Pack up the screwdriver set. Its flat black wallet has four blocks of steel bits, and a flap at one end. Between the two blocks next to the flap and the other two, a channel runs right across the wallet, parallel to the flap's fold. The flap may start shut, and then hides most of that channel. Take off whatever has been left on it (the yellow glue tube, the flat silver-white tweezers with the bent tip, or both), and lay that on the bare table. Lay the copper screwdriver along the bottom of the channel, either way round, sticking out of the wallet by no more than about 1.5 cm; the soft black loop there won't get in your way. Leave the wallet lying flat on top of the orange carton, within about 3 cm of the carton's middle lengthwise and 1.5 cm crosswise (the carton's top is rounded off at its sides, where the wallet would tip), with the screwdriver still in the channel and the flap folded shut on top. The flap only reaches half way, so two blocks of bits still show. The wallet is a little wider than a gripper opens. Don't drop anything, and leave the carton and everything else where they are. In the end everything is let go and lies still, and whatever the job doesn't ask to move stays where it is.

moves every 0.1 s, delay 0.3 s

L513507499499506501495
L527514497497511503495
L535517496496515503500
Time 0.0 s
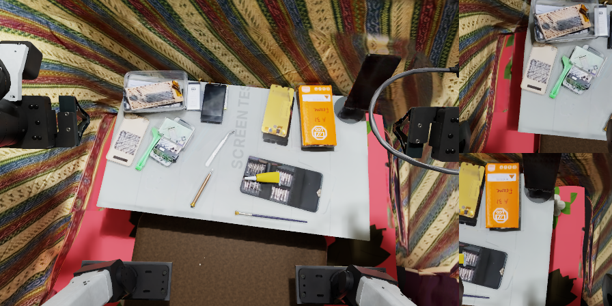C575 R577599290502589546600498499098 L430600294500590543600500499098

L537516495498516504494
L535514495499515505494
L533513495499514505500
L534514496499515504494
L534515496499514504494
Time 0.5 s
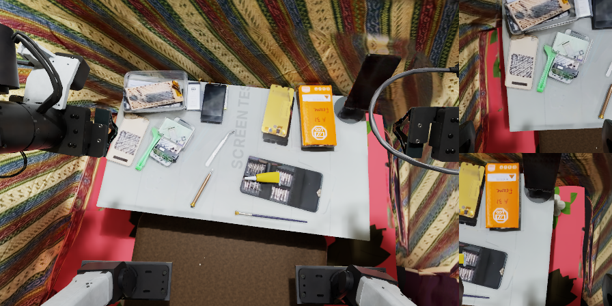C575 R577599290502589546600498499098 L442607293505593537598502482090

L533516496498514504500
L534516496498514504494
L534518497498514504495
L533520498497513504500
L535521498496514504494
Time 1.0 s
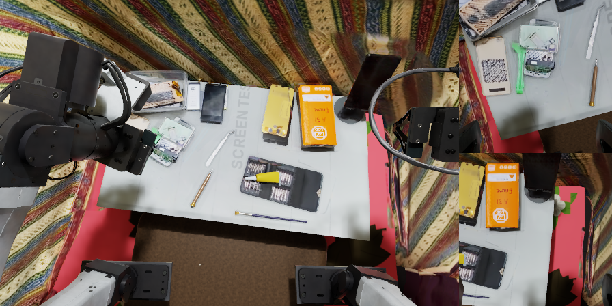C575 R577599290502589546600498499098 L457613290508594532591507459083

L536520499496514504494
L535520498497514504500
L535521497496515505494
L535521496496516505495
L534520497497515505500
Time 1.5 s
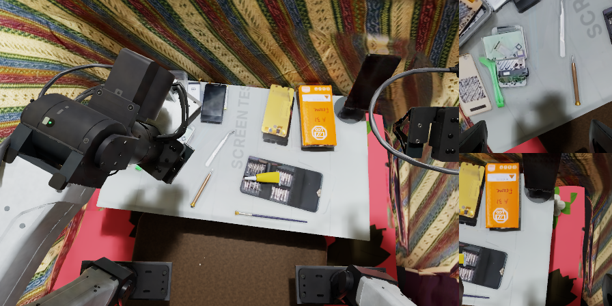C575 R577599290502589546600498499098 L472621289510596526579508440074

L535519497497516504494
L537518497497517504494
L536517498497517504500
L538516499497517504495
L539515498498518503495
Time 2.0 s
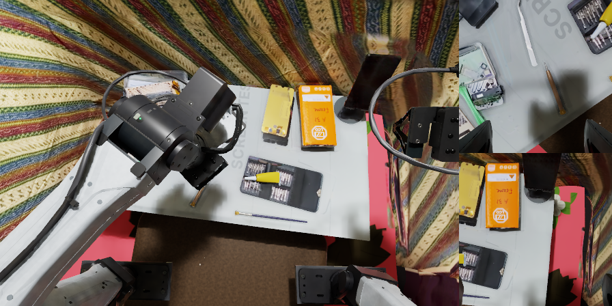C575 R577599290502589546600498499098 L486630286508598518565509424065

L537513498498517503500
L538515496497518503494
L538516496496519503494
L535516496496518503500
L533519495495520504494
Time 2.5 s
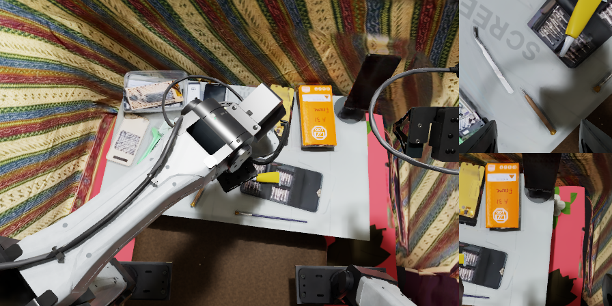C575 R577599290502589546600498499098 L501638285506599512546508412058

L530520494495520504494
L524517494495518503500
L517518493495515503500
L512517494495513502500
L510516495496511502500
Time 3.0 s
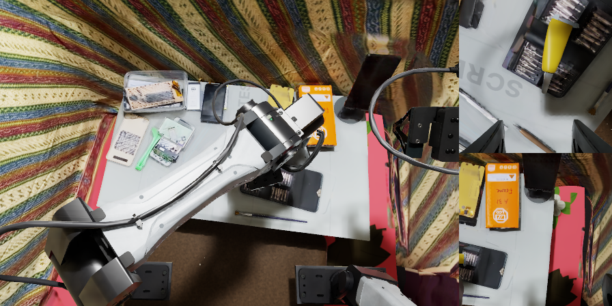C575 R577599290502589546600498499098 L515646284502600507525507403049

L510515495496510501500
L509512495497508501500
L508510495497507500500
L508509495497506501500
L507510495497506501500
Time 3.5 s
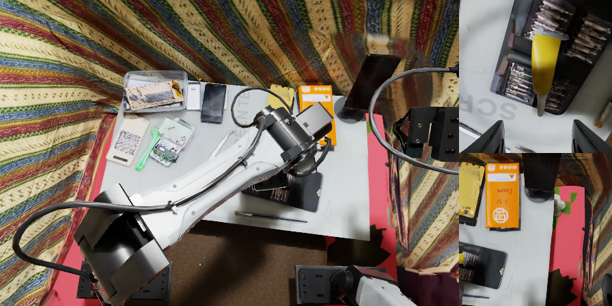C575 R577599290502589546600498499098 L518653284500600504512504401049

L507510494496506501500
L506509494496506501500
L505505495497504501500
L504503495497503500500
L503501495497502500500
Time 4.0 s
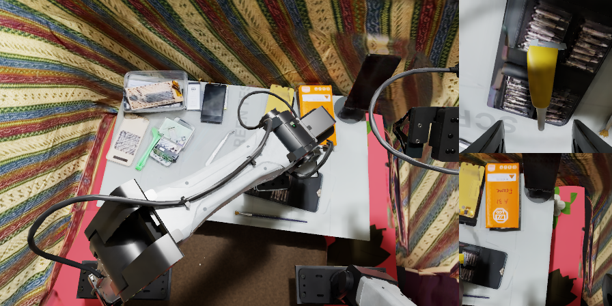C575 R577599290502589546600498499098 L520656284499600503506503400049

L503501495497502500500
L502501495497502500500
L502501495497502500500
L501501495
L500501495
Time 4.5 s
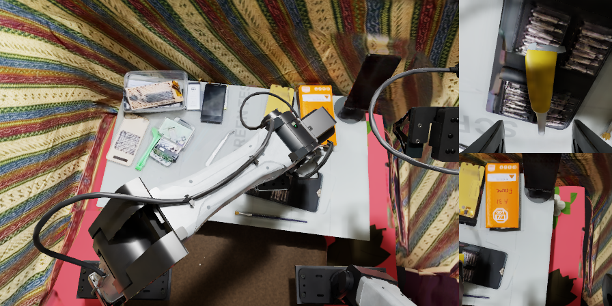C575 R577599290502589546600498499098 L521657283499600503504503400049

L499501496
L499500497
hold
hold
hold
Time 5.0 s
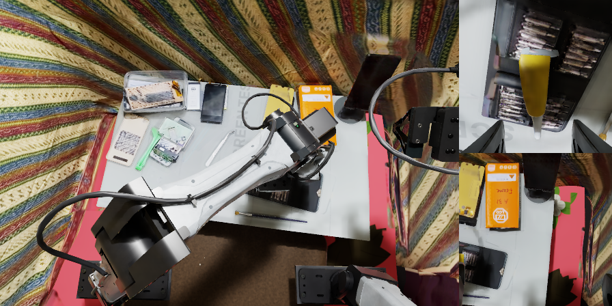C575 R577599290502589546600498499098 L521657282499600500502500400049

L502513502
L504526504
L504531503
L502531502
L501522501
L502514502
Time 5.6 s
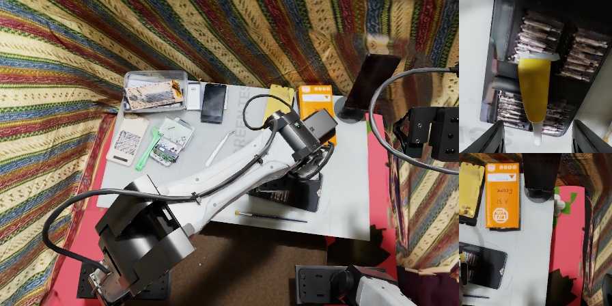C575 R577599290502589546600498499098 L522659283499600500502500400049

L502509502
L501507501
L500506500
L499506499
L498506499
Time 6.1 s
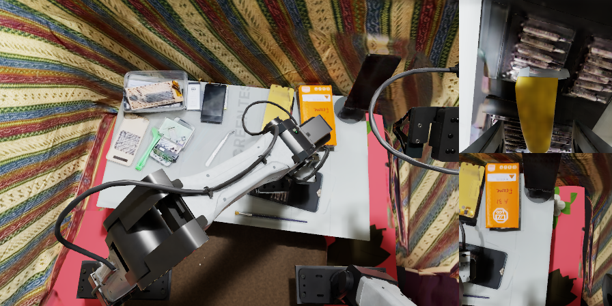C575 R577599290502589546600498499098 L522667283499600500502500400049

L498506499
L498505499500499501495
L499503500501499500495
L499501500501500500492
L499500501501500500492
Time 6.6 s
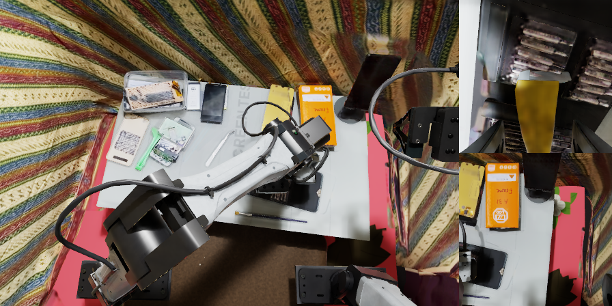C575 R577599290502589546600498499098 L522667283499600500502500400049

L500498501501500500492
L500498501500499500492
L500498501500500500492
L500498500500500500492
L500498501500500500492
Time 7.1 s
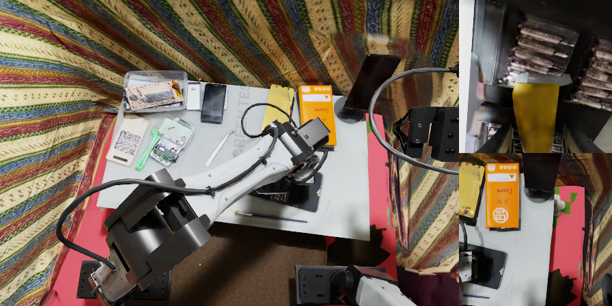C575 R577599290502589546600498499098 L522669283499600500502500400037

L500498501500500500492
L500498500500500500492
L500498500500500500492
L500498501500500500492
L500498501500500500495
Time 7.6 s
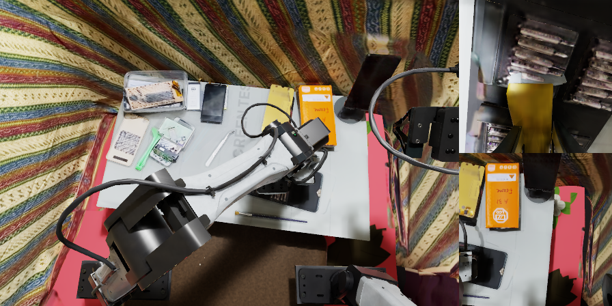C575 R577599290502589546600498499098 L522669283499600500502500400022

L500498500500500500495
L500491501501500500506
L501484501
L501470501
L500458501
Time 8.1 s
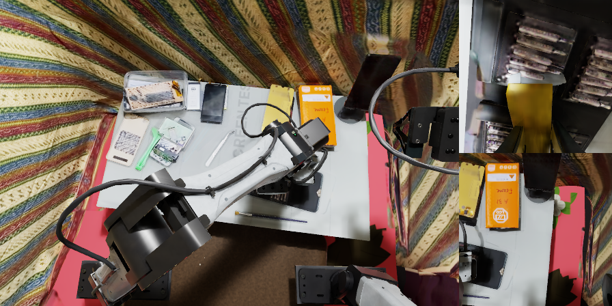C575 R577599290502589546600498499098 L522668282498600500502500400020

L499465500
L497476498
L495486497
L496490498
L498490499
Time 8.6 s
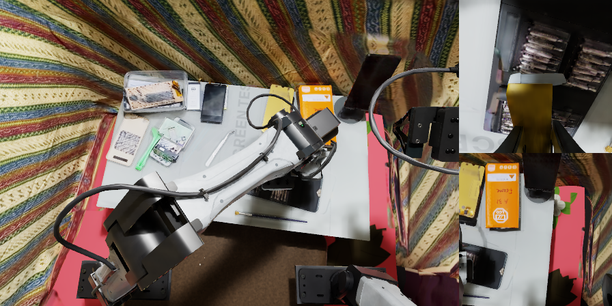C575 R577599290502589546600498499098 L523660284499600500502500400020

L500490500
L500491501
L500493500
L500497500
hold
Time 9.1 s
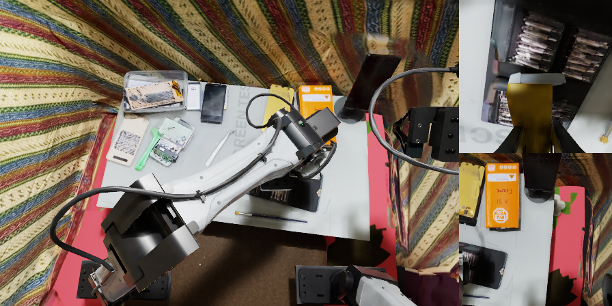C575 R577599290502589546600498499098 L522659283497600499502499400021

L500502499
L500502499
L500502499
L500502500
L499502500
L499502500
L499502500
L499502500
L484502498
L470502496
L460500496
L460493502502500497500
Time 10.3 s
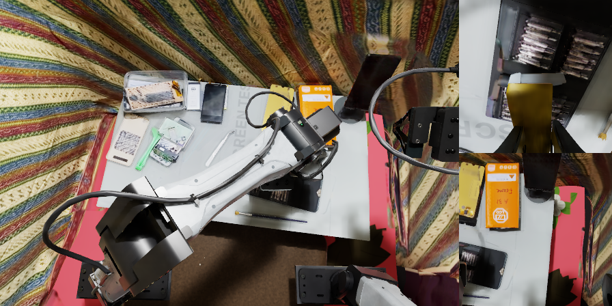C575 R577599290502589546600498499098 L522657283499600501502501400021

L462492505503501495500
L463495503503502496500
L462498501502502497500
L462499501502503497500
L461499501502503497500
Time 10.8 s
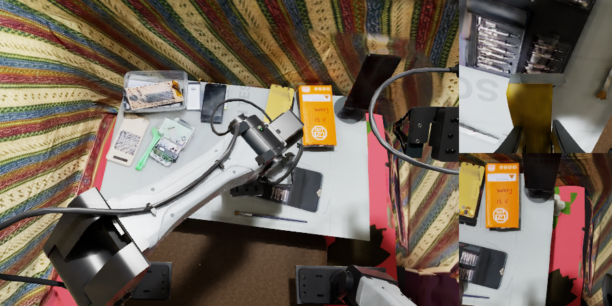C575 R577599290502589546600498499098 L507657280496600499504499400021

L461498501502503497500
L461498501502503498500
L462499500502504498500
L460500500501504498500
L459500499501504498500
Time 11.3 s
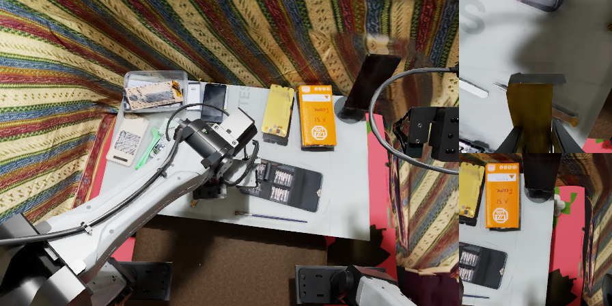C575 R577599290502589546600498499098 L487657278497600499506499400021

L459500499501504499500
L460502498501505499500
L460504498501505499500
L460506497501505499500
L470514499501506499500
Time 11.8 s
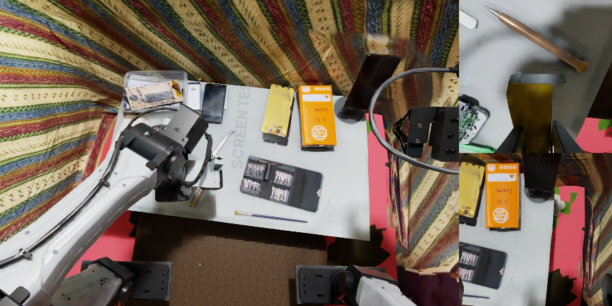C575 R577599290502589546600498499098 L469656277498600499507499400021

L481520501501506499500
L490523503501506499500
L493521505502505499500
L494518506502503499500
L496513506
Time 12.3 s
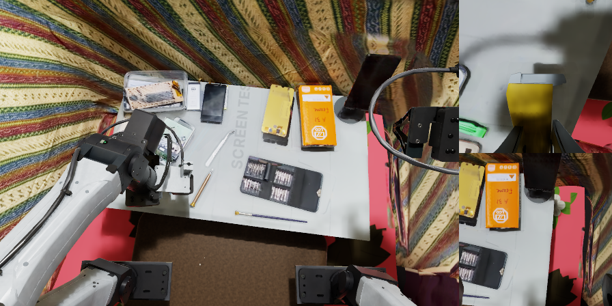C575 R577599290502589546600498499098 L456660275498600498506498400021

L498512505
L500512504
L499514502
L499514502
L499513502
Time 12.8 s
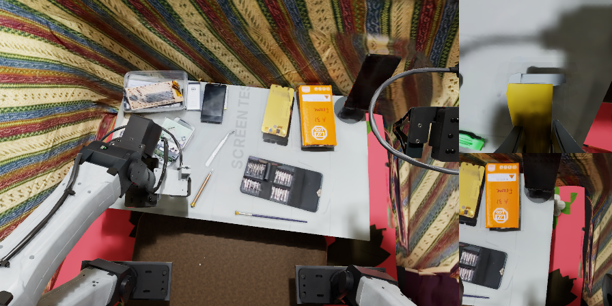C575 R577599290502589546600498499098 L454665275499600501503501400021

L499513503
L499510502
L499508502
L499506502
L499505501
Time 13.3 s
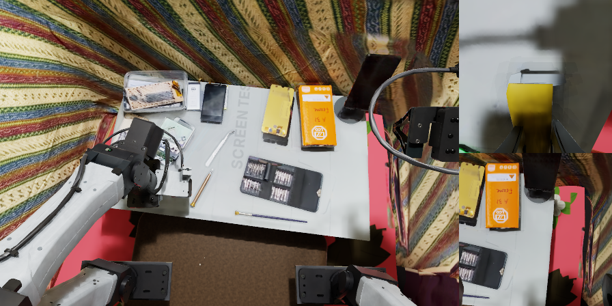C575 R577599290502589546600498499098 L454668275499600501503501400021

L499505500
L499505500
L499505500499501500515
L499503500499501500515
L500501500500501500510
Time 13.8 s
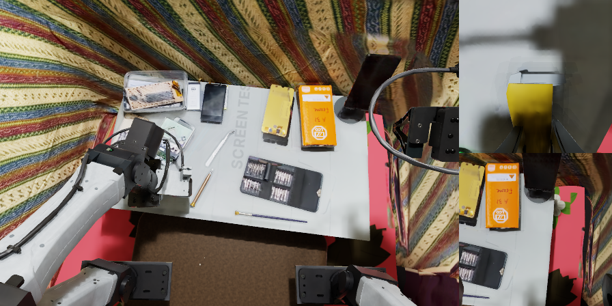C575 R577599290502589546600498499098 L454669276499600501503501400021

hold
hold
hold
hold
hold
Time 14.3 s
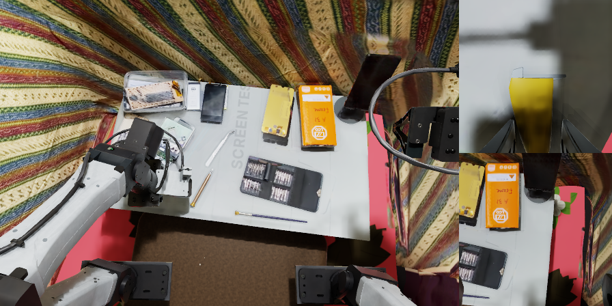C575 R577599290502589546600498499098 L454670276499600500502500400034

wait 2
R491511498497501500495 L500485499
R481522496495503501495 L499470500
R474530493493504501500 L499456501
R473530492493507501494 L494449504501497499500
R475527493495509500494 L486450502500494500500
R477526494495510500500 L481456497497492500500
R478527494495510500494 L476461497497490500500
R478527495495510500494 L471464499497488500500
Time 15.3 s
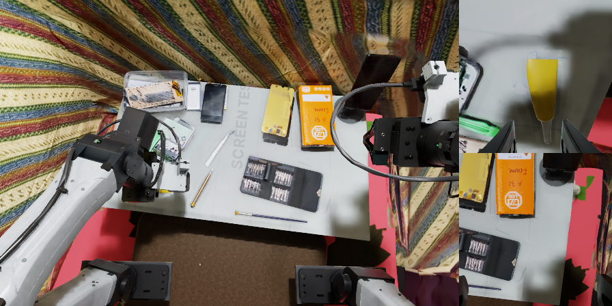C575 R568609289500593538600500501091 L454661278500600502502502400034

R478528495494510500500 L468466501498486500500
R477529495494510500494 L467466503499486500500
R476531495493510500494 L468468504498486499500
R476533495493510500500 L467470505498486499500
R476533495492510500494 L467472505497485499500
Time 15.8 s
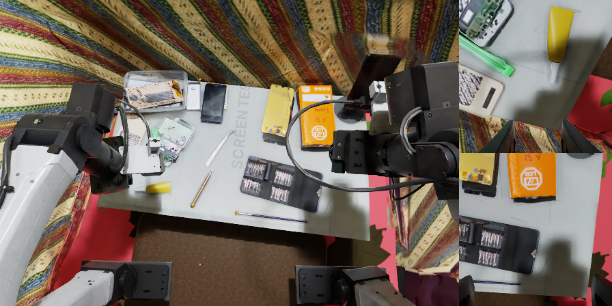C575 R556622286501596527600501494082 L442645281499600502521502402034

R476533496493510500495 L468471504497485499500
R476533496492509500500 L469471504498486499500
R476535495492509500493 L481479501498491499500
R477536494491509500493 L492489497498495499500
R479534494491509501500 L501495495497499499500
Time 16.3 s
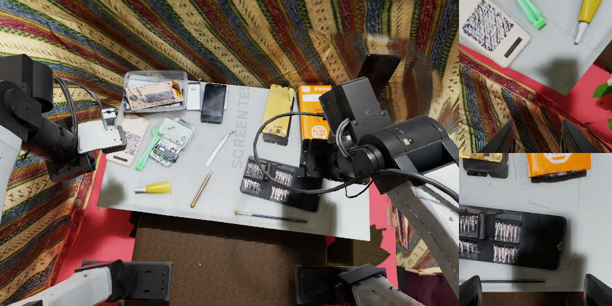C575 R544635283501599516599501487073 L427634286499600502542502409034

R485525495493507501500 L502496497
R490521496495506501500 L501496499
R493520496496505501500 L501496500
R494521494495504500500 L501496501
R495520494494503500500 L501498500
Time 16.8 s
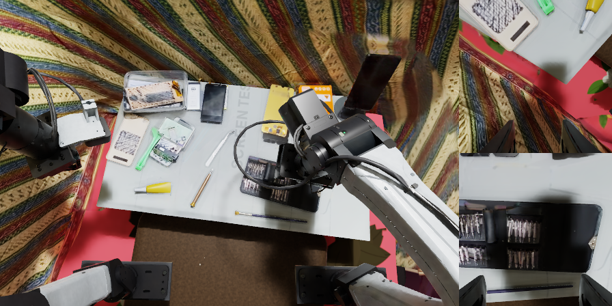C575 R536648283501600507598500479066 L423631286499600500548500412034

R496516495495502500500
R497513495496502500500
R498512494496502499500
R498512493496501499500
R498513493495501499500
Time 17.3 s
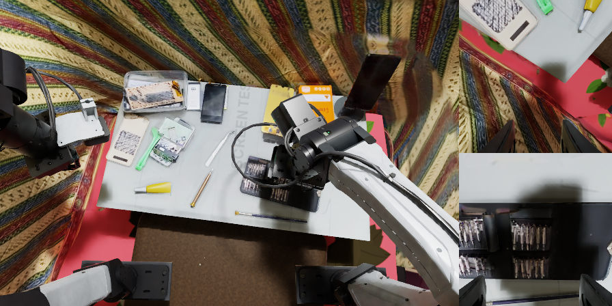C575 R534654283500600504597501476066 L423630286499600499548500412034

R499512493495501499500
R500508493496501499500
R500506493497501499500
R501504493497500498500
R501503493497500498500
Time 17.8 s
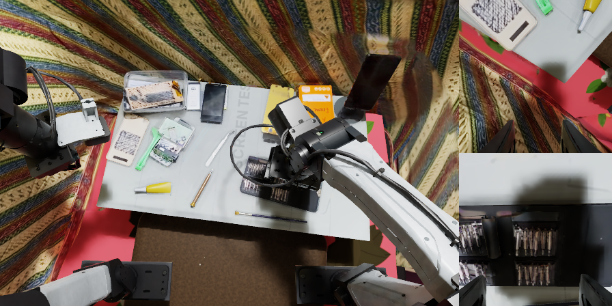C575 R533658283499600502597501474066 L423630286499600499548500412034

R502503492497500498500
R502503493497500498500
R502503493497500498500
R503502494497500498500
R503501495497500499500
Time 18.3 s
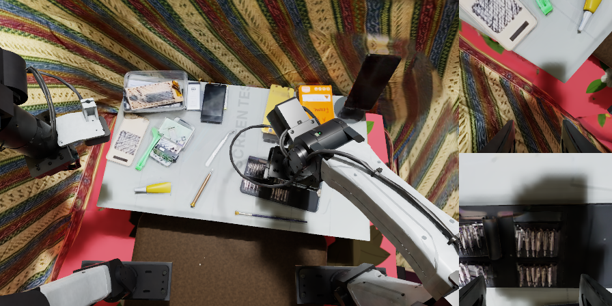C575 R533658283499600502597502474066 L423630286499600499548500412034

R502501497
R501500498
hold
hold
hold
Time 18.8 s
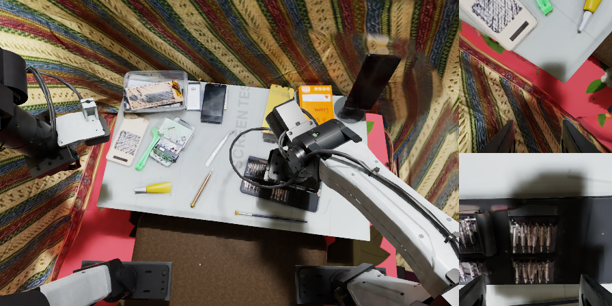C575 R533659281500600499597500474066 L423630286499600499548500412034

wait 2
R499514502
R497529502501498500500
R497529503
R496524506
R493515510505498502500
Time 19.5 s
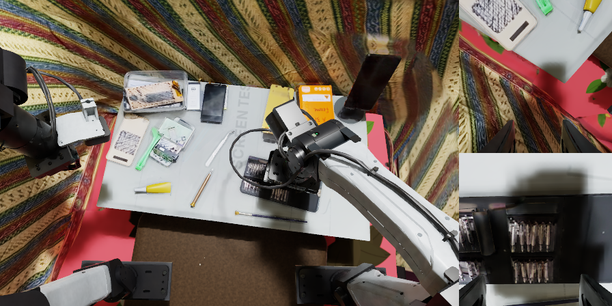C575 R533661280500600498597499474066 L423630286499600499548500412034

R494513509505498502500
R496512506503498501500
R496508505503498501500
R496504505503498501500
R497501504
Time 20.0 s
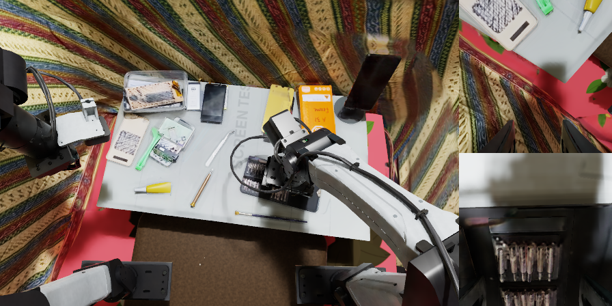C575 R533670280501600497597498474066 L423630286499600499548500412034

R497501504
R497501504
R497501504
R498501503502499500494
R498501503501499500494
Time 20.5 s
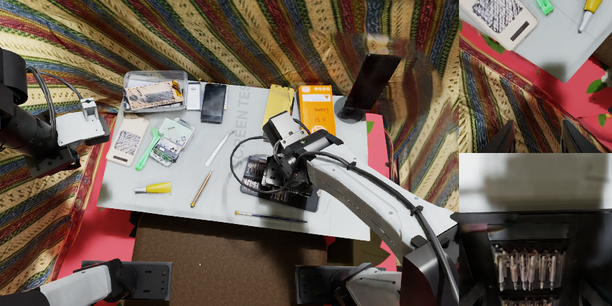C575 R533671280501600497597499474066 L423630286499600500548500412034

R499501502501500500488
R500501502501500500488
R501501501500501500488
R501501500500501500488
R501501499499501500488
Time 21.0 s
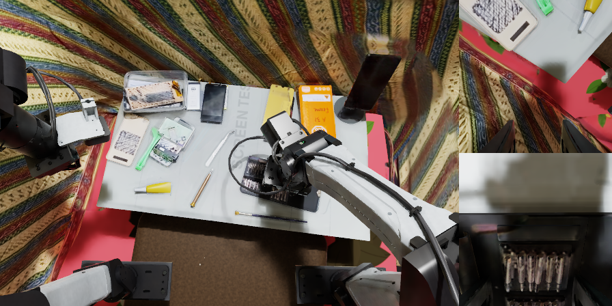C575 R532671281500600499597500476057 L423630286499600500548500412034

R501500499499501500488
R501501499499501500488
R501501499499501500494
R501501499499501500494
R500489499499501500494
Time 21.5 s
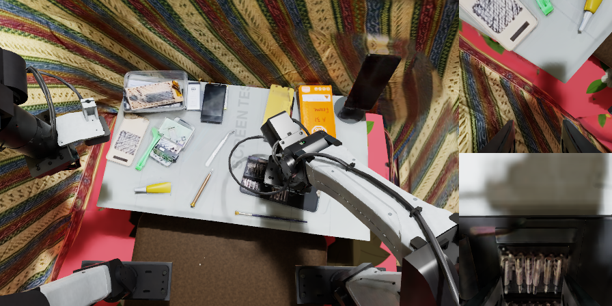C575 R532671281500600499597499476042 L423630286499600500548500412034

R500477499499501500504
R500458500
R499440501
R499448500
R501463496
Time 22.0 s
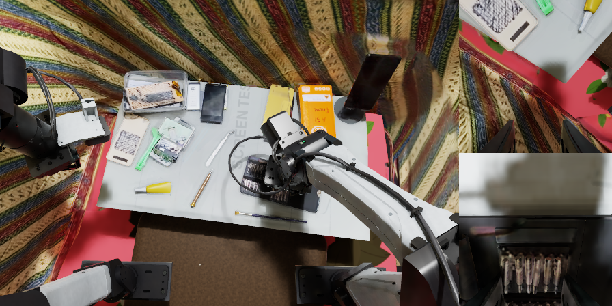C575 R533670281501600498597499476042 L423630286499600500548500412034

R505481491
R504487492
R502487496
R500487499
R499489502
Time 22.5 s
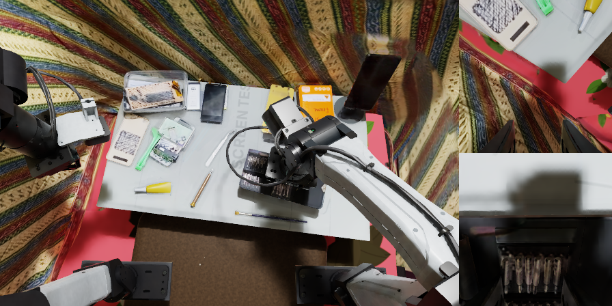C575 R532659282501600499597499476042 L423630286499600500548500412034

R498493502
R499498501
hold
hold
hold
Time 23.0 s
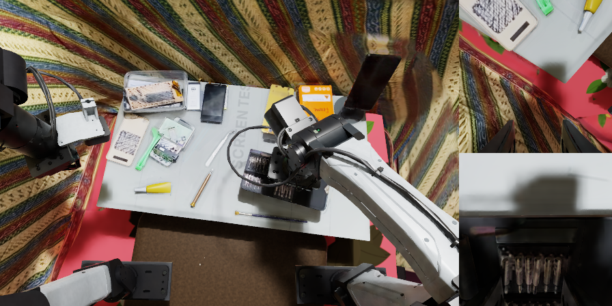C575 R532656281501600499597499476042 L423630286499600500548500412034

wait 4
R505500508500508500500
R510500515500516500500
R514500521500522500500
R517502523499526499500
R517504521498527499500
R517504520498527499500
R518504519498527499500
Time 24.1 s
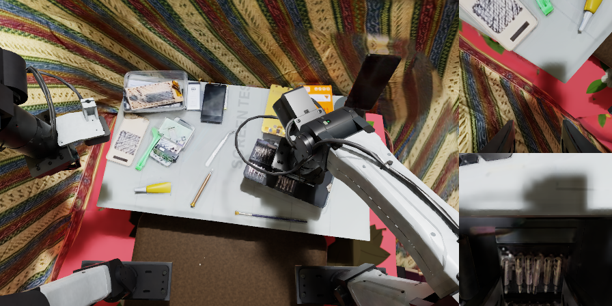C575 R535654286499600501592501462042 L423630286499600500548500412034

R518504519498528499500
R518504519497528499500
R518504519497528499500
R518504518497528499500
R518505517496528499500
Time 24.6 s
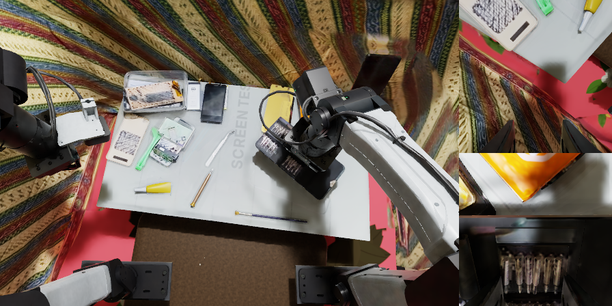C575 R541654294499600501576502436042 L423630286499600500548500412034

R518505517496528499500
R519505517496528499500
R519505516496529499500
R519505516496529499500
R518506516496529499500
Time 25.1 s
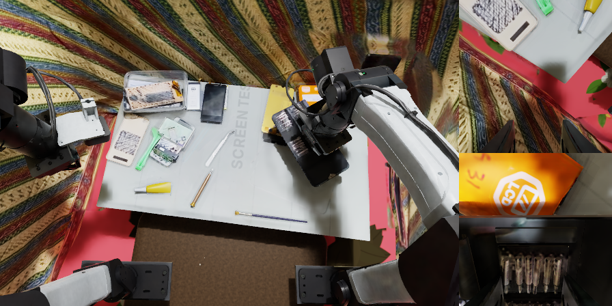C575 R548653303499600502547502412042 L423630286499600500548500412034

R518508515496528499500
R515513511496524499500
R513518507496519499500
R510519504496514499500
R507516504497510499500
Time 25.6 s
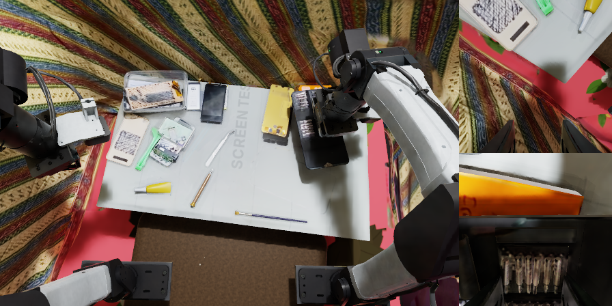C575 R554653311499600503517503401042 L423630286499600500548500412034

R505515503498506499500
R504515502498503499500
R504517501
R504519499497501499500
R504521497496501499500
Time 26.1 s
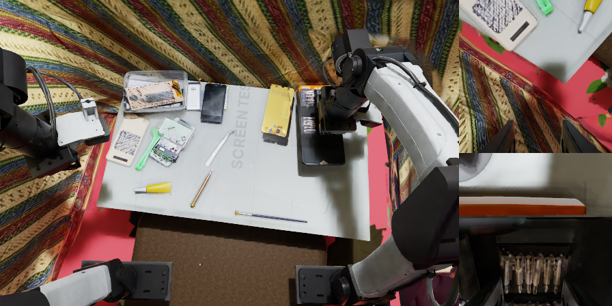C575 R557656313499600501500501400042 L423630286499600500548500412034

R505522495496501499500
R505520494495501499500
R505517494496501499500
R504515494496501499500
R504514494496501499500
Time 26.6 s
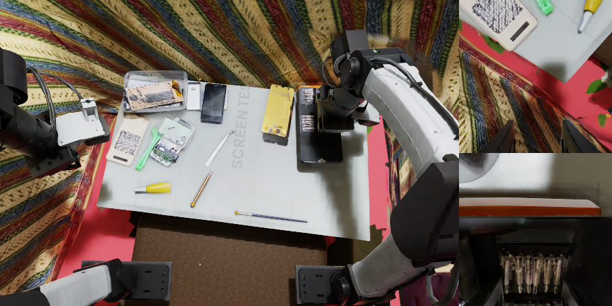C575 R557659315499600502499502400042 L423630286499600500548500412034

R504514493495501499500
R504513493495501499500
R504512494496501499500
R503508495497501499500
R502503498499500499515
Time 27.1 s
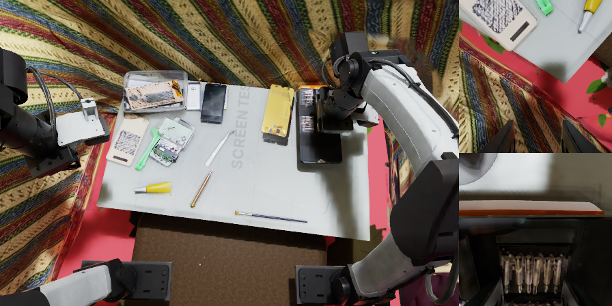C575 R557660315499600502499502400042 L423630286499600500548500412034

R502502498499500499515
R502502498499500499511
R501501498
hold
hold
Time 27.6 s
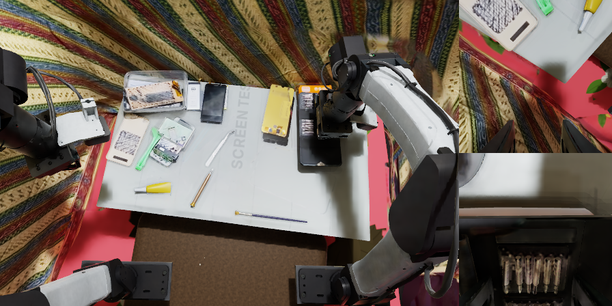C575 R558662314499600499498499400056 L423630286499600500548500412034

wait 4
R500491499
R500481499
R500472500
R499465503
R485471496502494501500
R472480487502489501500
R464485481502485501500
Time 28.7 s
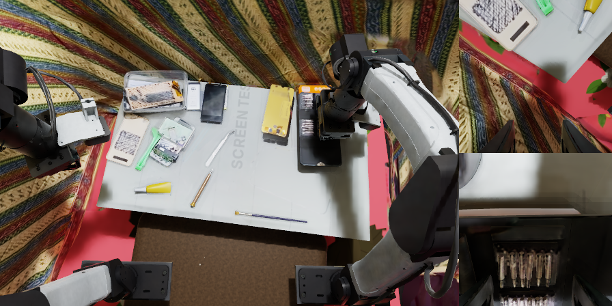C575 R558659313500600497498497400056 L423630286499600500548500412034

R457484479503482502500
R457484481504481502500
R460485483504482502500
R459487482504481502500
R458487482504481503500
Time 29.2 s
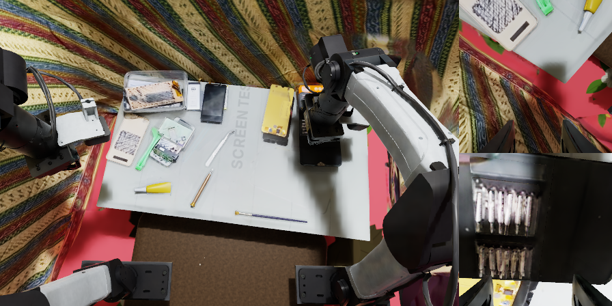C575 R548656308501600495511495401056 L423630286499600499548500412034

R459487483504482503500
R459486484504482503500
R458487483504481503500
R459487483504481503500
R458487482504481504500
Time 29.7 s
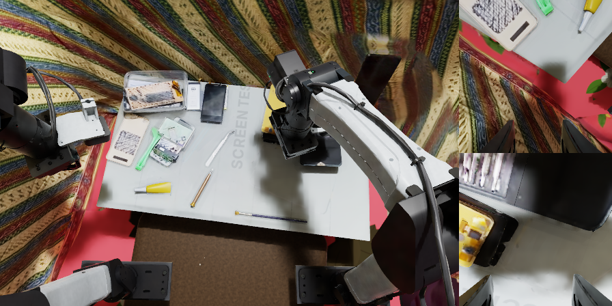C575 R532656300502600495533494406056 L423630286499600499548500412034

R458487482504481504500
R459487484504482504500
R457488484503482504500
R455490485503481504500
R456493486503482504500
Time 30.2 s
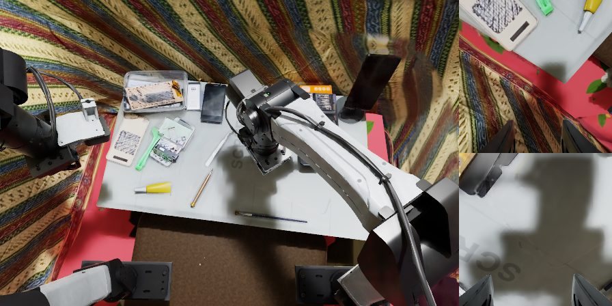C575 R518656293503600495552494415056 L423630286499600499548500412034

R457500484501481503500
R458503484501481503500
R458502487502482503500
R467499492502486504500
R470497495502488505500
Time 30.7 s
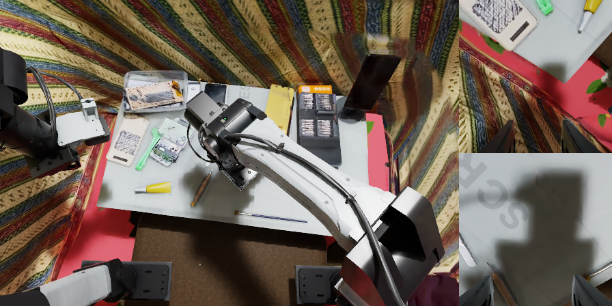C575 R502656284503600497571495430056 L423630286499600499548500412034

R473497496502490505500
R472497496502490505500
R473497494502490505500
R475496496502491505500
R478495498502492505500
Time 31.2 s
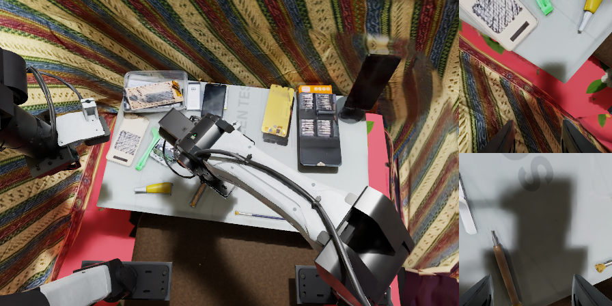C575 R494659281504600496580494440056 L423630286499600499548500412034

R479495499502493505500
R479496498502493505500
R479496498502493505500
R480495498502494505500
R482494500502495505500
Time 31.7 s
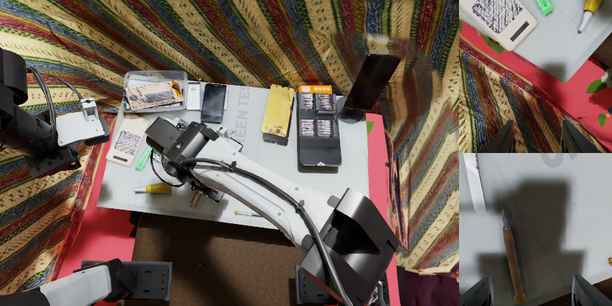C575 R488661278504600497585495447056 L423630286499600499548500412034

R485493501502496504500
R486493502502496504500
R488493501501496504500
R489493500501496504500
R489493500501497504500
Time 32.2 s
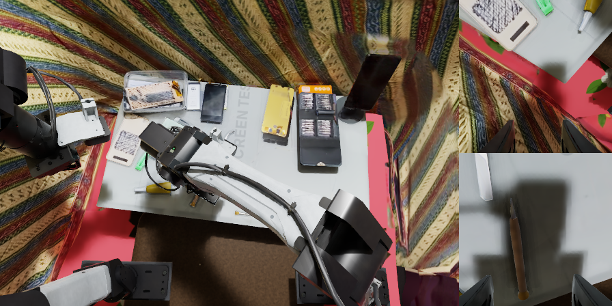C575 R486661277504600497586495449056 L423630286499600499548500412034

R490494500501497504500
R493496500501498503500
R496498500
R497498500
R498498500
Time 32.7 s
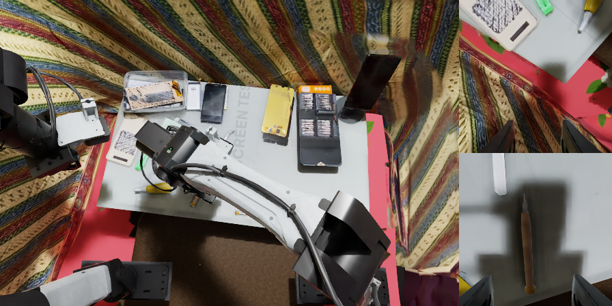C575 R484660277503600498587497451056 L423630286499600499548500412034

R498498500
R499498500
R499498500
hold
hold
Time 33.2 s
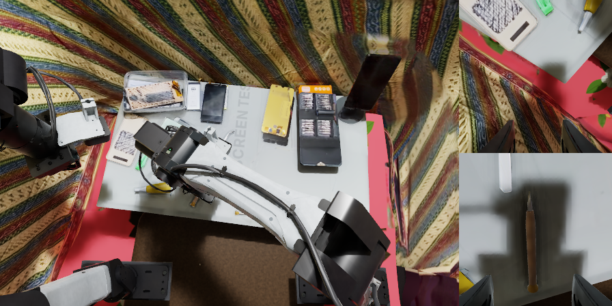C575 R483660278501600499588498452056 L423630286499600499548500412034

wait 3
R500509499500500500495
R499517499500499500495
R500523498500499500492
R503527497499499498492
R503526497498499498492
R503524498498499498492
R504525497498499497492
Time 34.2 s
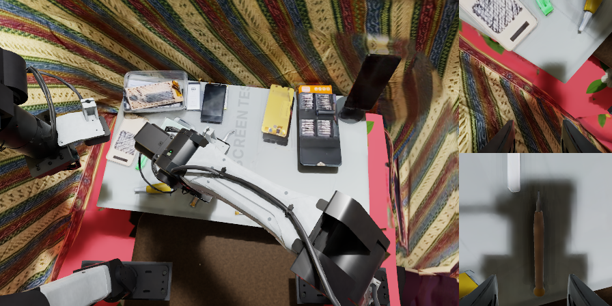C575 R482662278499600500588501453048 L423630286499600499548500412034

R506525496498499496492
R507524496498499496492
R507523496498499496492
R507523496498499496495
R507521496498500496500
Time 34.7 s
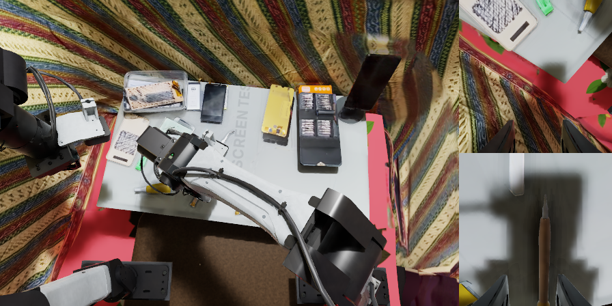C575 R481666278497600501588503453033 L423630286499600499548500412034

R508519495498500496500
R508517495498500496500
R508515495497500496500
R508514496498500496500
R508514496497500496500
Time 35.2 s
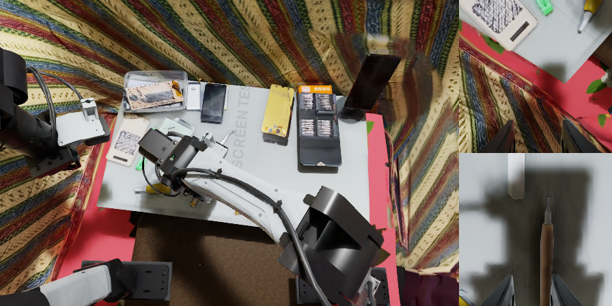C575 R481668278497600501588503453027 L423630286499600499548500412034

R508513496498500496495
R506509497498500497495
R503504499499500499492
R502501500500500499492
R502501500500500499492
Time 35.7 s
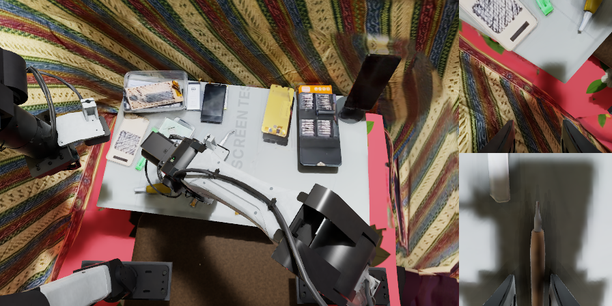C575 R482671277499600499588500453025 L423630286499600499548500412034

R502501500500500499493
R502501500500500499494
R502501500500500499495
R502501500500500499495
R502501500500500499495
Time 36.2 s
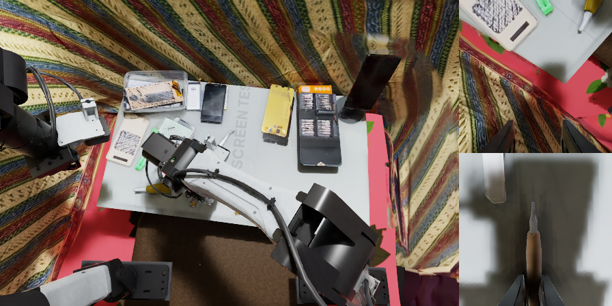C575 R482672277500600499588500453012 L423630286499600499548500412034

R502501500500500499495
R502501500500500499495
R501501500500500499506
hold
hold
hold
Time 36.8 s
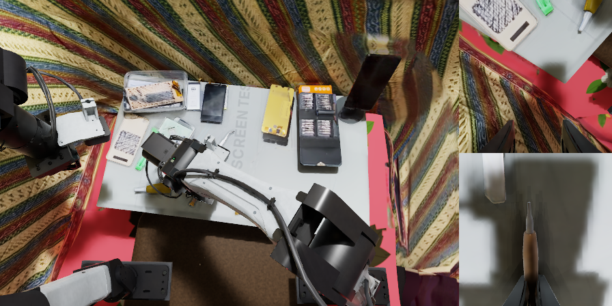C575 R482672277500600499588500453008 L423630286499600499548500412034

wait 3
R503490501500498499500
R505479502
R513472508500489500500
R518466515501482502500
R521461521501476504500
R523455525503474506500
R522453525503472507500
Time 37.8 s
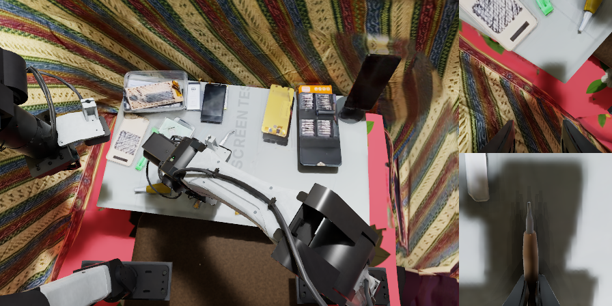C575 R486671276505600496591494459008 L423630286499600499548500412034

R521454524504470507500
R522458524503469507500
R523461524504469507500
R524464525504469508500
R525466526505469508500
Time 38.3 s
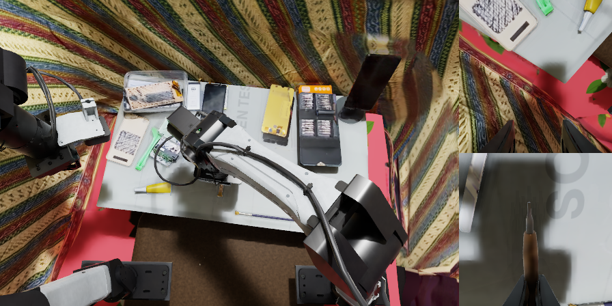C575 R496664283506600495598493484008 L423630286499600499548500412034

R526470526504468508500
R527475525504468507500
R528478525504468506500
R528479525505468507500
R528480525505468507500
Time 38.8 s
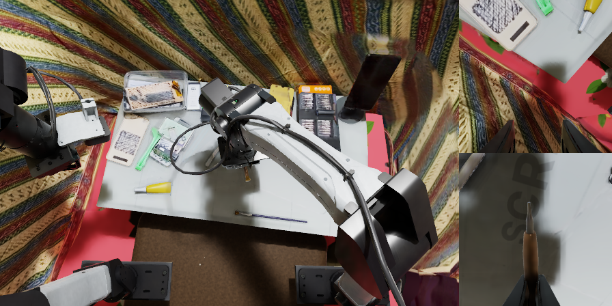C575 R510658292506600494597496522008 L423630286499600499548500412034

R529480525505468507500
R528481525505468507500
R528481526505468506500
R527481526506468506500
R527481528506468506500
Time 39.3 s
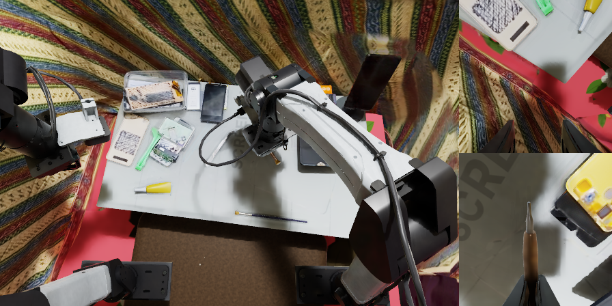C575 R523658300505600494584499554008 L423630286499600499548500412034

R527482530506468506500
R527484531505468506500
R527487530504468505500
R527490528503468505500
R525489525504469505500
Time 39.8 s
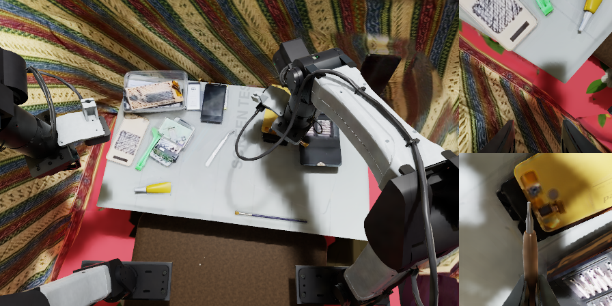C575 R537656308504600496560501580008 L423630286499600499548500412034

R522488523504472505500
R517487520504476505500
R509487516504483504500
R506488513504486504500
R505488512504489504500
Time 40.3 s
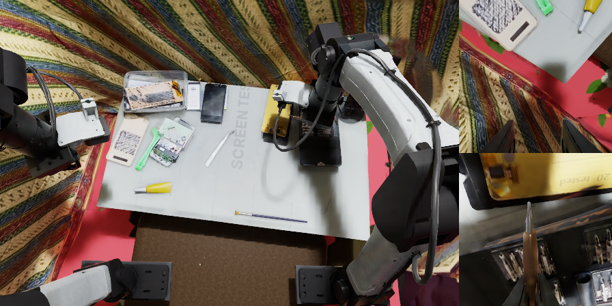C575 R550657316504600496530503595008 L423630286499600499548500412034

R507488513504490504500
R507488513504492504500
R506488512504493504500
R505487512504493504500
R505487512504493504500
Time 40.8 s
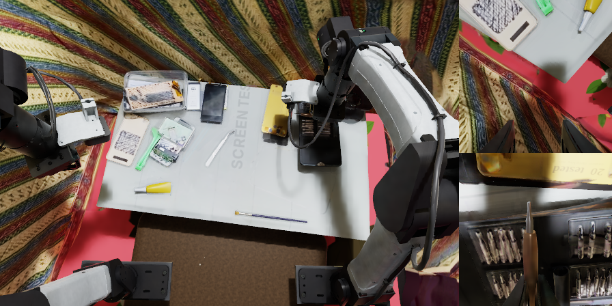C575 R554657319503600496514503599008 L423630286499600499548500412034

R504487511504494504500
R502488508504496504500
R500488507504498504500
R498488506504499504500
R498488506504500504500
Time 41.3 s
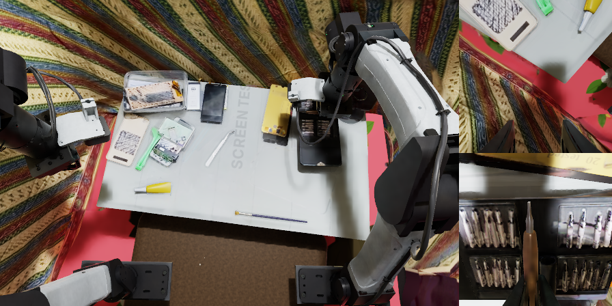C575 R557657321503600496506504600008 L423630286499600499548500412034

R498488506504501504500
R498488506504501504500
R497489506504501503500
R497490504503500503500
R497492502503500502500
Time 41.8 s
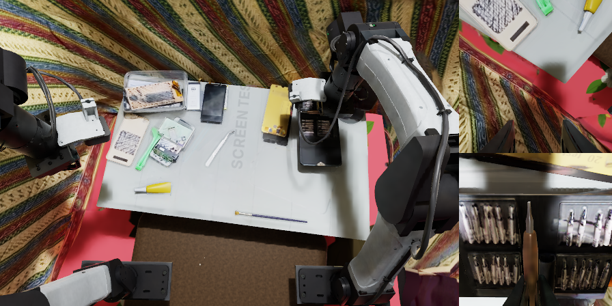C575 R558657322503600496504503600008 L423630286499600499548500412034

R497493501
R499494501
R499494501
R500495501
R500497501
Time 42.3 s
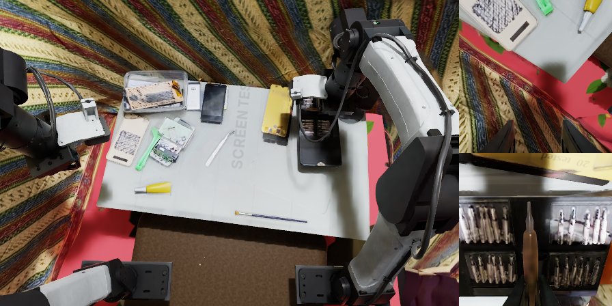C575 R557656323501600498505502600008 L423630286499600499548500412034

hold
hold
R500502500
R500502500
R500502500
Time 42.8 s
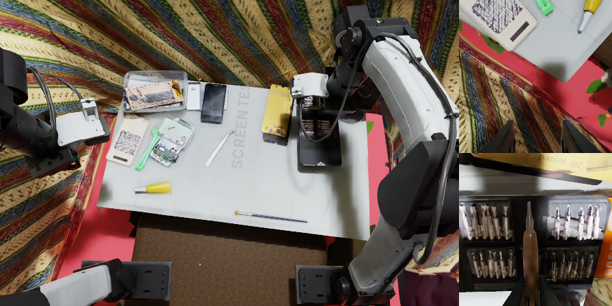C575 R557654323500600500505500600008 L423630286499600499548500412034

R500502499
R500502499
R500502499
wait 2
R501507498
R502512498499498500500
R502514498
R502508502
R502507503
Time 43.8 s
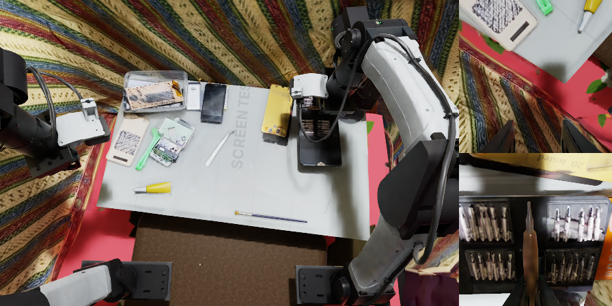C575 R557655323500600499505501600008 L423630286499600499548500412034

R502507503
R502510502
R502508502
R502508502
R502509502
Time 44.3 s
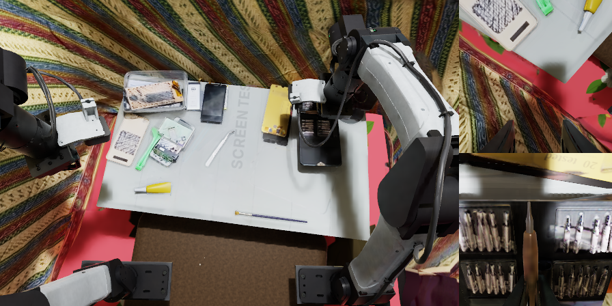C575 R557659322500600499504501600008 L423630286499600499548500412034

R502508501
R502505502
R502504502
R502504501
R502504501
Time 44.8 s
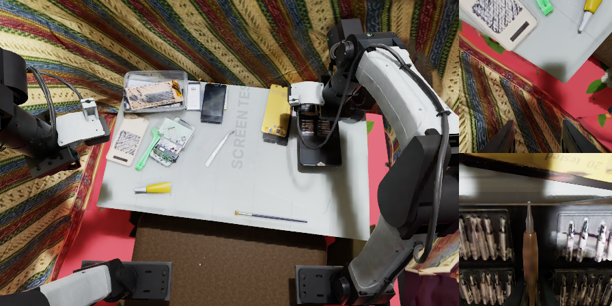C575 R557661322500600500504500600008 L423630286499600499548500412034

R502504500
R502504500499499500514
R501503500499499500507
R500503500
R500503499
R500503500
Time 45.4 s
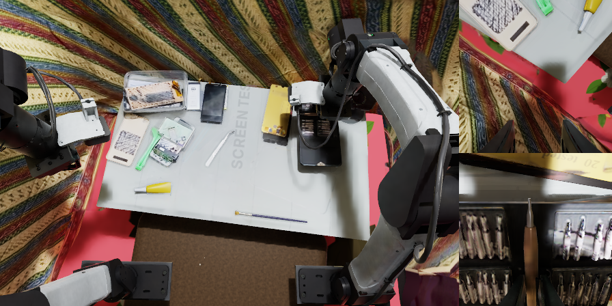C575 R557661323500600500503500600015 L423630286499600499548500412034

R500503500
R500503500
R500502500
hold
hold
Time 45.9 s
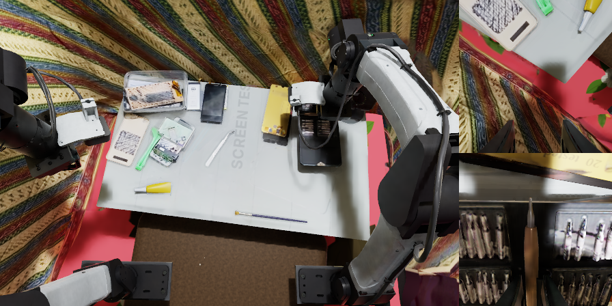C575 R558661323500600500502500600015 L423630286499600499548500412034

hold
R500490500
R500482500
R500474500
R500470499
R500478484507500500500
R499487470514500500500
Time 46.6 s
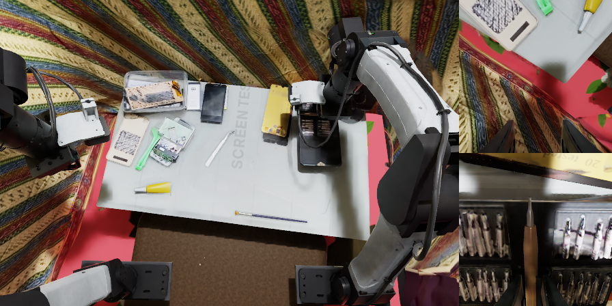C575 R557661323500600500502500600015 L423630286499600499548500412034

R498491460521500500500
R496485471530500500500
R495485483535501500531
R494489486535501500531
R494491486534501500517
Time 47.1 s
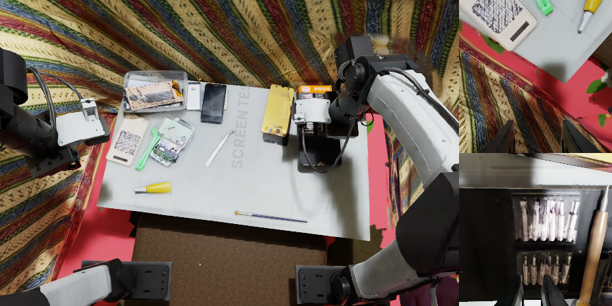C575 R558658311500600502502498600015 L423630286499600499548500412035

R495490487533502500500
R496488498527502500500
R496487500525502501500
R497489501523503501500
R497492494521502501500
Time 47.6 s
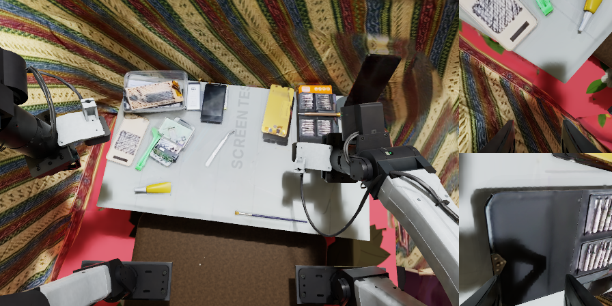C575 R557657294501593537500463593045 L423630286499600499548500412035

R497490497518502501500
R498492502517503501500
R498496504516503501500
R499499504515503501500
R499497505515503501500
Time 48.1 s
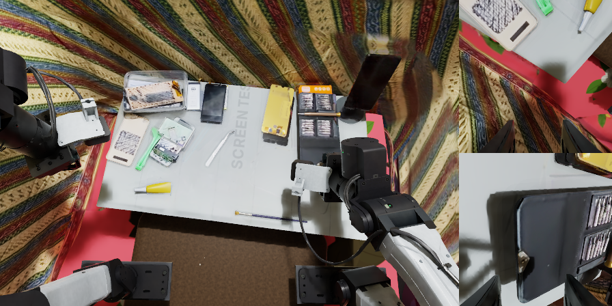C575 R556657289500584554500446584045 L423630286499600499548500412035

R498494507516502501500
R497494507516502502500
R498492508515502502500
R498490509512502502500
R498488510510502502500
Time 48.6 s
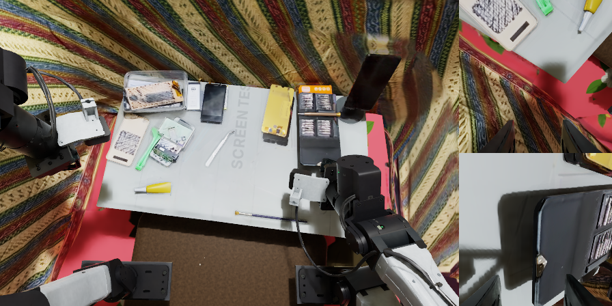C575 R556660287501580561500439580045 L423630286499600499548500412035

R497488510509502502500
R497489508508502502500
R498490507508502502500
R499492506506502502500
R500495504504502501500
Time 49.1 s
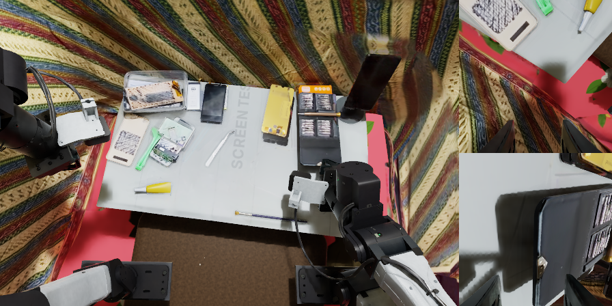C575 R556661287501575566500434575045 L423630286499600499548500412035

R499497503
R500499501
hold
hold
hold
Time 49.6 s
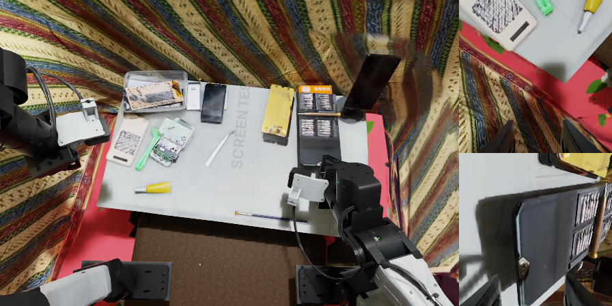C575 R555658289502571570502430571045 L423630286499600499548500412035

R500508506
R500515513
R500517518
R500513520
R500496516503499501500
R499483513505498501500
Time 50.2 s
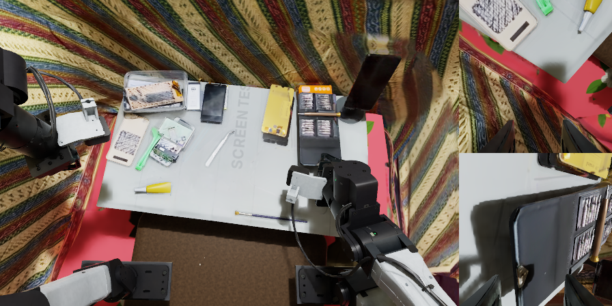C575 R555660290502571570502430571045 L423630286499600499548500412035

R498474509504497501500
R497467509503497501500
R497462511
R498463512
R499464519
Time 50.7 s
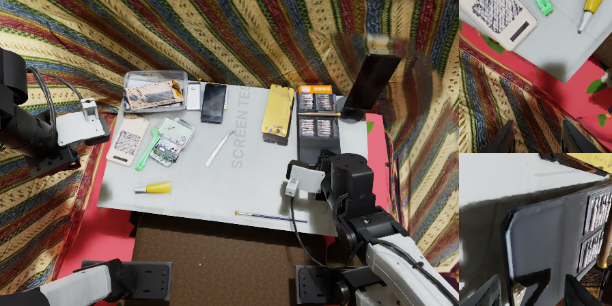C575 R556661294503571570503430571045 L423630286499600499548500412035

R500465523
R500475529497498499500
R500483533497498499500
R499494534497498499500
R499499532498497500500
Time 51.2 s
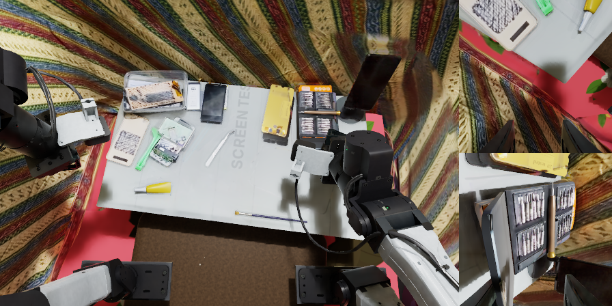C575 R556648301503569572503428569045 L423630286499600499548500412035

R498500529499497500500
R498496521501497500500
R498495519503497501500
R498497517503497501500
R498500518502498501500
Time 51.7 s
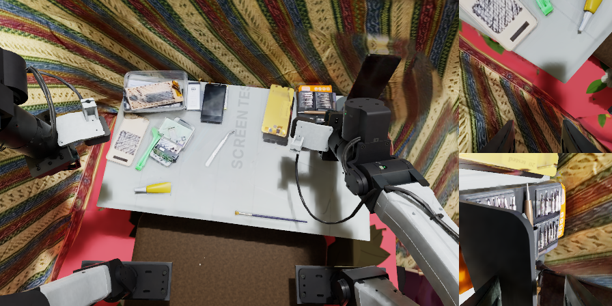C575 R556647313504573568503432573045 L423630286499600499548500412035

R498500517502498500500
R498497517503498501500
R499495517503498501500
R499496517503498501500
R499497516503498500500
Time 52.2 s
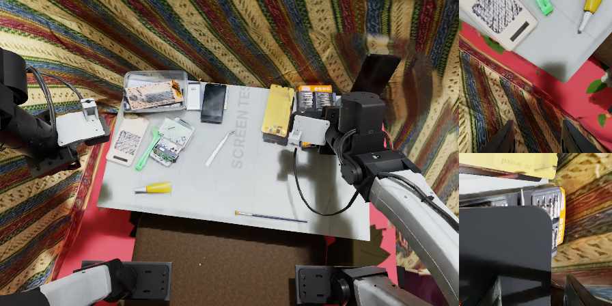C575 R556650316504573568503432573045 L423630286499600499548500412035

R499496512502497500500
R499494510502497500500
R499493509502498500500
R499493508
R499493508
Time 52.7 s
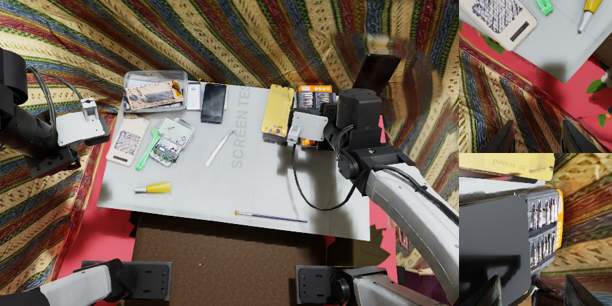C575 R556651319504573569503431573045 L423630286499600499548500412035

R499493508
R499495506
R499498503
hold
hold
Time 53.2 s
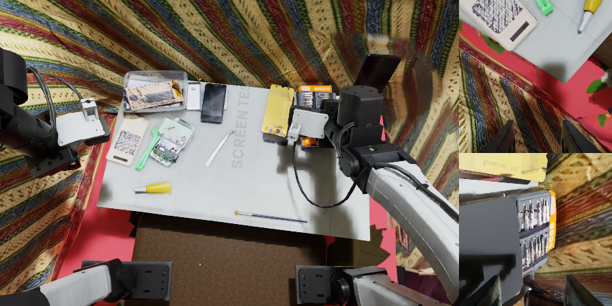C575 R556650321503571570502430571045 L423630286499600499548500412035

R502482492
R504463484
R510457476496504503500
R515461470491508506500
R521480463484511508500
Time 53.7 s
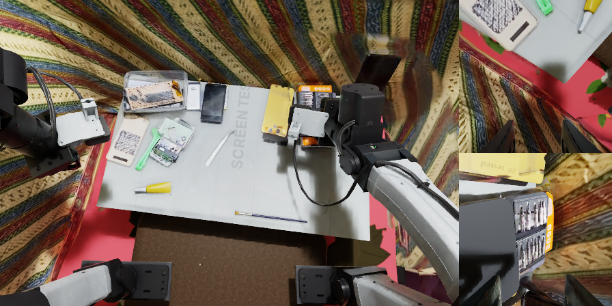C575 R556648321502572570501430572045 L423630286499600499548500412035

R524499456478514509500
R525505451476514510500
R524502451477515511500
R514500462484511509500
R511499464485510508500
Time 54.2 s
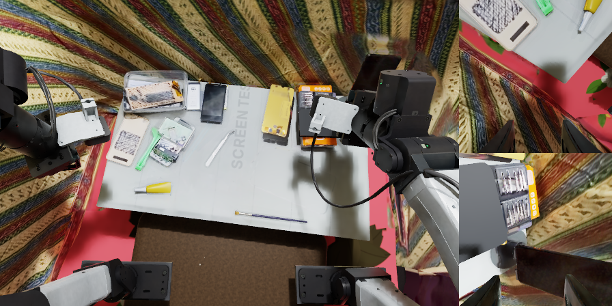C575 R564634314505577564514436576045 L423630286499600499548500412035

R509499465486508508500
R512496467486509508500
R508497474490507506500
R503499476490506505500
R502502477490505505500
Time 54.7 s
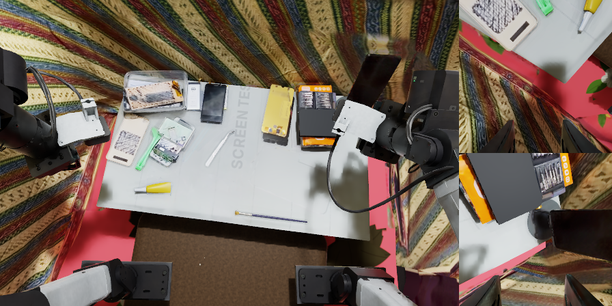C575 R571633304505587550529451582045 L423630286499600499548500412035

R504500479491505505500
R504500481492505505500
R502502481492504505500
R501502482492504504500
R502502483492504504500
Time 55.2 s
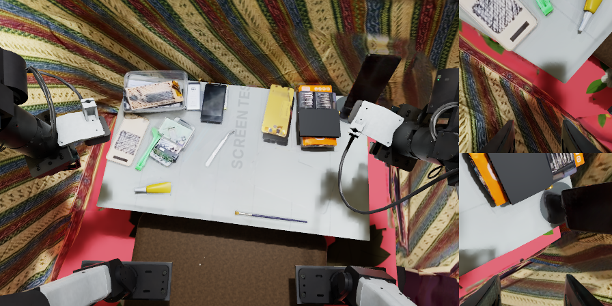C575 R575631299504591542537459583045 L423630286499600499548500412035

R501502484493504504500
R500503486494503503500
R498504488494502503500
R497503490495502502500
R497503491496502502500
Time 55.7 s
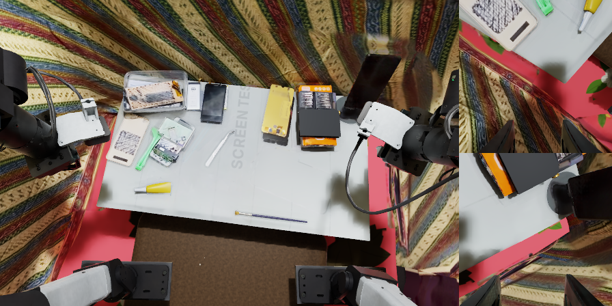C575 R577630296503593538542465583045 L423630286499600499548500412035

R497503491496501502500
R497503491496501502500
R497502492497501502500
R498502495
R499501497
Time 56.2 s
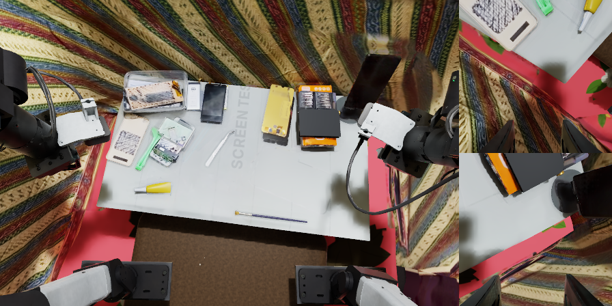C575 R577630294502593536543467584045 L423630286499600499548500412035

hold
hold
hold
hold
hold
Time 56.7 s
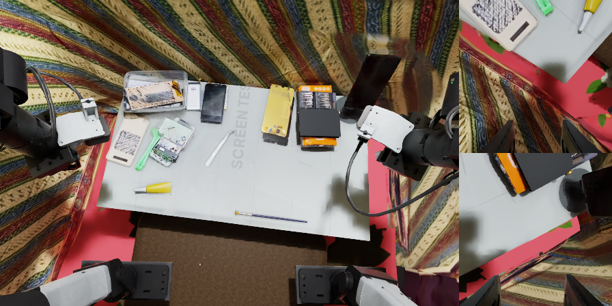C575 R577631293501594533544470584045 L423630286499600499548500412035

hold
hold
hold
hold
hold
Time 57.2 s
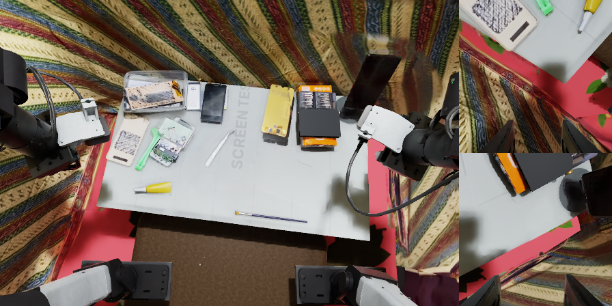C575 R577631293501594533544470584045 L423630286499600499548500412035

hold
hold
hold
hold
hold
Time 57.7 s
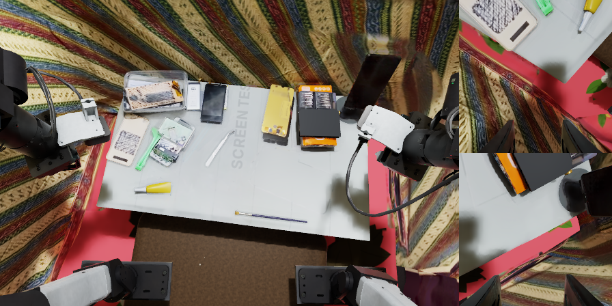C575 R577631293501594534544470584045 L423630286499600499548500412035

done
